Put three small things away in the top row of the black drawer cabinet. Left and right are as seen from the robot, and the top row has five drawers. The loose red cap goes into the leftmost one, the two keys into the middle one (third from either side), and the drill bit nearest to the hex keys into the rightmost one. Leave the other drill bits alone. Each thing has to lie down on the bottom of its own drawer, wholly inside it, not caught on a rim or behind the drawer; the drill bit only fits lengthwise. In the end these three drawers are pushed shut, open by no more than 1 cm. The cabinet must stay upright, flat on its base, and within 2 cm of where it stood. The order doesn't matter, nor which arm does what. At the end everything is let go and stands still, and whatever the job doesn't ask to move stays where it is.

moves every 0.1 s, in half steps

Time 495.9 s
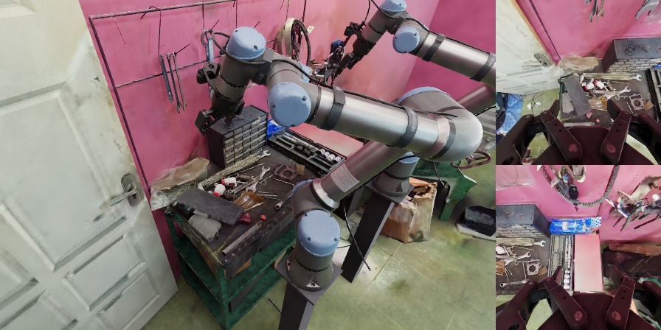C539 R605606548468589533572501569087 L473606425467588534574502568087

L507506512506498499460
L514512526511496495460
L532528560524488490460
L545538583533484486465
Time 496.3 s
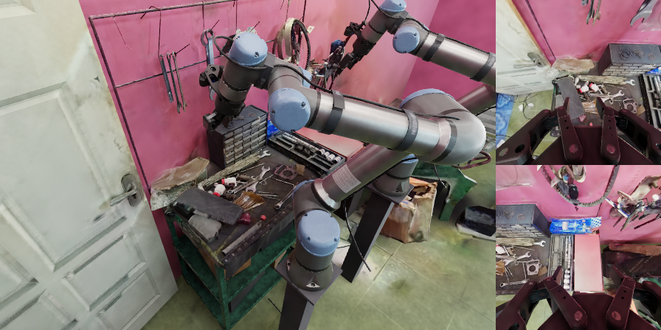C539 R605606548468589533572501569087 L477610432469586540570492571049

L560550608544480484482
L563554615548478482487
L568558621549476480500
L567556620549476480500
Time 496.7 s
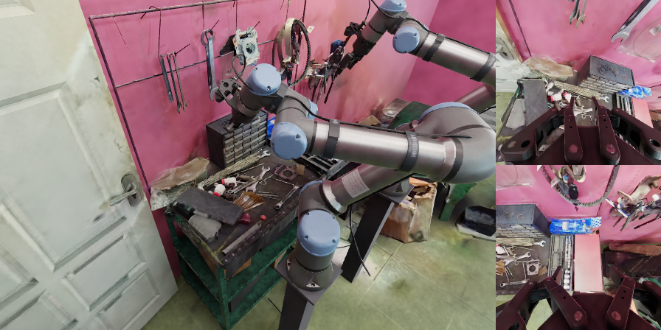C539 R605606548468589533572501569087 L488619452471574560557463573034

L568556621549478480500
L567556620549478480500
L567558620549478480500
L565558618548478479500
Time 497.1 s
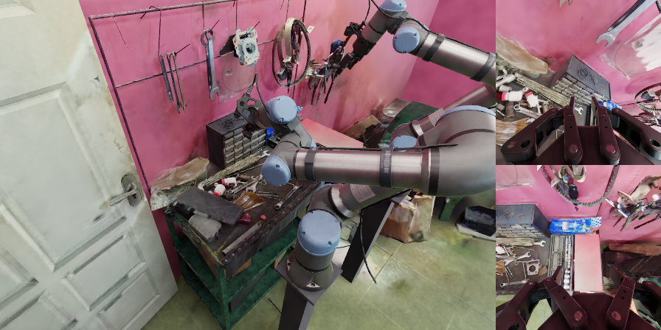C539 R605606548468589533572501569087 L500629474468555577542435564034

L561556613548478479500
L543538575532486485500
L543540575532486485500
L549542588536482486500
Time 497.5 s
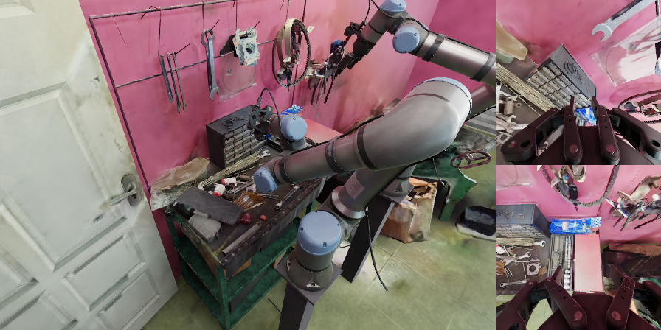C539 R605606548468589533572501569087 L507635488465542584531420552034

L567562620548478479500
L565558618549476480500
L565558618549478480500
L555558615547478481500
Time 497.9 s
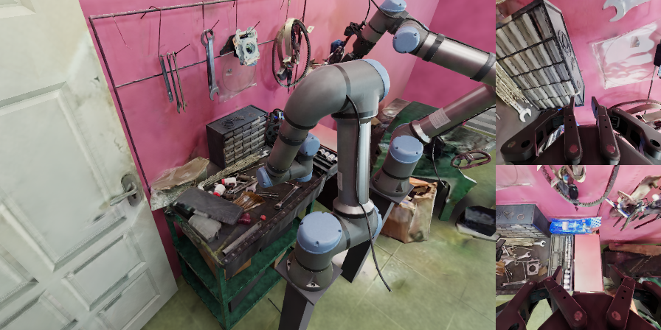C539 R605606548468589533572501569087 L519646510456519588513405528034

L543556611546480482500
L520548596536484486500
L506542584528488487500
L495528554516492491500
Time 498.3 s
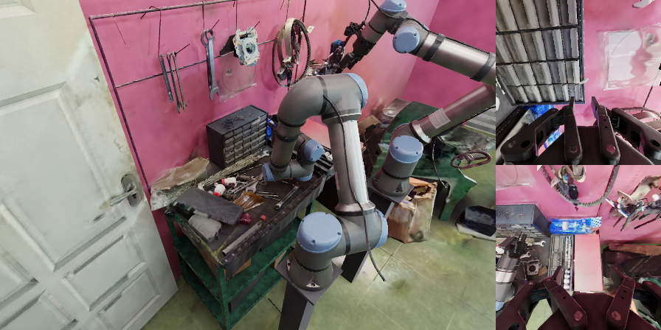C539 R605606548468589533572501569087 L524654528448503585502400505034

L495520535511494495500
L498508513
L500504507
hold
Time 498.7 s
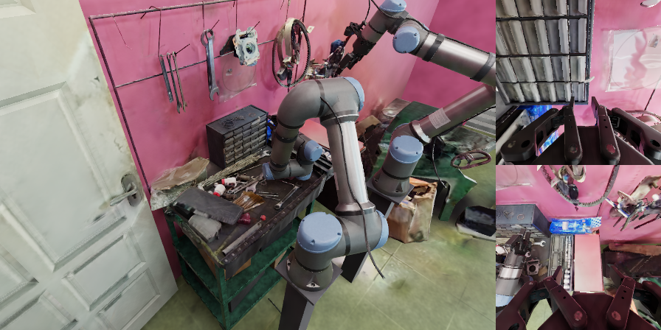C539 R605606548468589533572501569087 L523657532446500584500400500034

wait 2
L492500509
L486496517500502500500
L480494523
L480494523500504500500
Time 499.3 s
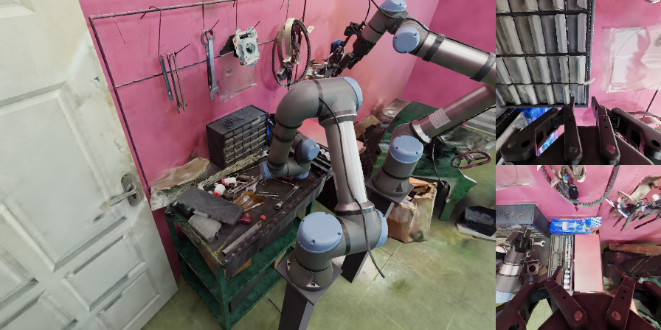C539 R605606548468589533572501569087 L521656535447500585500400500034

L480496518
L484498513
L491500506
L496500502
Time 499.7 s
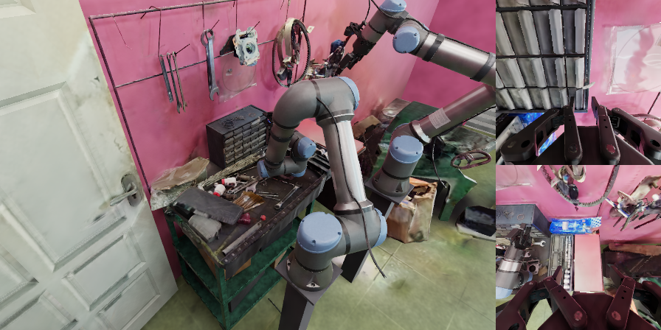C539 R605606548468589533572501569087 L519656537447500585500400500034

L499496502
L499490502
L496484502
L496482502
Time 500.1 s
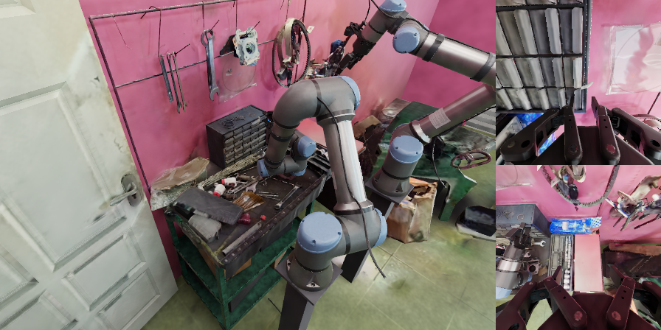C539 R605606548468589533572501569087 L519655538447501585500400501034

L497488501
L498490499
L503490495
L506490492
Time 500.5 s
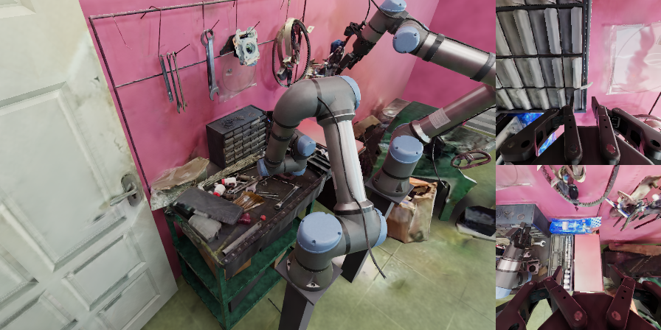C539 R605606548468589533572501569087 L519655538447501585500400501034

L510490485
L513490485
L520488477
L526488472
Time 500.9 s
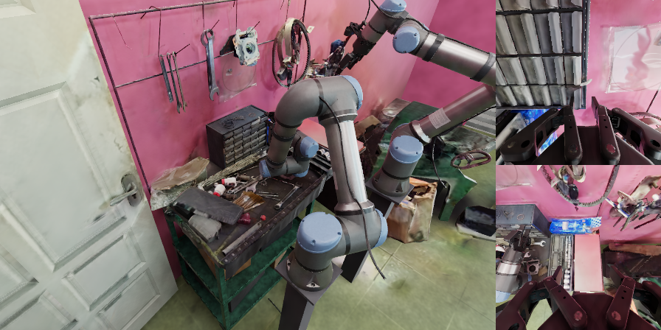C539 R605606548468589533572501569087 L521655536447501585500400501034

L536488461
L541488457
L543490454
L543490454
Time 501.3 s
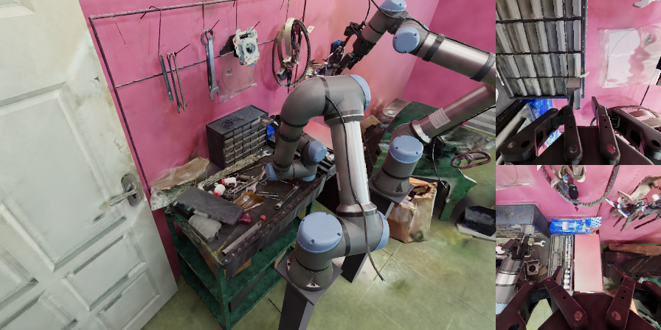C539 R605606548468589533572501569087 L528655528447501585500400501034

L536490461
L527490470
L514490486
L506492494
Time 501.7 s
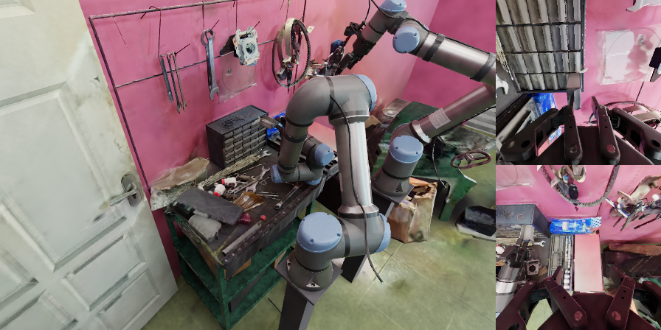C539 R605606548468589533572501569087 L533654523447501585500400501034

L501496498
L500502500
L500506500
L500508500
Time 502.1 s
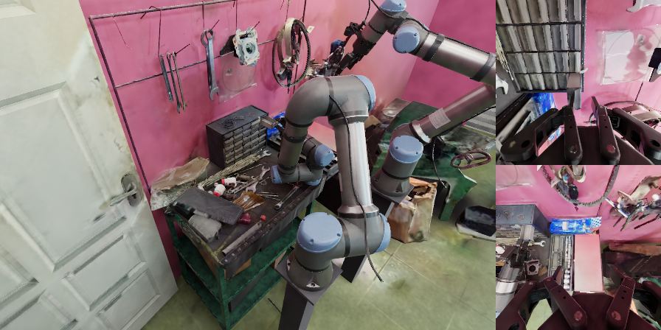C539 R605606548468589533572501569087 L533655523447500585500400500034

L500506500
hold
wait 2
L507500490
L514502483
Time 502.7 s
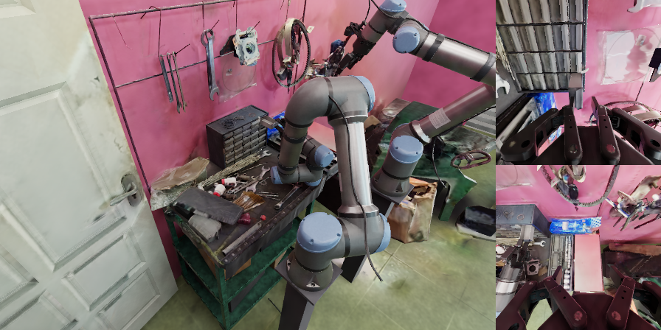C539 R605606548468589533572501569087 L533656523447500585500400500034

L501502469500496500500
L485500466
L451498455500490500500
L430498450500488500500
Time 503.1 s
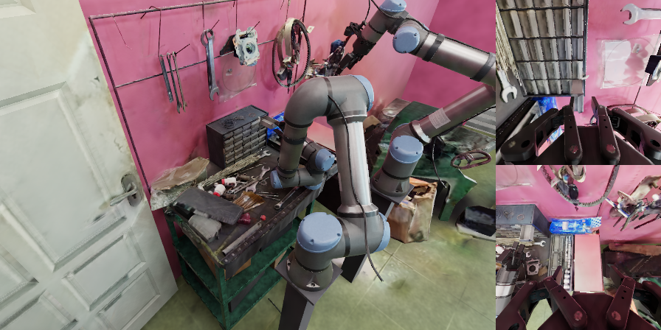C539 R605606548468589533572501569087 L529656515444500583500400500034

L404496464500486500500
L391498482500488500500
L395496499500490500500
L404498503500490500500
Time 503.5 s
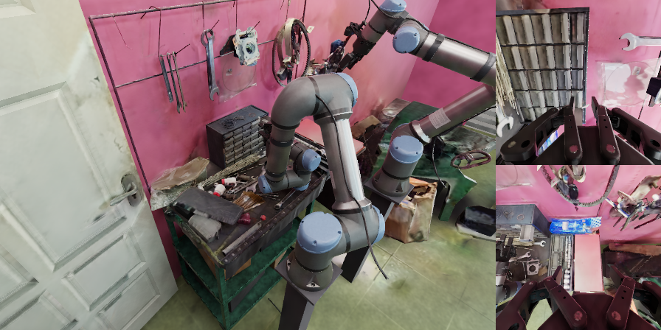C539 R605606548468589533572501569087 L511656512438500578500400500034

L433498506500494500500
L453498505
L482502502
L490500501
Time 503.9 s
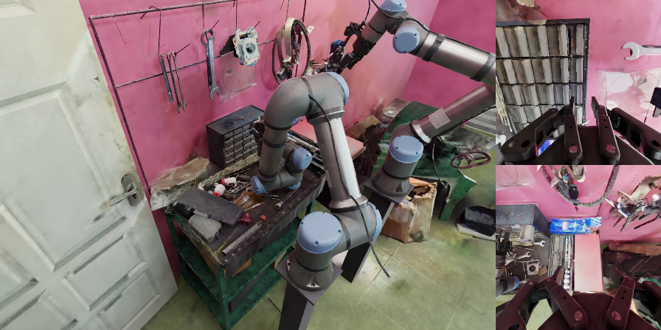C539 R605606548468589533572501569087 L503656513436500577500400500034

hold
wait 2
L493500507
L484500513
L478500519
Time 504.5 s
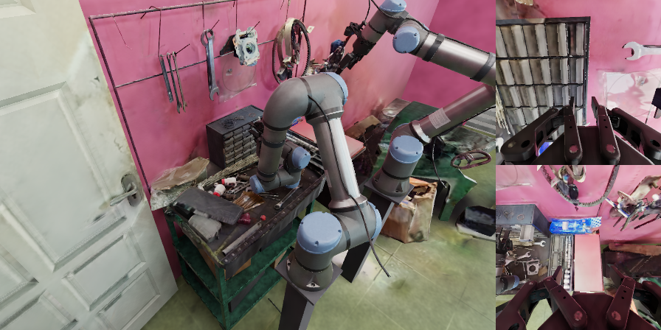C539 R605606548468589533572501569087 L502656514436500577500400500034

L477502520
L483502518
L486502514
L493502507
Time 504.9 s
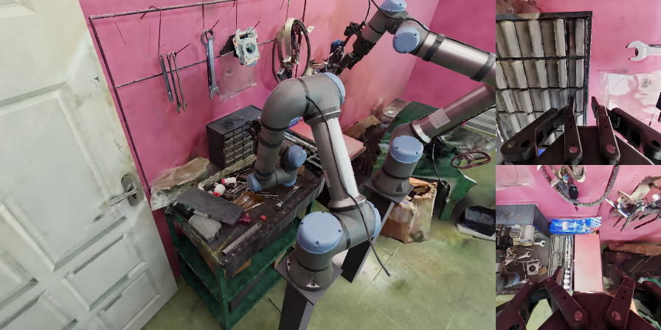C539 R605606548468589533572501569087 L498656517436500577500400500034

L496502502
L500498500
L499492502
L499488502
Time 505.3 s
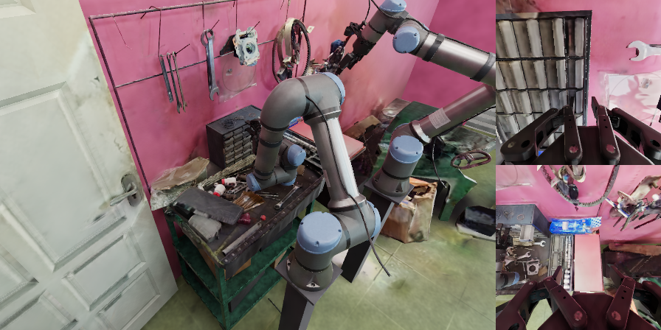C539 R605606548468589533572501569087 L498655518436500577500400500034

L499486502
L499490502
L500492500
L502492497
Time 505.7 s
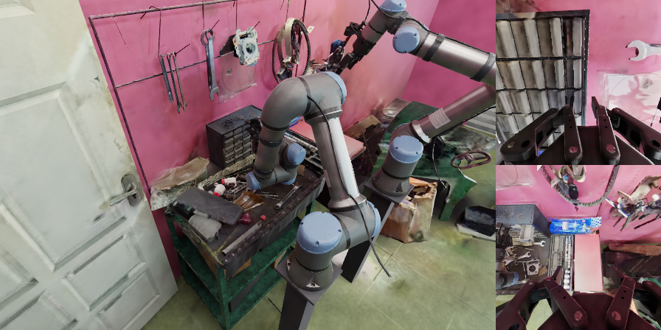C539 R605606548468589533572501569087 L498655518436501577499400501034

L507492493
L511492488
L516492484
L520492477
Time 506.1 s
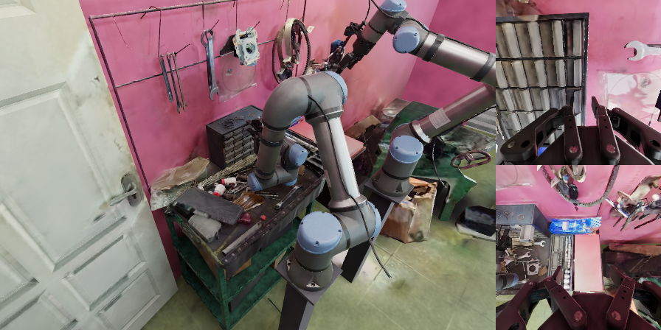C539 R605606548468589533572501569087 L499655516436501577499400501034

L526492472
L535492463
L541492457
L544492453
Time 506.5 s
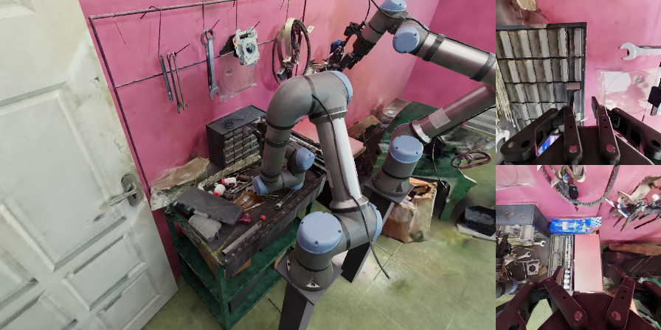C539 R605606548468589533572501569087 L506655509436501577499400501034

L544492453
L536492461
L526492472
L512492486
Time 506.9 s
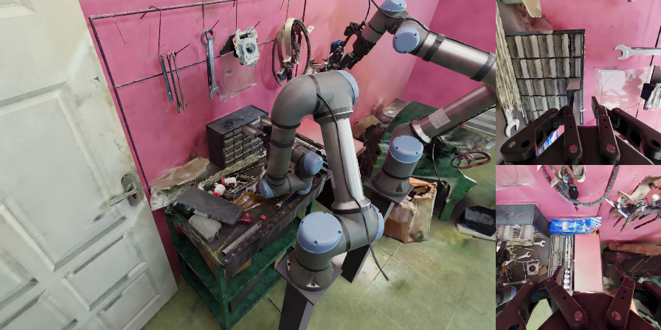C539 R605606548468589533572501569087 L512655503436501577500400501034

L506492494
L501498498
L501502498
L501506498
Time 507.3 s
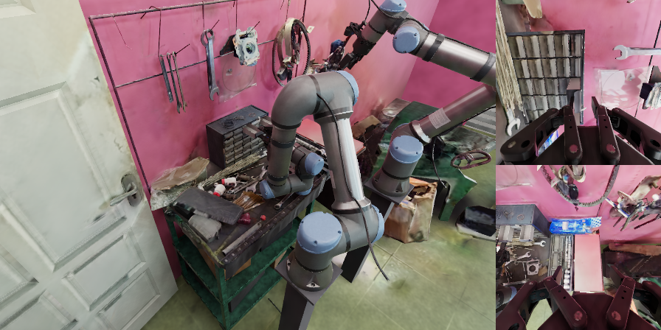C539 R605606548468589533572501569087 L512655503436501577500400501034

L500508500
L500508500
L500504500
hold
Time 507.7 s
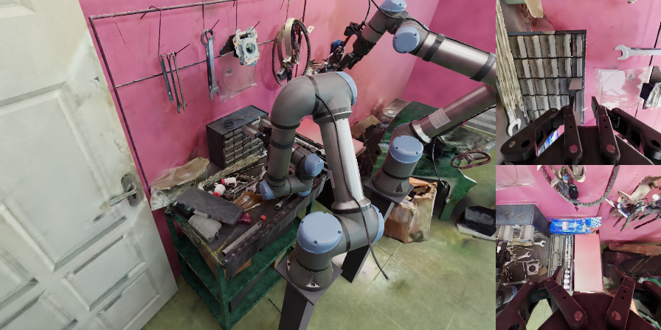C539 R605606548468589533572501569087 L512656503436500577500400500034

hold
L508502491
L515502481
L506502470500498500500
L489502466
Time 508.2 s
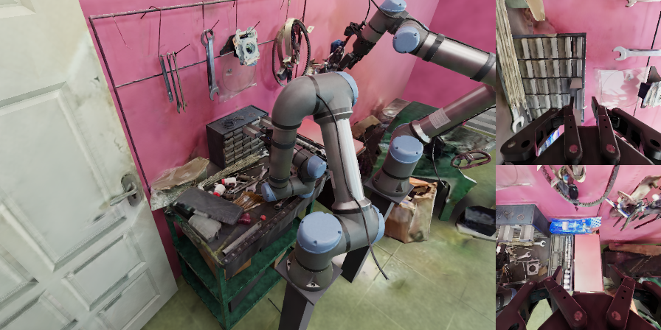C539 R605606548468589533572501569087 L513656499436500577500400500034

L454502457500494500500
L434502451500494500500
L406500463500492500500
L394500482
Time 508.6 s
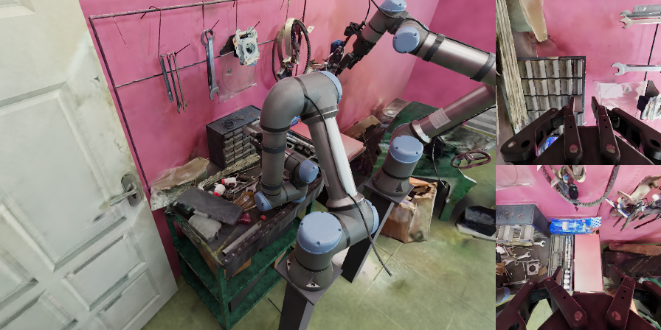C539 R605606548468589533572501569087 L500656492433500574500400500034

L393500501500494500500
L402500506
L431500509
L452500506
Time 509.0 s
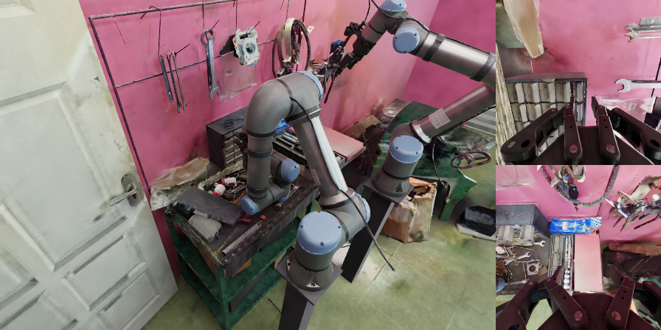C539 R605606548468589533572501569087 L485656492431500573500400500034

L481500504
L490500501
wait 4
L493500507
L484500516500498500500
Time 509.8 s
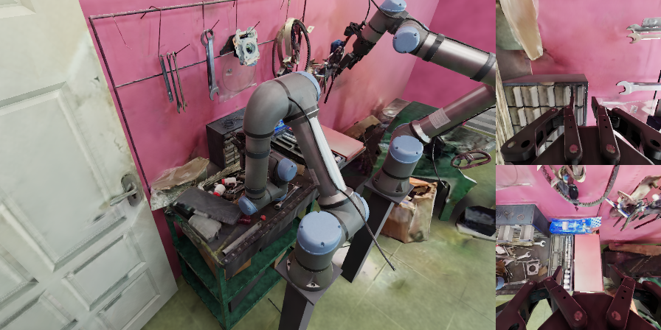C539 R605606548468589533572501569087 L482656493431500573500400500034

L475500522
L475500522
L480502518
L484502516
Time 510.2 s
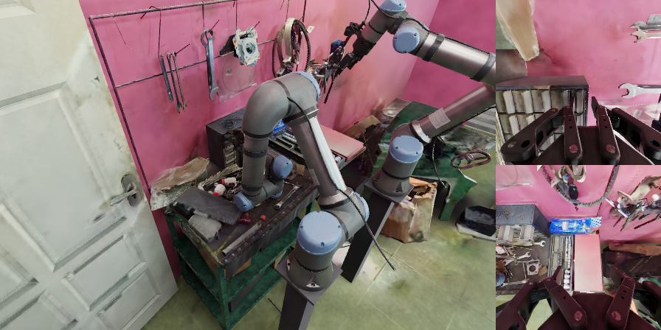C539 R605606548468589533572501569087 L478656497431500572500400500034

L492502509
L497502505
L500496500
L499492502
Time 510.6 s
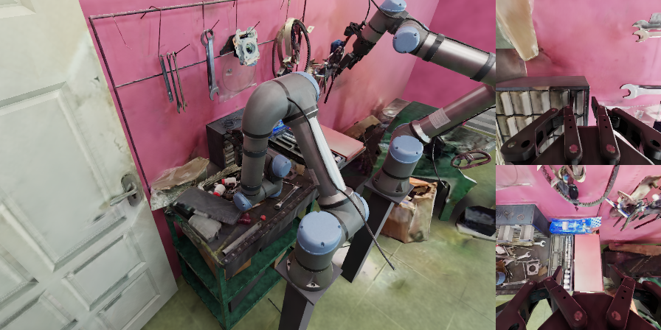C539 R605606548468589533572501569087 L477656498431500572500400500034

L499488502
L498488503
L499490502
L499492502
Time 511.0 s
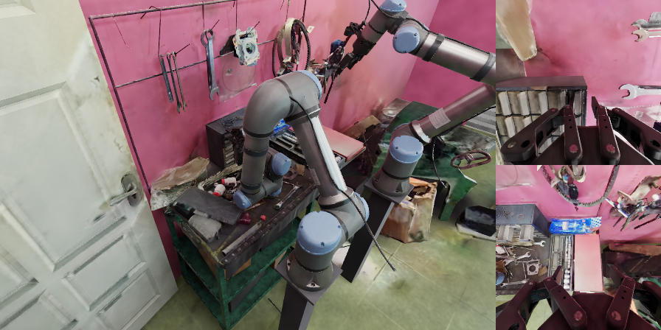C539 R605606548468589533572501569087 L477655498431501572499400501034

L504494498
L507494493
L512494489
L514492486
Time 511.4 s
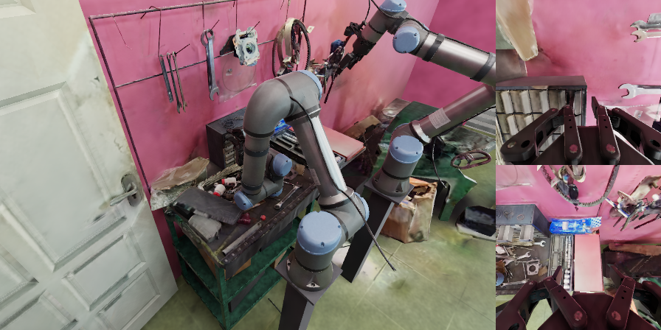C539 R605606548468589533572501569087 L478655497431501572499400501034

L522492478
L526492472
L533492465
L538492461
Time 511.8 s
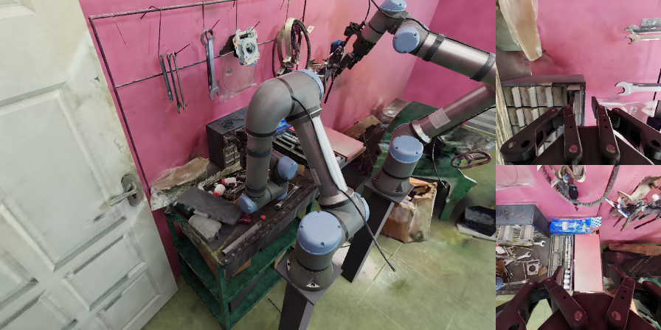C539 R605606548468589533572501569087 L482655493431501572499400501034

L543492457
L545492455
L536492464
L526494472
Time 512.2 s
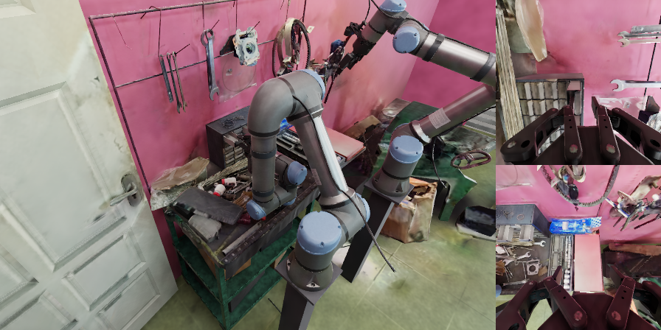C539 R605606548468589533572501569087 L490654485431501572499400501034

L513494487
L506496494
L500500500
L500504500
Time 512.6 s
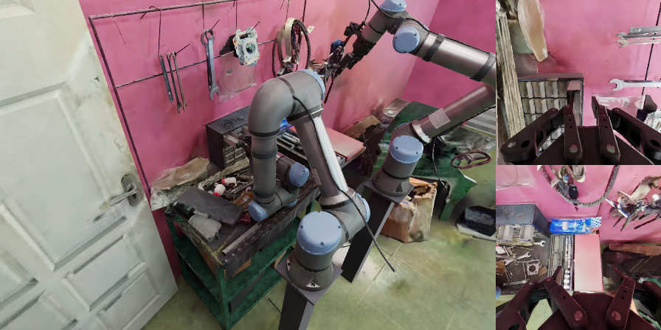C539 R605606548468589533572501569087 L491654483431501572499400500034

L500508500
L500508500
L500506500
L500504500
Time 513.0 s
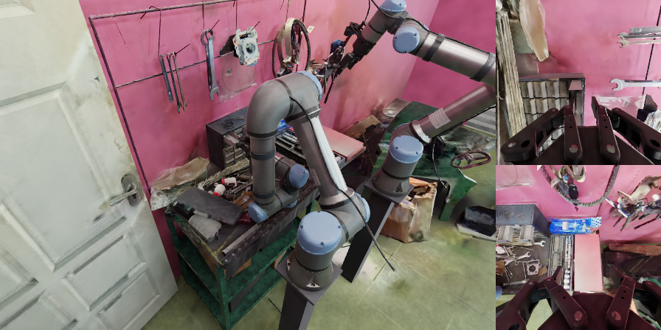C539 R605606548468589533572501569087 L491656483431500572500400500034

L499502502
L499500502
L500500500
hold
hold
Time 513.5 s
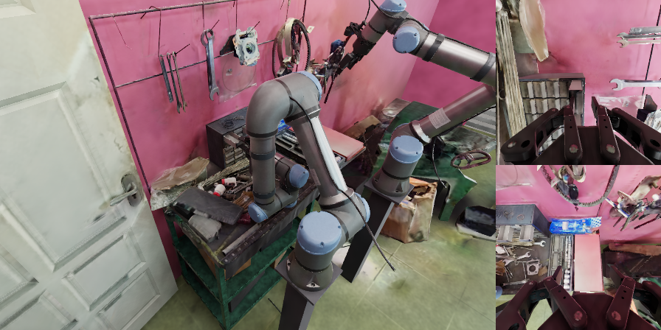C539 R605606548468589533572501569087 L491656483431500572500400500034

hold
hold
L508500491
L518498483
L521488483498500496500
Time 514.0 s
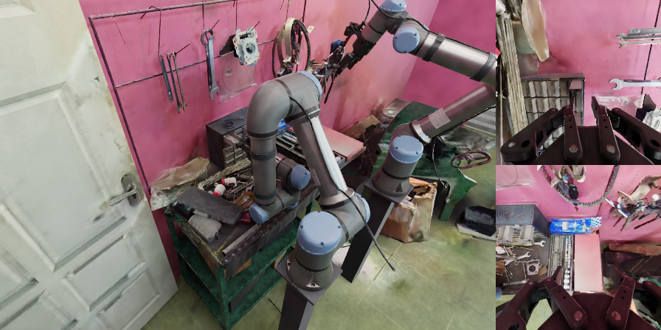C539 R605606548468589533572501569087 L493656482431501572499400500034

L518482491495498489500
L515458503487498477500
L515444513482496466500
L512442518482496466500
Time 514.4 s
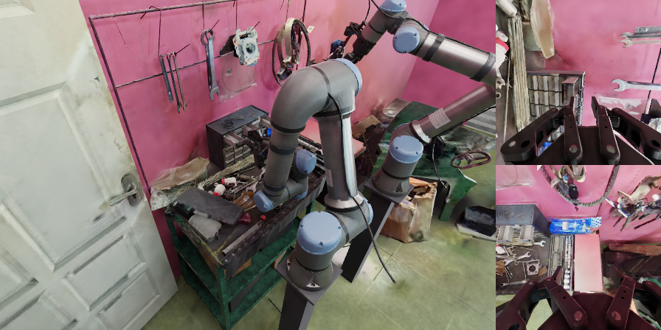C539 R605606548468589533572501569087 L495649482431518570484402509034

L507458519486496471500
L501474520495490472500
L500478522500484468500
L495484535504472455500
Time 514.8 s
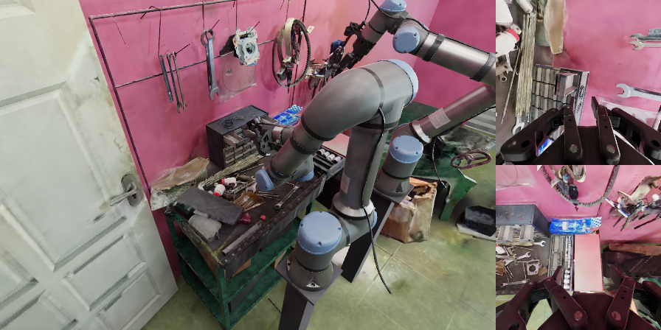C539 R605606548468589533572501569087 L496644486431535564463408511034

L490486547503464442500
L489486560504456433500
L487488562504456430500
L489490560506458434500
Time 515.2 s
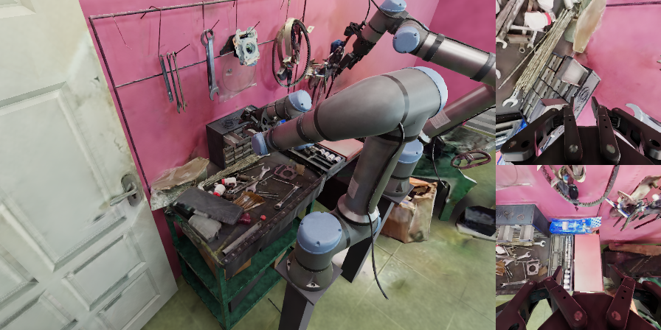C539 R605606548468589533572501569087 L493643497437562547428431495034

L488490557505460438500
L489496545504468452500
L489498538502474461500
L488502540508468470500
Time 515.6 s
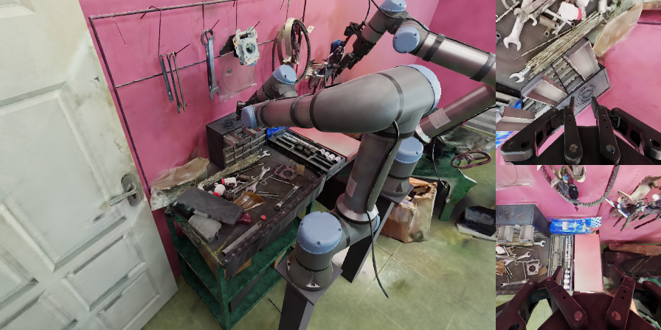C539 R605606548468589533572501569087 L492642504449577538414454479034

L484500549513456473500
L478506565519440472500
L474510574520432467500
L471512579521430466500
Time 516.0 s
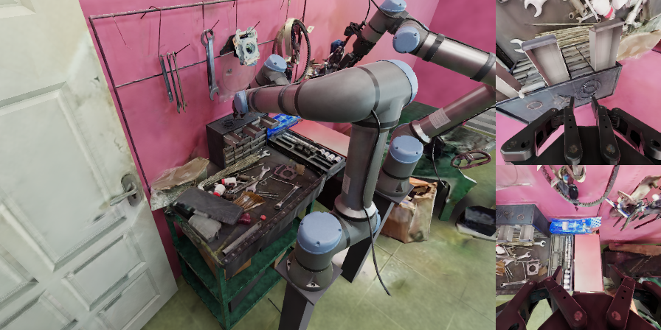C539 R605606548468589533572501569087 L487643517454584528422477441034

L471510575521432466500
L478510562519442472500
L481508553516450477500
L487506534508468484500
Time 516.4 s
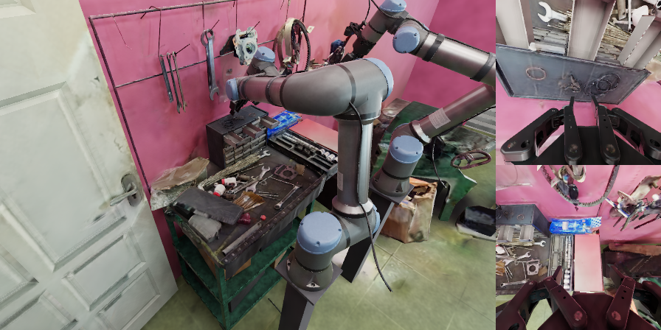C539 R605606548468589533572501569087 L483645528460589522446497416034

L490504525505480489500
L496502509503492495500
L498500506
hold
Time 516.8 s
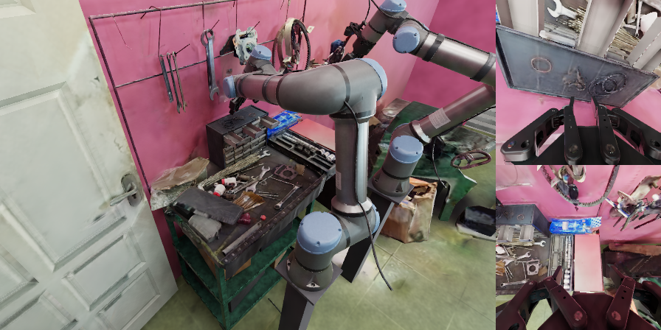C539 R605606548468589533572501569087 L482646530462590521451500413034

hold
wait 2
L501510503500498500492
L499522504501496503492
L501532506501494503493
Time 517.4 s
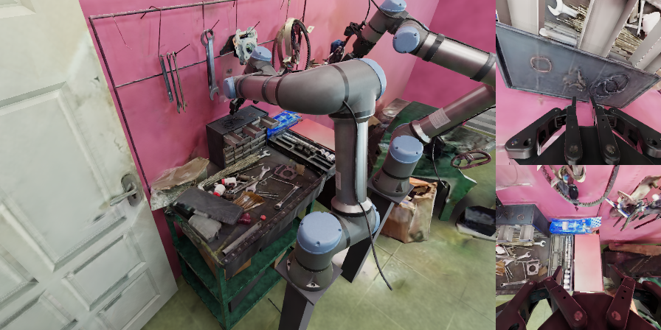C539 R605606548468589533572501569087 L482648531461589521453500412026

L502534504
L502528504
L502524501
L502518501
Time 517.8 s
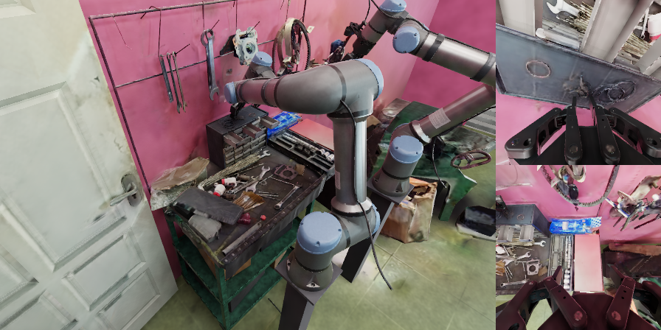C539 R605606548468589533572501569087 L482652531460589521454500411026

L501514498
L500508500
L501506498
L500502500502498501473
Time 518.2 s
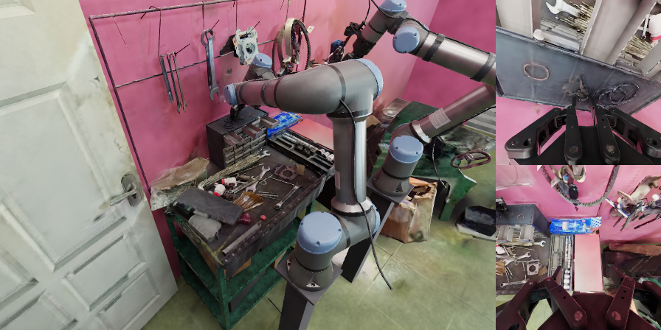C539 R605606548468589533572501569087 L482653531460589521454500411026

L500502500502498501473
L502502501500500500474
L503502499500502500480
L503502499500500500480
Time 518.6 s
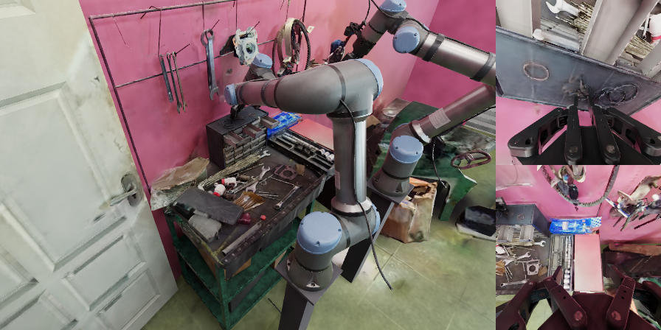C539 R605606548468589533572501569087 L482653531460589521454500411020

L500500500500500500480
hold
hold
hold
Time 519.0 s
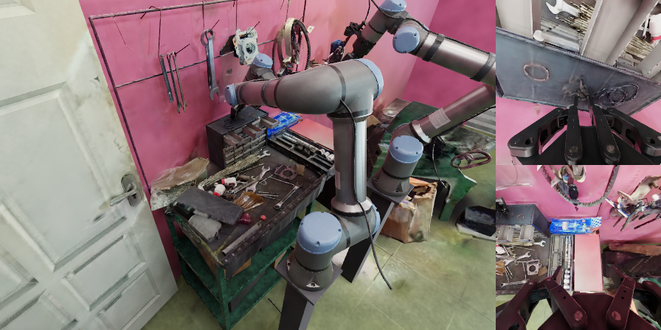C539 R605606548468589533572501569087 L482653531460589521454500411020

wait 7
L500488500
L501474498
L505464496502500504490
L508462491504502505490
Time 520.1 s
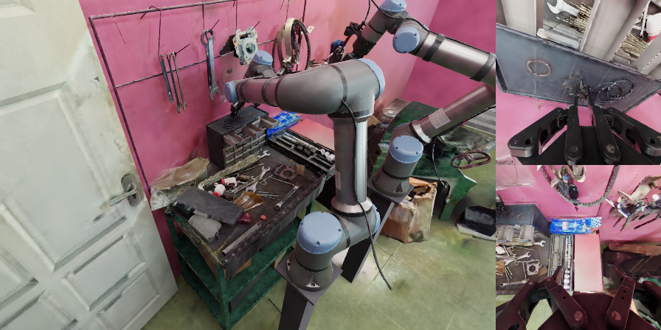C539 R605606548468589533572501569087 L482650531459589521454500411020

L522470478512508515490
L534474467519514522490
L543480457524516528490
L543484457523516527490
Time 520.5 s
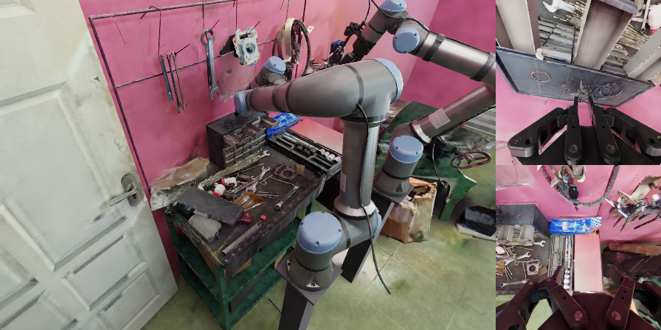C539 R605606548468589533572501569087 L487646526451581532448503414020

L542494459521514526490
L540498462519514525490
L542506459523514527490
L546510454526518530490
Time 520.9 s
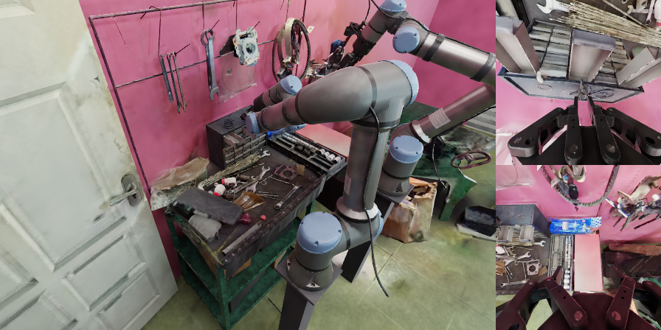C539 R605606548468589533572501569087 L495646517441565549439505421020

L538510461520514523490
L527506475513510516490
L514502490504504508490
L506502494
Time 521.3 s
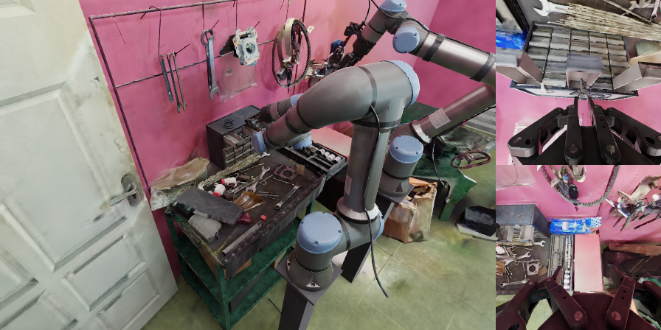C539 R605606548468589533572501569087 L499648513439555557434505425020

hold
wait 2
L503510499
L502520501
L502528501
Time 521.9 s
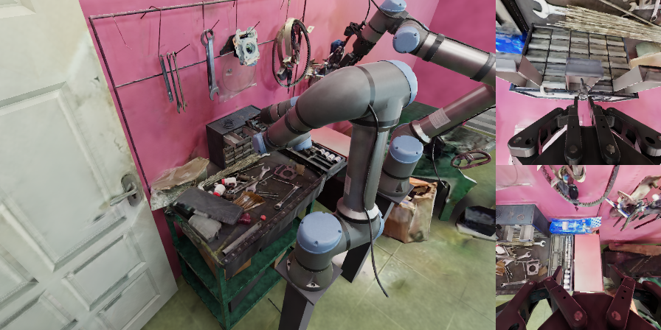C539 R605606548468589533572501569087 L500650513439555557434505425020

L500526500
L501524498
L500520500
L500514500
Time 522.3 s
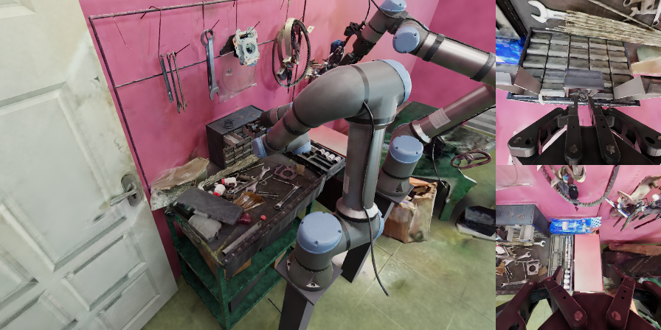C539 R605606548468589533572501569087 L500654513439555557434505425020

L500506500
L500500500500500500514
L500500500500500500510
L500500500500500500510
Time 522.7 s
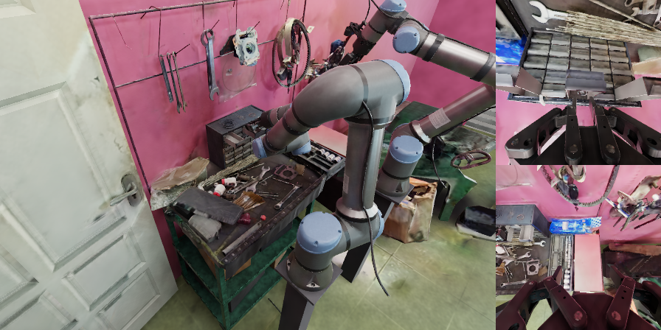C539 R605606548468589533572501569087 L500654513439554557434505425028

hold
hold
hold
hold
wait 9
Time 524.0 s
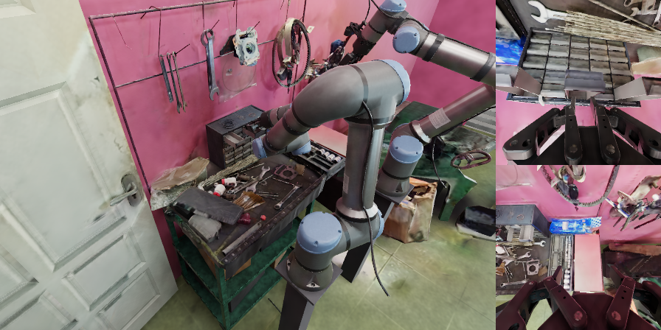C539 R605606548468589533572501569087 L500654513439554557434505425030

L505494496500500500470
L510486492498500499470
L528488476490504491471
L546490464480508484488
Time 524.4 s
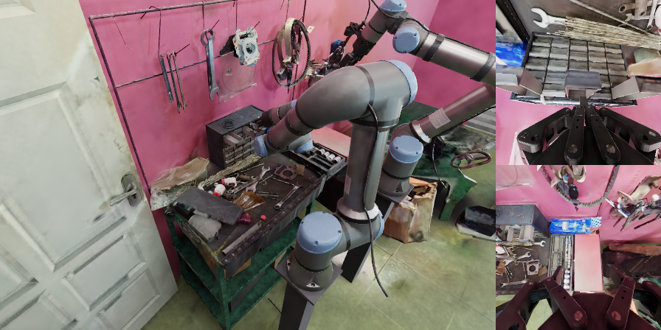C539 R605606548468589533572501569087 L502653510441559555434504425000

L567496447471512475500
L575500439467512473500
L566504448474510478500
L549508463480508484499
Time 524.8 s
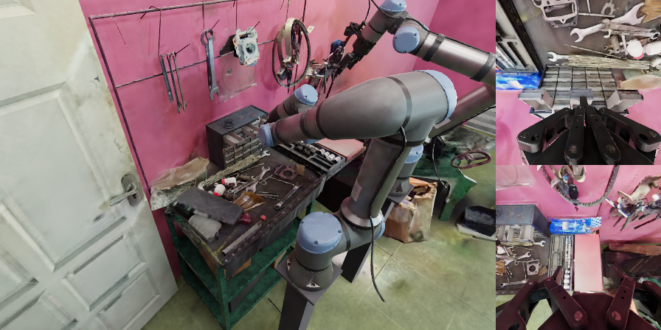C539 R605606548468589533572501569087 L513654500454575547429501429000

L526524483491506492499
L516538491
L497538508
L486526517
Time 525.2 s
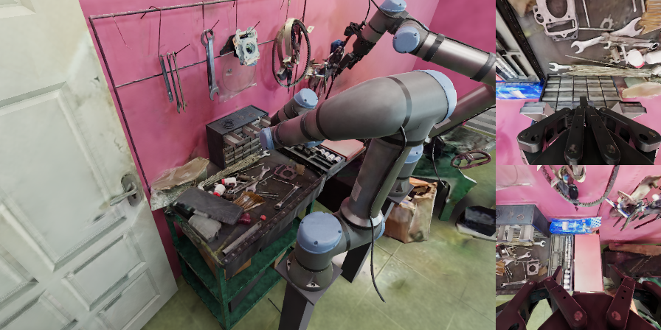C539 R605606548468589533572501569087 L516660499458579545428500431000

L465510537
L454502551
L443498563
L442496565
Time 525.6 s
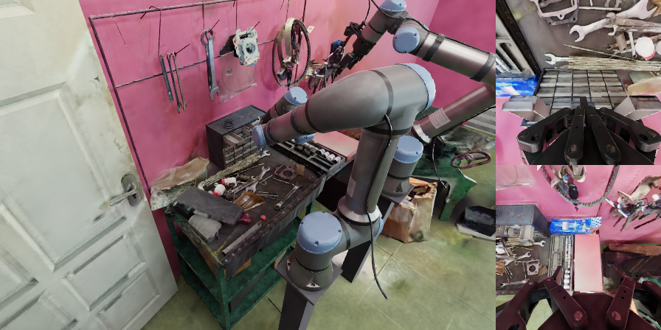C539 R605606548468589533572501569087 L508662507458579544428500431000

L453496552
L463496540
L477498528
L480498523
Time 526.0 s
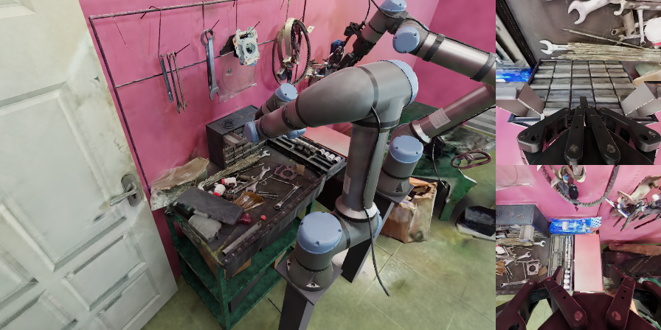C539 R605606548468589533572501569087 L501661514458579545428500431000

L489498512
L496496507
L501496503
L501496503
L501496503
L501496503
L501496503
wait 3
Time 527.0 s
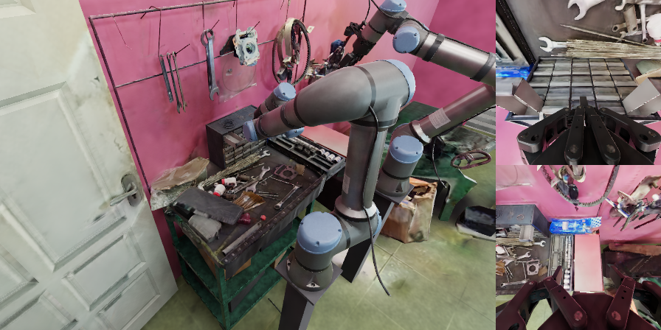C539 R605606548468589533572501569087 L500661515458579545428500431000

L509498490
L520498477
L543498447
L556500427
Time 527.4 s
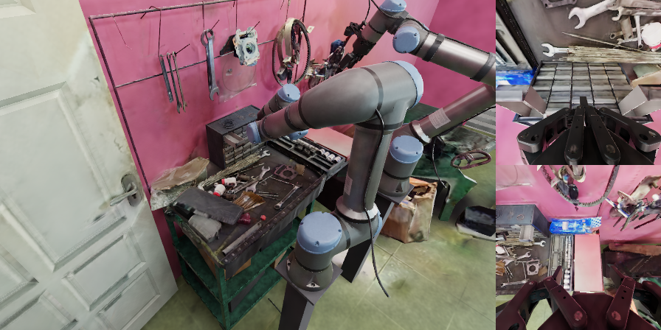C539 R605606548468589533572501569087 L505661510458579545427501431000

L553506403486514495528
L538512393473528489528
L520520374461542483527
L513526359456548480514
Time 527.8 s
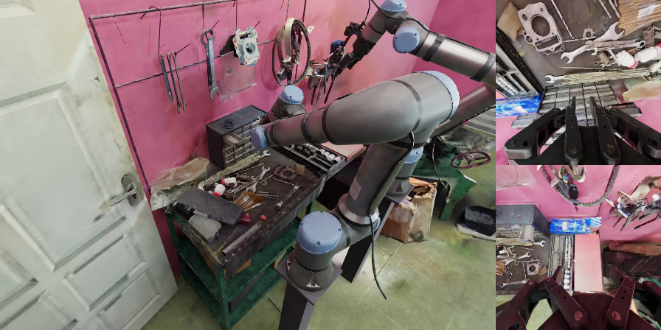C539 R605606548468589533572501569087 L512663489472588537416496446028

L507534353453552480500
L506538355453552480500
L506548359462542484500
L506556362470532487500
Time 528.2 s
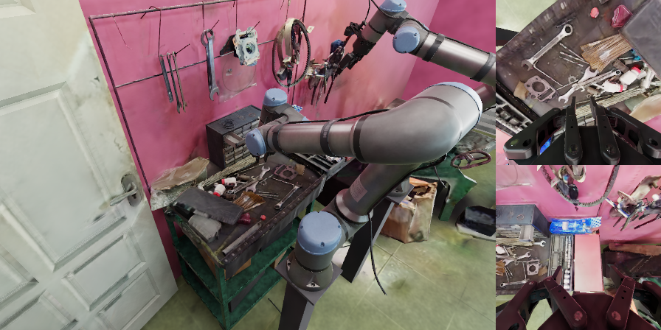C539 R605606548468589533572501569087 L513668466489598519404495473028

L507568367480522491500
L505574371481520492500
L504578375483516493500
L506576381484516494500
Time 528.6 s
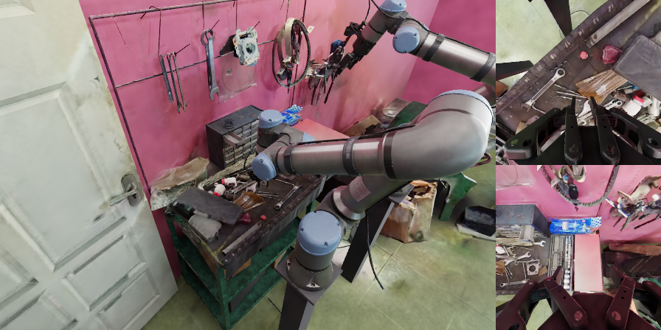C539 R605606548468589533572501569087 L514683440497600507401497488028

L505564400487514494500
L503554417489512495500
L502536446493508496500
L504524462495504497500
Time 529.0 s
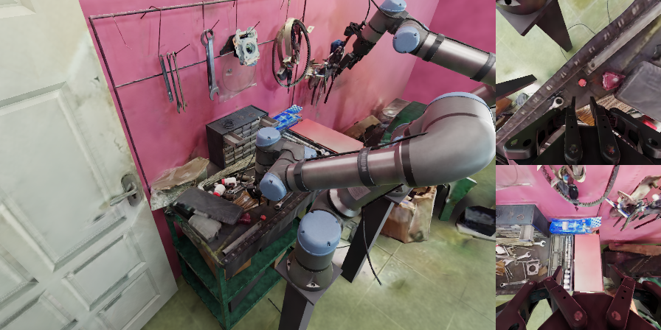C539 R605606548468589533572501569087 L515692426500600501400500495028

L501510484
L501506491
L501504498
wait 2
L502502497
hold
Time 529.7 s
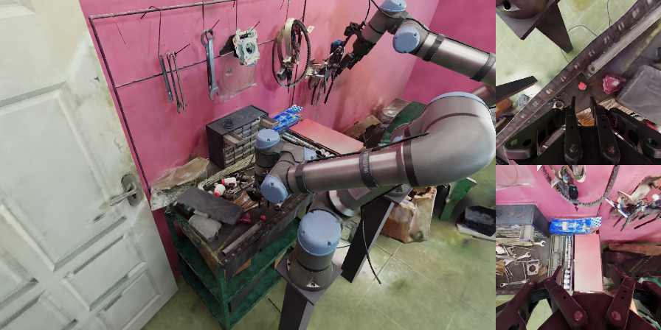C539 R605606548468589533572501569087 L515693425500600500400500495028

hold
hold
hold
L501508496500494500500
L501516491500490500500
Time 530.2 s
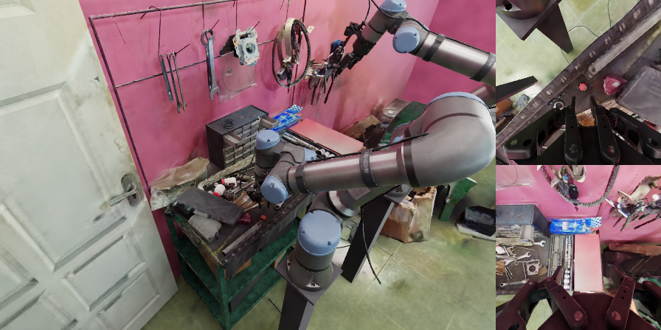C539 R605606548468589533572501569087 L515693424500600500400500493028

L500528483500480500500
L499536480500474500500
L498532482500476500500
L499522487500484500500
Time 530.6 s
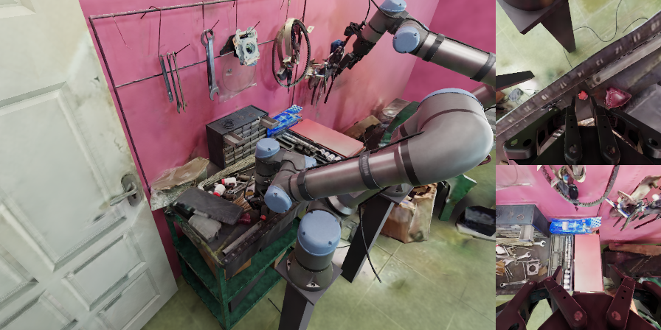C539 R605606548468589533572501569087 L515699421500600500402500480028

L499508494500494500500
hold
L499506502
L499512502
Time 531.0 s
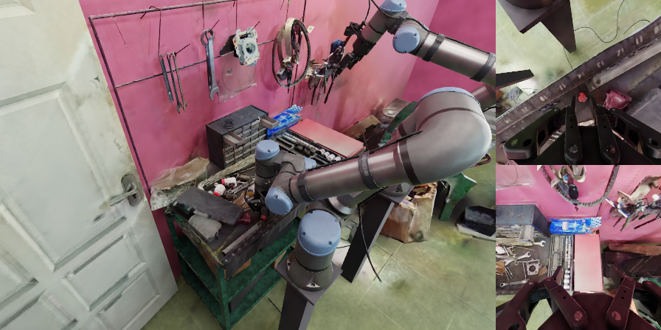C539 R605606548468589533572501569087 L515700421500600500402500478028

L500520500
L502522501
L502520501
L500518500
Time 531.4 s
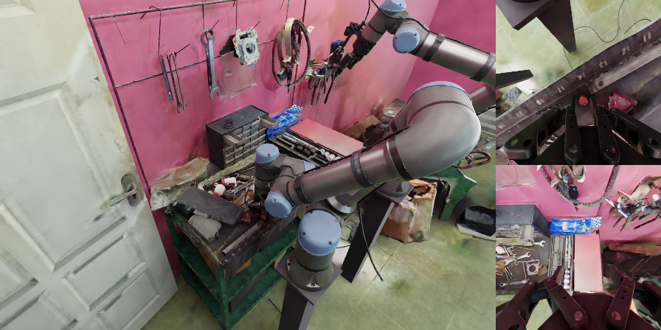C539 R605606548468589533572501569087 L515704421500600500402500478028

L500510500
L500506500
L499500502500500500471
L499500502500500500471
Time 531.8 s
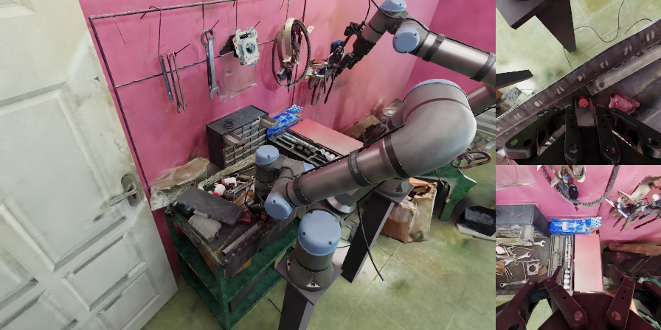C539 R605606548468589533572501569087 L515705421501600500402501478023

L500498500500500500472
L499498502501500503480
L499498502502500501480
L500500500500500500480
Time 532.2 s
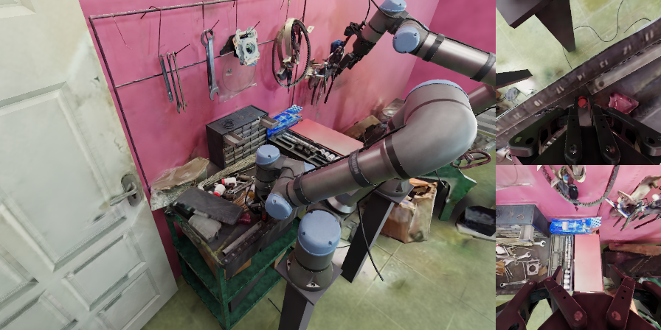C539 R605606548468589533572501569087 L515705421500600500402500478019

hold
hold
hold
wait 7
L500484500
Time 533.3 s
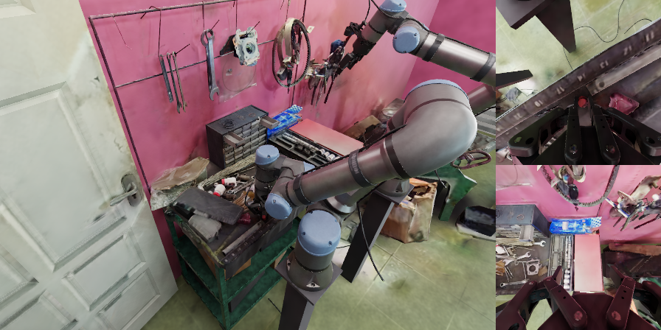C539 R605606548468589533572501569087 L515705421500600500402500478019

L500468500
L497436508
L495416511
L487408534502516501490
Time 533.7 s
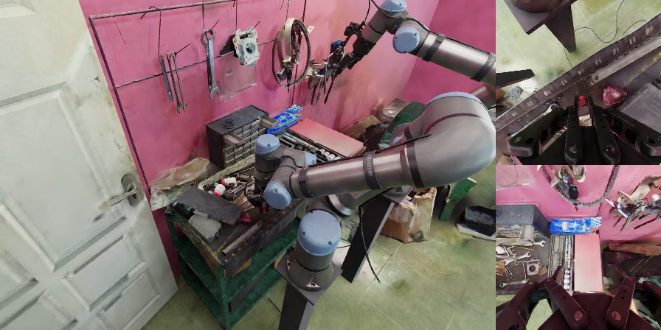C539 R605606548468589533572501569087 L514693422500600500402500479019

L481418553500530500490
L473418583500548500490
L467412599500554500490
L461406609500558500490
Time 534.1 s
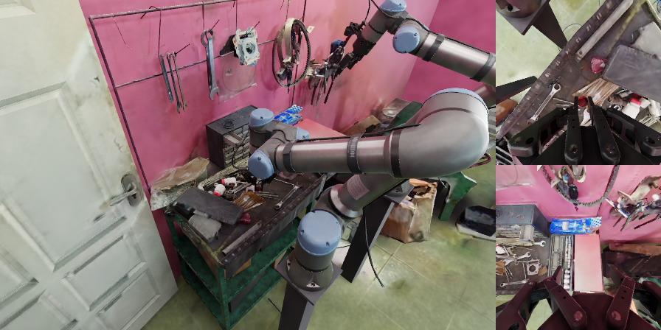C539 R605606548468589533572501569087 L509677437500600500400500507019

L461408611500558500490
L461408611500558500490
L461410611500558500490
L456420615500558500490
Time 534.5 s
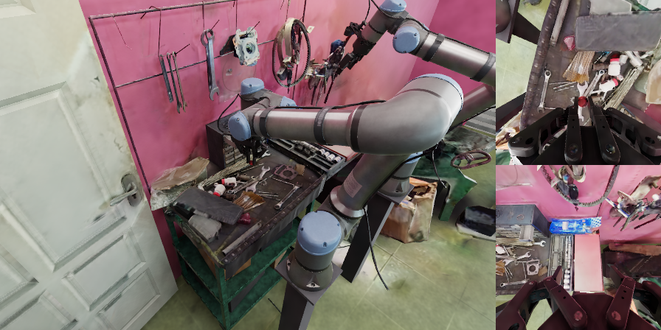C539 R605606548468589533572501569087 L503662455500600500408500539019

L449430622500560500490
L442456625500548500490
L438476625498536499490
L446498606498522499490
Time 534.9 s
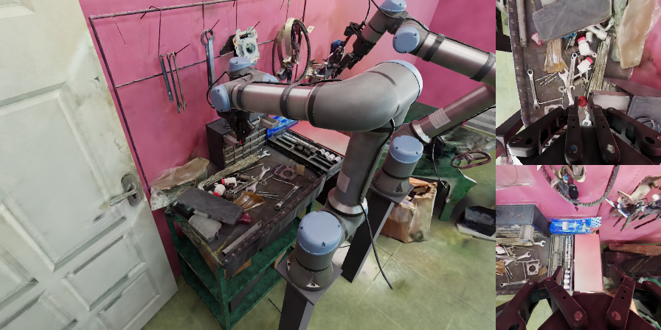C539 R605606548468589533572501569087 L491652480500600500425500567019

L452504589500518500490
L469508556500512500490
L477506538500508500490
L490504515
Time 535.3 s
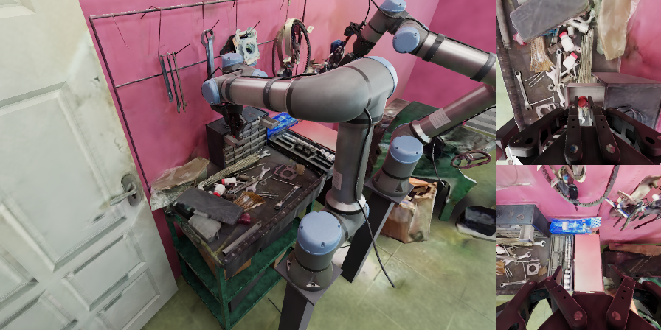C539 R605606548468589533572501569087 L486653490500600500430500572019

L496502507
hold
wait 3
L500514500
L500526500
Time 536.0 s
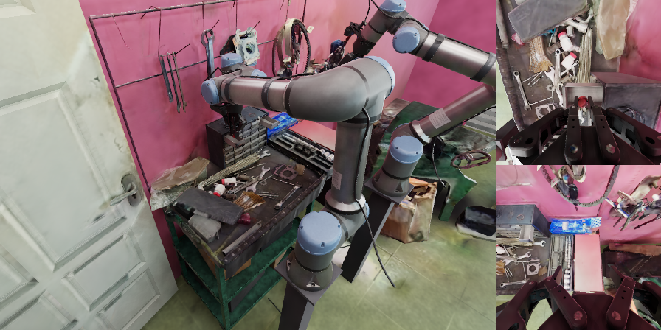C539 R605606548468589533572501569087 L485654491500600500431500572019

L500536500
L502534501
L502528501
L503524499
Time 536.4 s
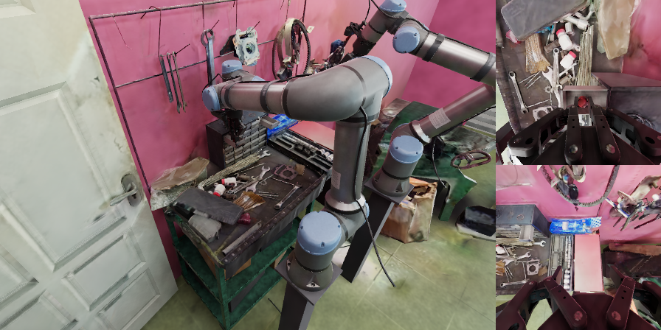C539 R605606548468589533572501569087 L485660491500600500431500572019

L501514498
L501508498
L500502500500500500514
L500500500500500500508
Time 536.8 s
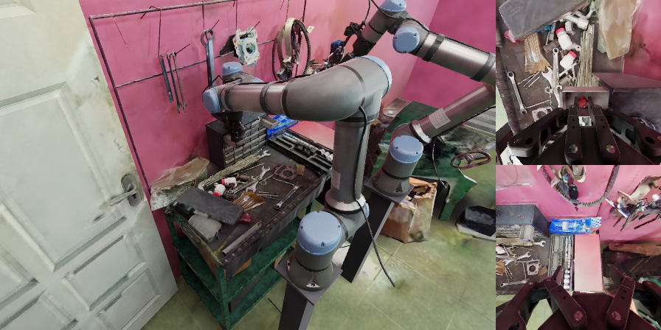C539 R605606548468589533572501569087 L486661491500600500431500572022

L500500500500500500508
hold
hold
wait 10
L501486498
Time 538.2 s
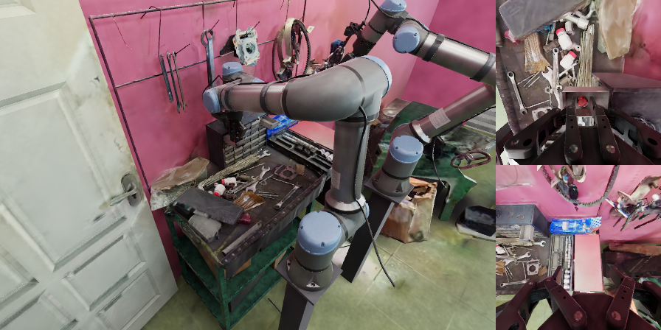C539 R605606548468589533572501569087 L486661491500600500431500572027

L502472497
L503464495501500503472
L504468493502500504472
L512478486516500516473
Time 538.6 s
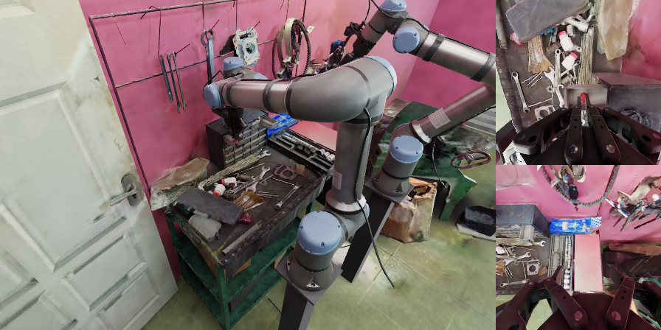C539 R605606548468589533572501569087 L486656490498600501431498572004

L519486479527500525491
L530492467543500541500
L536494461548500547500
L536496461547500544500
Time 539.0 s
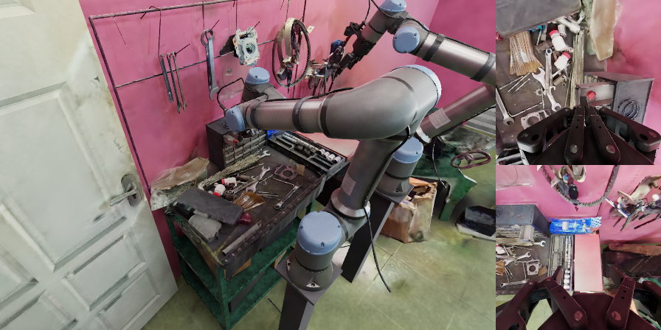C539 R605606548468589533572501569087 L492655484475593526436464567000

L528496469540500537500
L519502479527500525500
L514508483518500517500
L507520493507500507500
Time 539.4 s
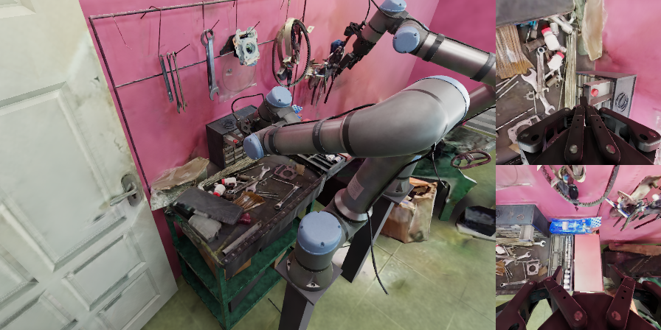C539 R605606548468589533572501569087 L495656480461583541443444560000

L503532495
L491530510
L479520520
L462506539
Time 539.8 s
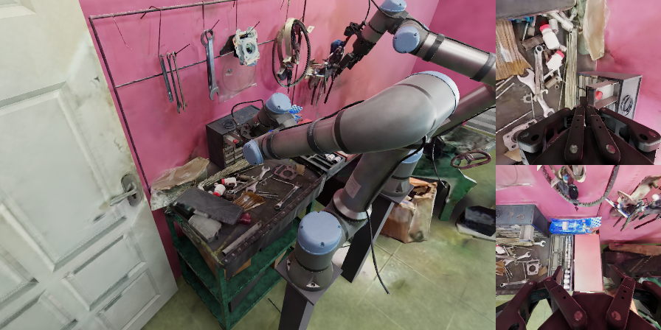C539 R605606548468589533572501569087 L494660482461582541443443559000

L450502549
L444498559
L444498559
L454498546
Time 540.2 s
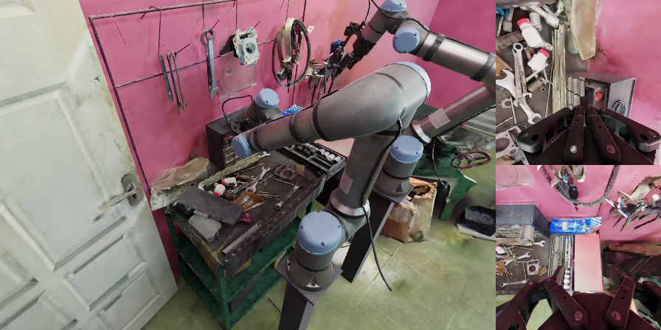C539 R605606548468589533572501569087 L485660491461582541443443559000

L465498534
L477500520
L480498518
L488498511
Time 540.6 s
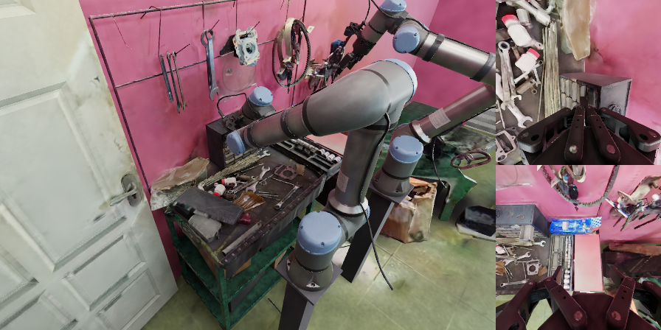C539 R605606548468589533572501569087 L480660496461582541443443559000

L494498506
hold
hold
L509498490
L519496479
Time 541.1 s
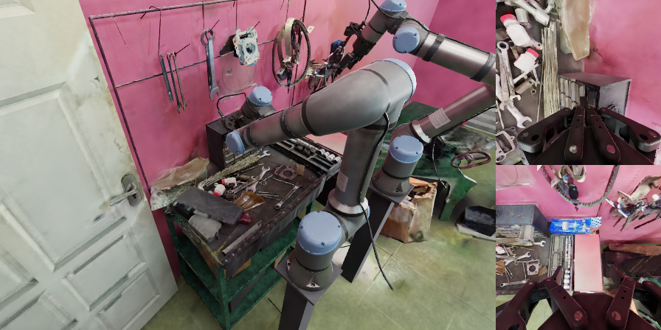C539 R605606548468589533572501569087 L481660495461582541443443559000

L526496472500498500514
L525498473501496498512
L524502475506478494512
L524504475509460490500
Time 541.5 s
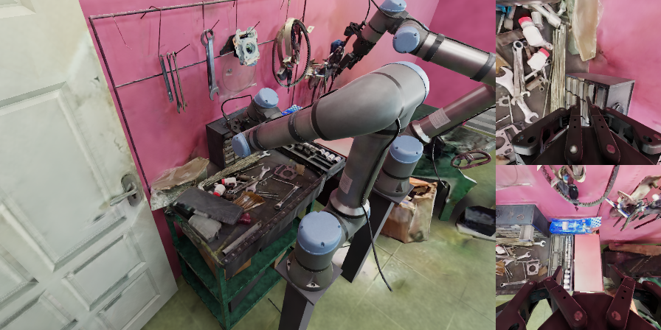C539 R605606548468589533572501569087 L485660491459582540437443553012

L528508469516438484500
L533510462519428479500
L539514456521420476500
L540514459521420476500
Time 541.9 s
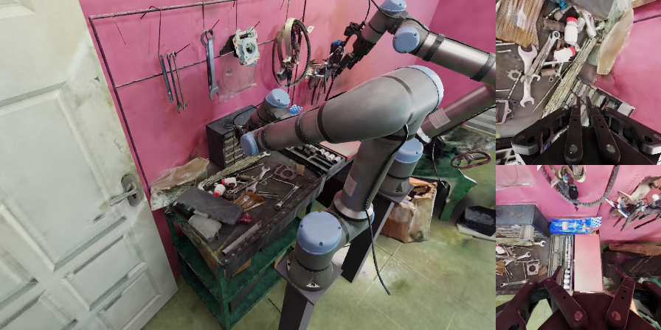C539 R605606548468589533572501569087 L491663484454584529415449512012

L540516459520420477500
L540516459520420477500
L538518458520420477500
L537520460520420477500
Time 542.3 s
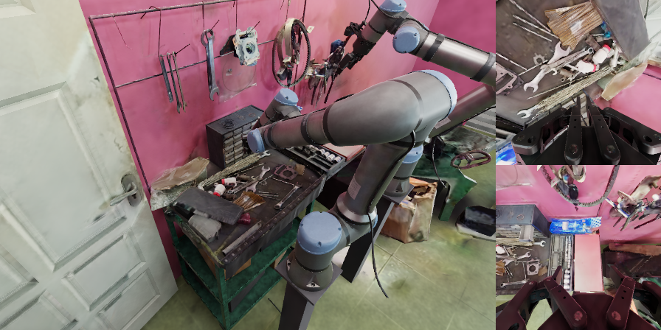C539 R605606548468589533572501569087 L498666476455588517415464462012

L532522466518428481500
L529520471517438482500
L521516480513456487500
L517514482509466490500
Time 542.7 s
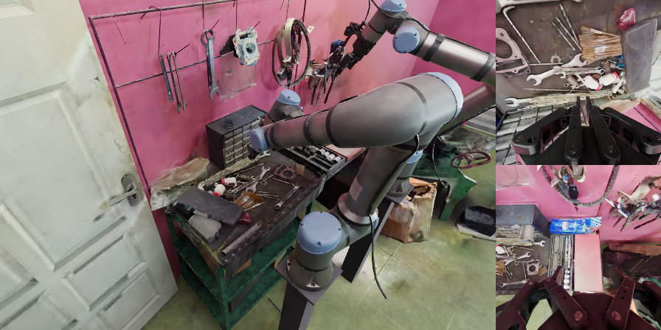C539 R605606548468589533572501569087 L503669472459591510430477432012

L525526473508464488500
L535538463511454488500
L549564449516440484500
L555580443518432481500
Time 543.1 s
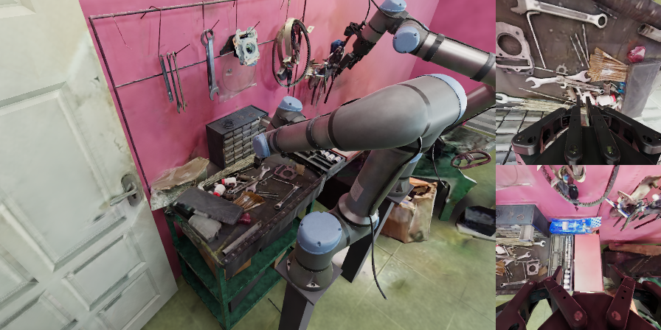C539 R605606548468589533572501569087 L510678464466594505455488411012

L552580448518436481500
L541568457514444483500
L525544473509464490500
L518532481506476492500
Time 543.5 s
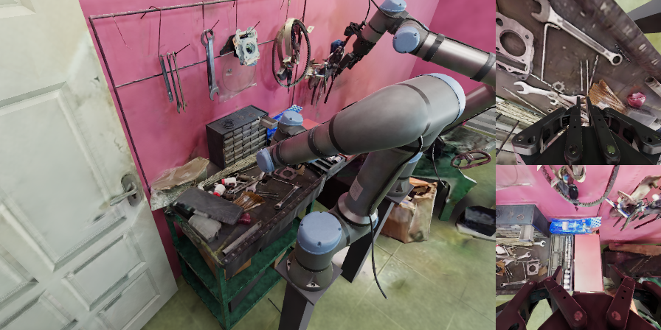C539 R605606548468589533572501569087 L517690457474596503484499401012

L507512493504490498500
L502506497
hold
hold
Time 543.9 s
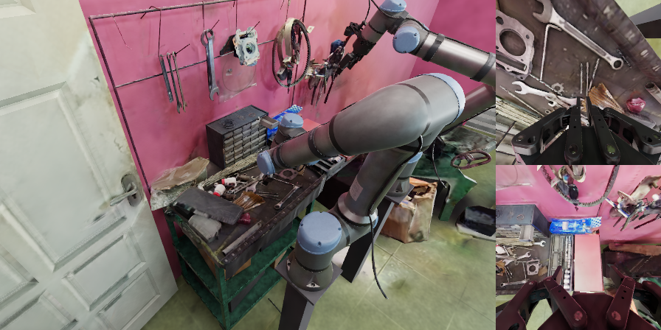C539 R605606548468589533572501569087 L518691456474597504488500401012

hold
L504516501
L511532502
L518550502
L519556503
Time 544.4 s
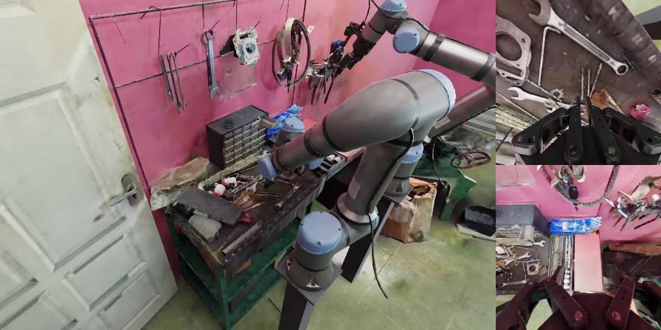C539 R605606548468589533572501569087 L519695457474597504488501401012

L513552502
L506542502
L500526500
L500516500
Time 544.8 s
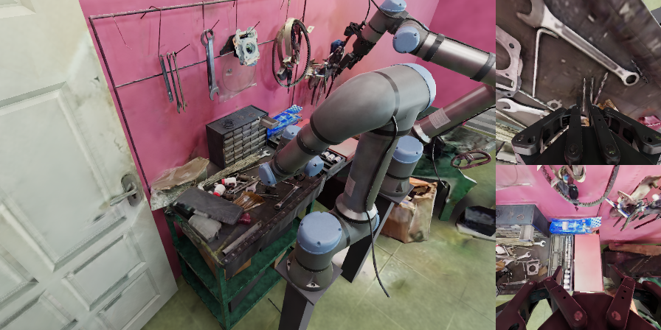C539 R605606548468589533572501569087 L521704457474597504488501401012

L500510500
L500510500
L500508500
hold
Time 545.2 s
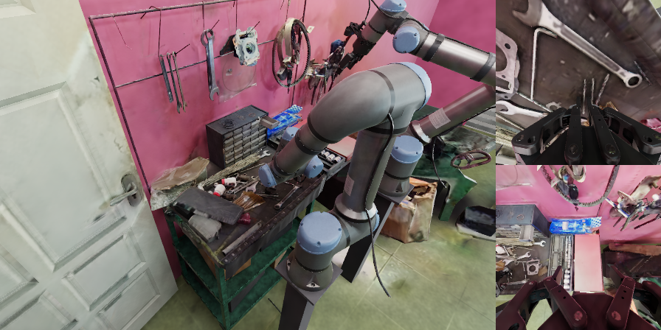C539 R605606548468589533572501569087 L521705457474597504488501401012

L500500500500498500488
L500500500500498500488
L500500500498498499488
hold
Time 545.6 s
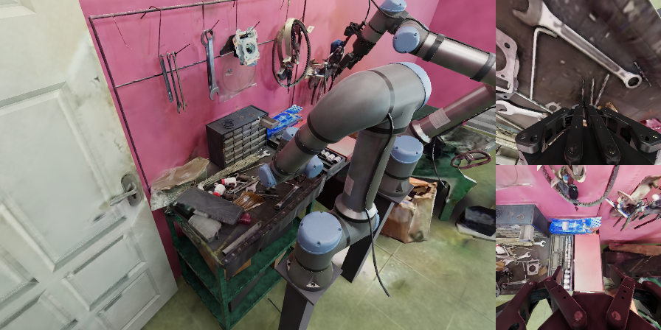C539 R605606548468589533572501569087 L521705457475597503489500401004

hold
hold
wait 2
L501484498
L501470498
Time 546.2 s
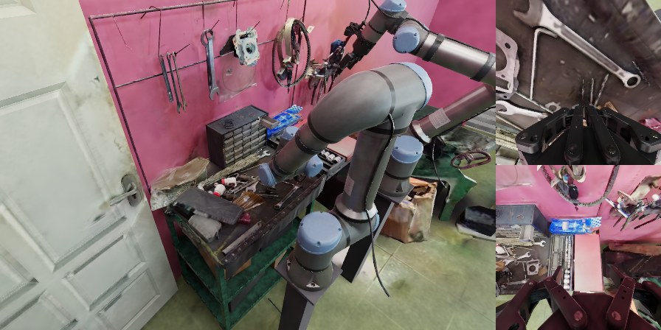C539 R605606548468589533572501569087 L521705457475597502489500401004

L501436506
L502416511
L512406532500508500496
L521414548499516497496
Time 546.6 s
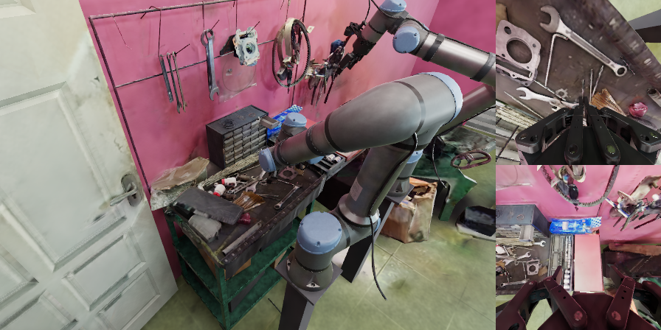C539 R605606548468589533572501569087 L522690460475597503486499401004

L533414576497524493496
L538408591497528491496
L544404602496530492496
L546404601496530492496
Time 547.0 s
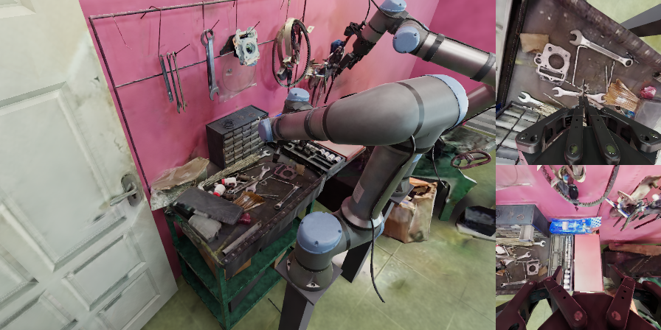C539 R605606548468589533572501569087 L529674476481598505469498405004

L546404601496530492496
L544404602495530489496
L537412602495530489496
L530420602497530491496
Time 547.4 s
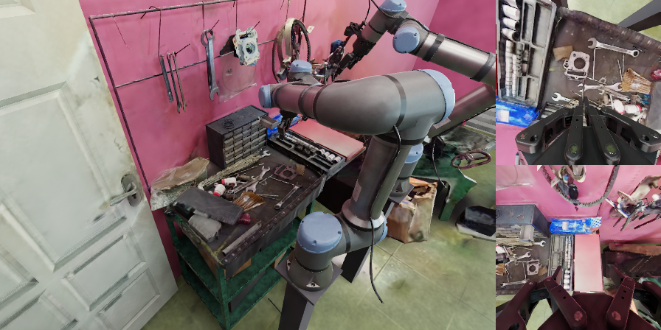C539 R605606548468589533572501569087 L537657495488599505452498412004

L508442602496528492496
L494456605496528492496
L468482609496526492496
L453494608496528492496
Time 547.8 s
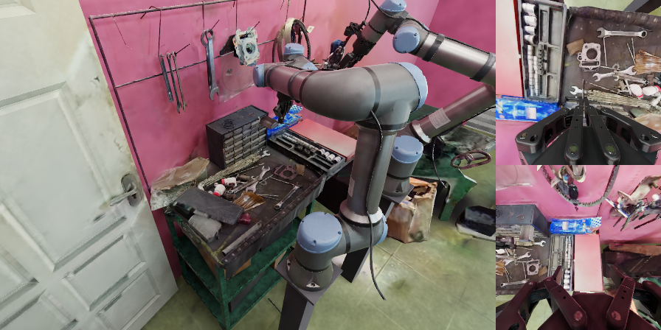C539 R605606548468589533572501569087 L536649512493600504439499421004

L446508594497522493496
L452508581497520493496
L465510551498512496496
L475506536499508497496
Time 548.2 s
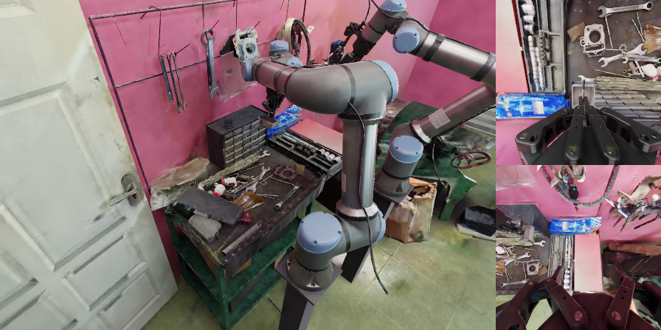C539 R605606548468589533572501569087 L527651528497600503429500430004

L489502512
L493500507
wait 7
L500508500
L498518499
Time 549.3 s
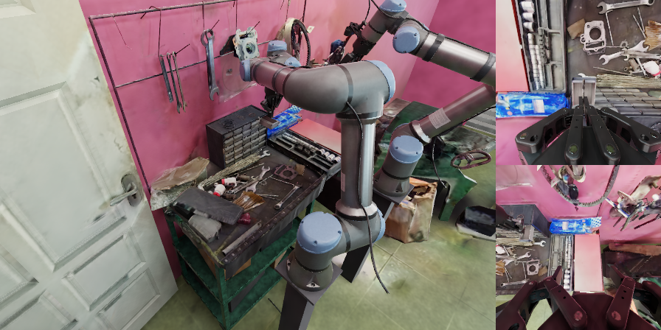C539 R605606548468589533572501569087 L526652529498600503428501430004

L497526498
L494530498
L489522505
L488514511
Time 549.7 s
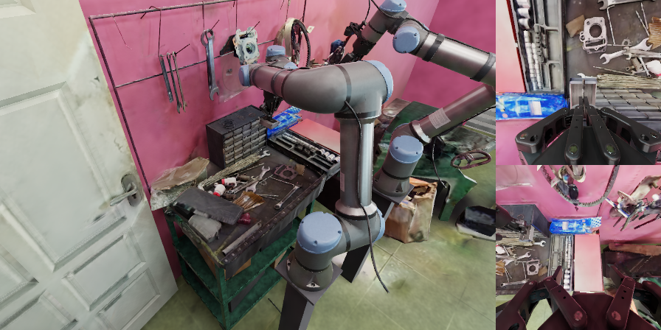C539 R605606548468589533572501569087 L525656530498600503428500430004

L484506516
L483506518
L484508516501500503496
L487508513502500504496
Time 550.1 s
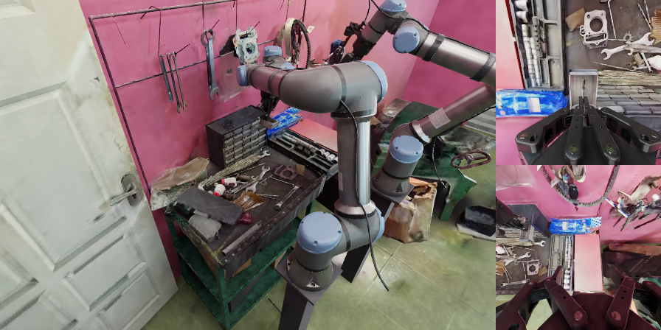C539 R605606548468589533572501569087 L522657532497600503428500430004

L493512507511500512496
L499518502518500517496
L504516498518500517496
L501510498513500513496
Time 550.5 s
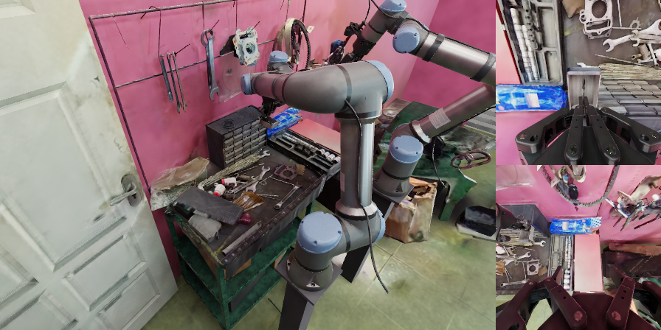C539 R605606548468589533572501569087 L521660533488598513428500430004

L503504499507500507496
hold
L503498499500500500514
L503498499500500500508
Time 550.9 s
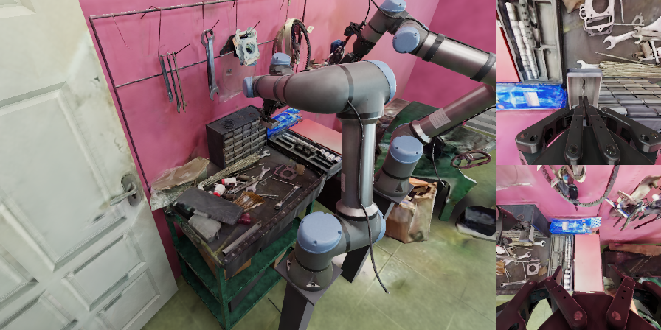C539 R605606548468589533572501569087 L521661533486598515428500430009

L503498499500500500508
hold
hold
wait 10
L501486498
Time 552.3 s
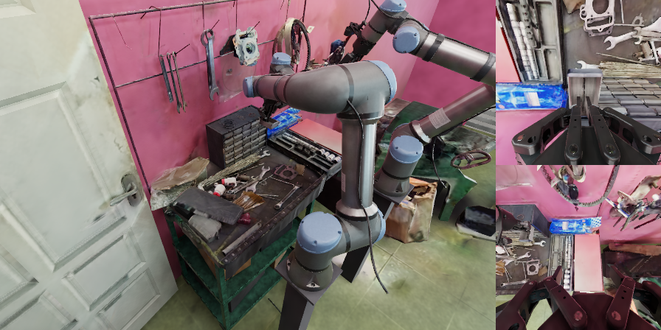C539 R605606548468589533572501569087 L521661533486598515428500430011

L502472497
L507462493502500501488
L511462488503500502488
L527476470509500508488
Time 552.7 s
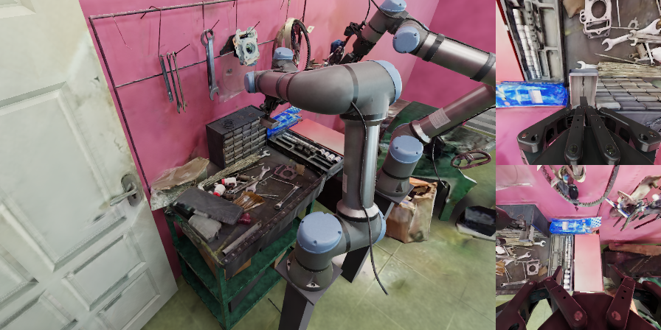C539 R605606548468589533572501569087 L523655531484597516428500430000

L542490456511500512500
L558498443516500516500
L561498438518500517500
L550504447516500516500
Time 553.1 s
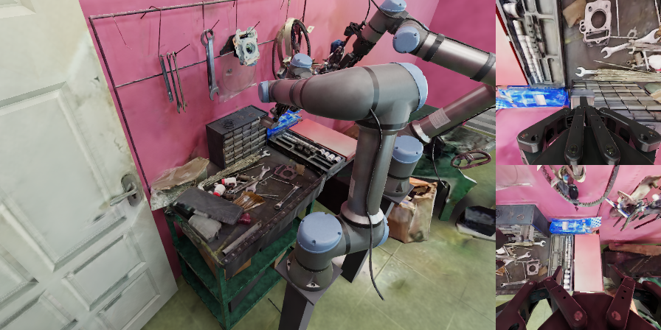C539 R605606548468589533572501569087 L531654523477594524428500430000

L538512461512500511500
L518526481506500506500
L511538491
L491532510
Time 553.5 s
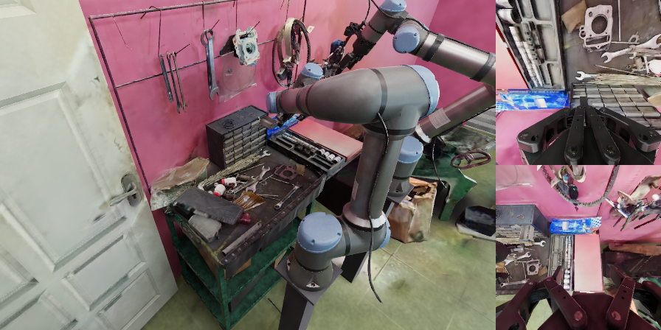C539 R605606548468589533572501569087 L536658518471591529428500430000

L480524523
L460508541
L451504551
L444500559
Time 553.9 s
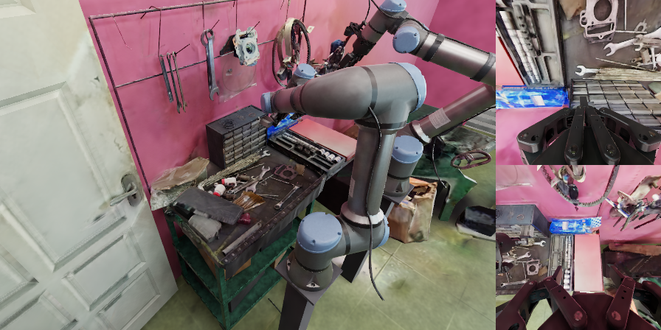C539 R605606548468589533572501569087 L530660525471591529428500430000

L442504557
L454502546
L464502536
L477502523
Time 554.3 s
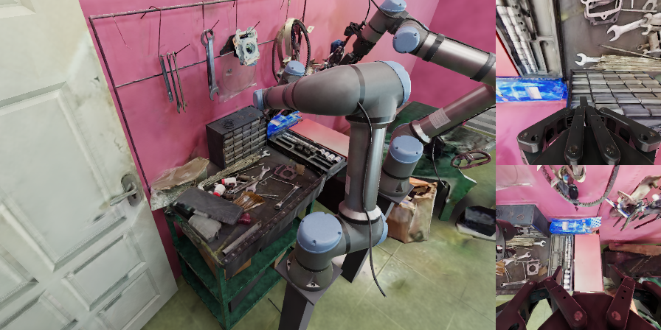C539 R605606548468589533572501569087 L523660532471591529428500430000

L479502520
L489502509
L494502506
hold
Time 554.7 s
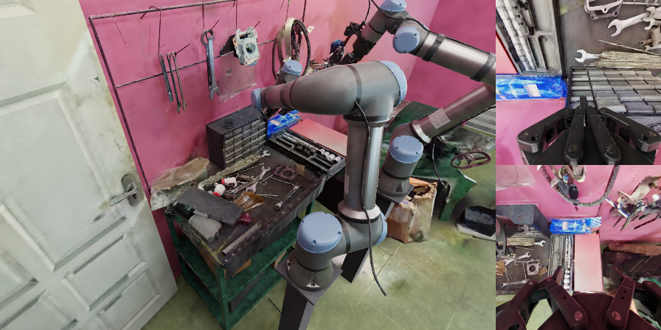C539 R605606548468589533572501569087 L520660534471591529428500430000

hold
L508498488
L518496476
L525486449501500498540
L523476434501500498540
L518470420500500500540
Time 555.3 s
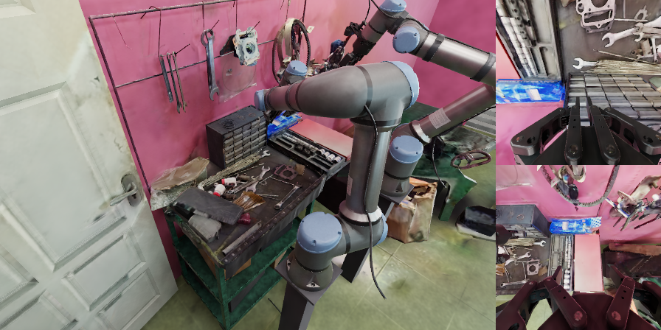C539 R605606548468589533572501569087 L524658525472591529428500430021

L511468419500500500540
L506476437500500500540
L505482457500500500540
L502494482500500500532
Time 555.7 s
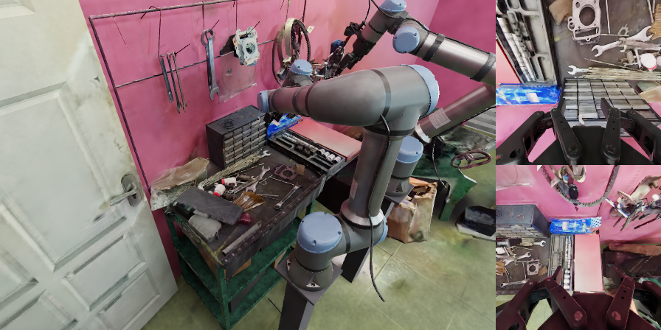C539 R605606548468589533572501569087 L526653514472591529428500430074

L501498491500500500519
L500500500500500500506
hold
hold
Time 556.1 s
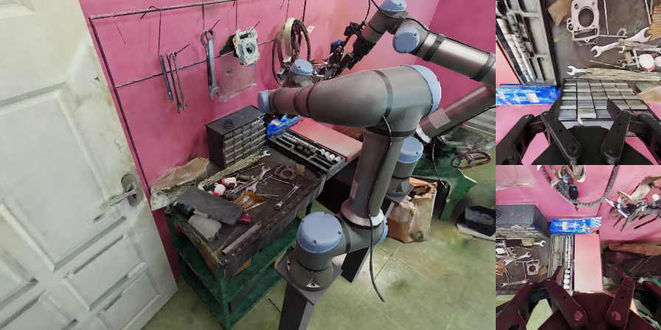C539 R605606548468589533572501569087 L526653514472591529428500430087

hold
hold
hold
hold
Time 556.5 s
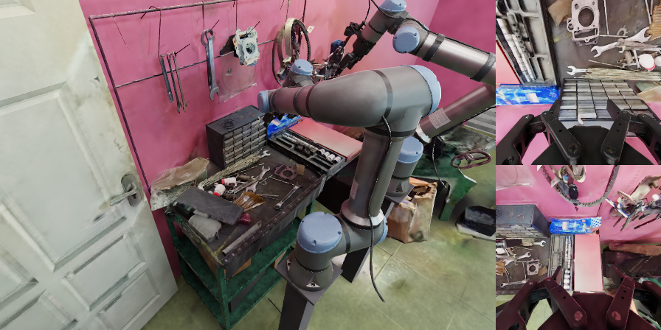C539 R605606548468589533572501569087 L526653514472591529428500430087

hold
hold
hold
hold
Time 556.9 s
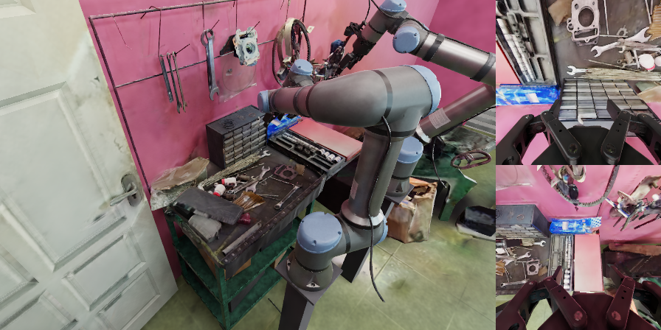C539 R605606548468589533572501569087 L526653514472591529428500430087

hold
hold
hold
hold
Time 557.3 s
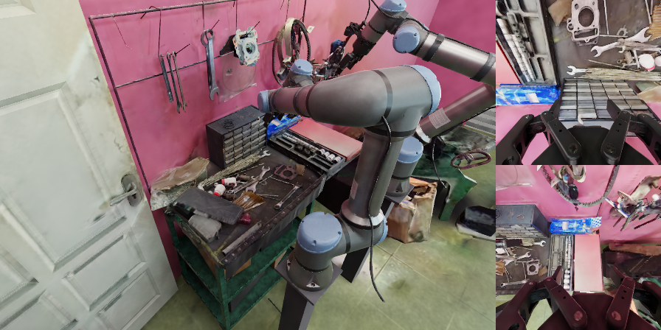C539 R605606548468589533572501569087 L526653514472591529428500430087

done
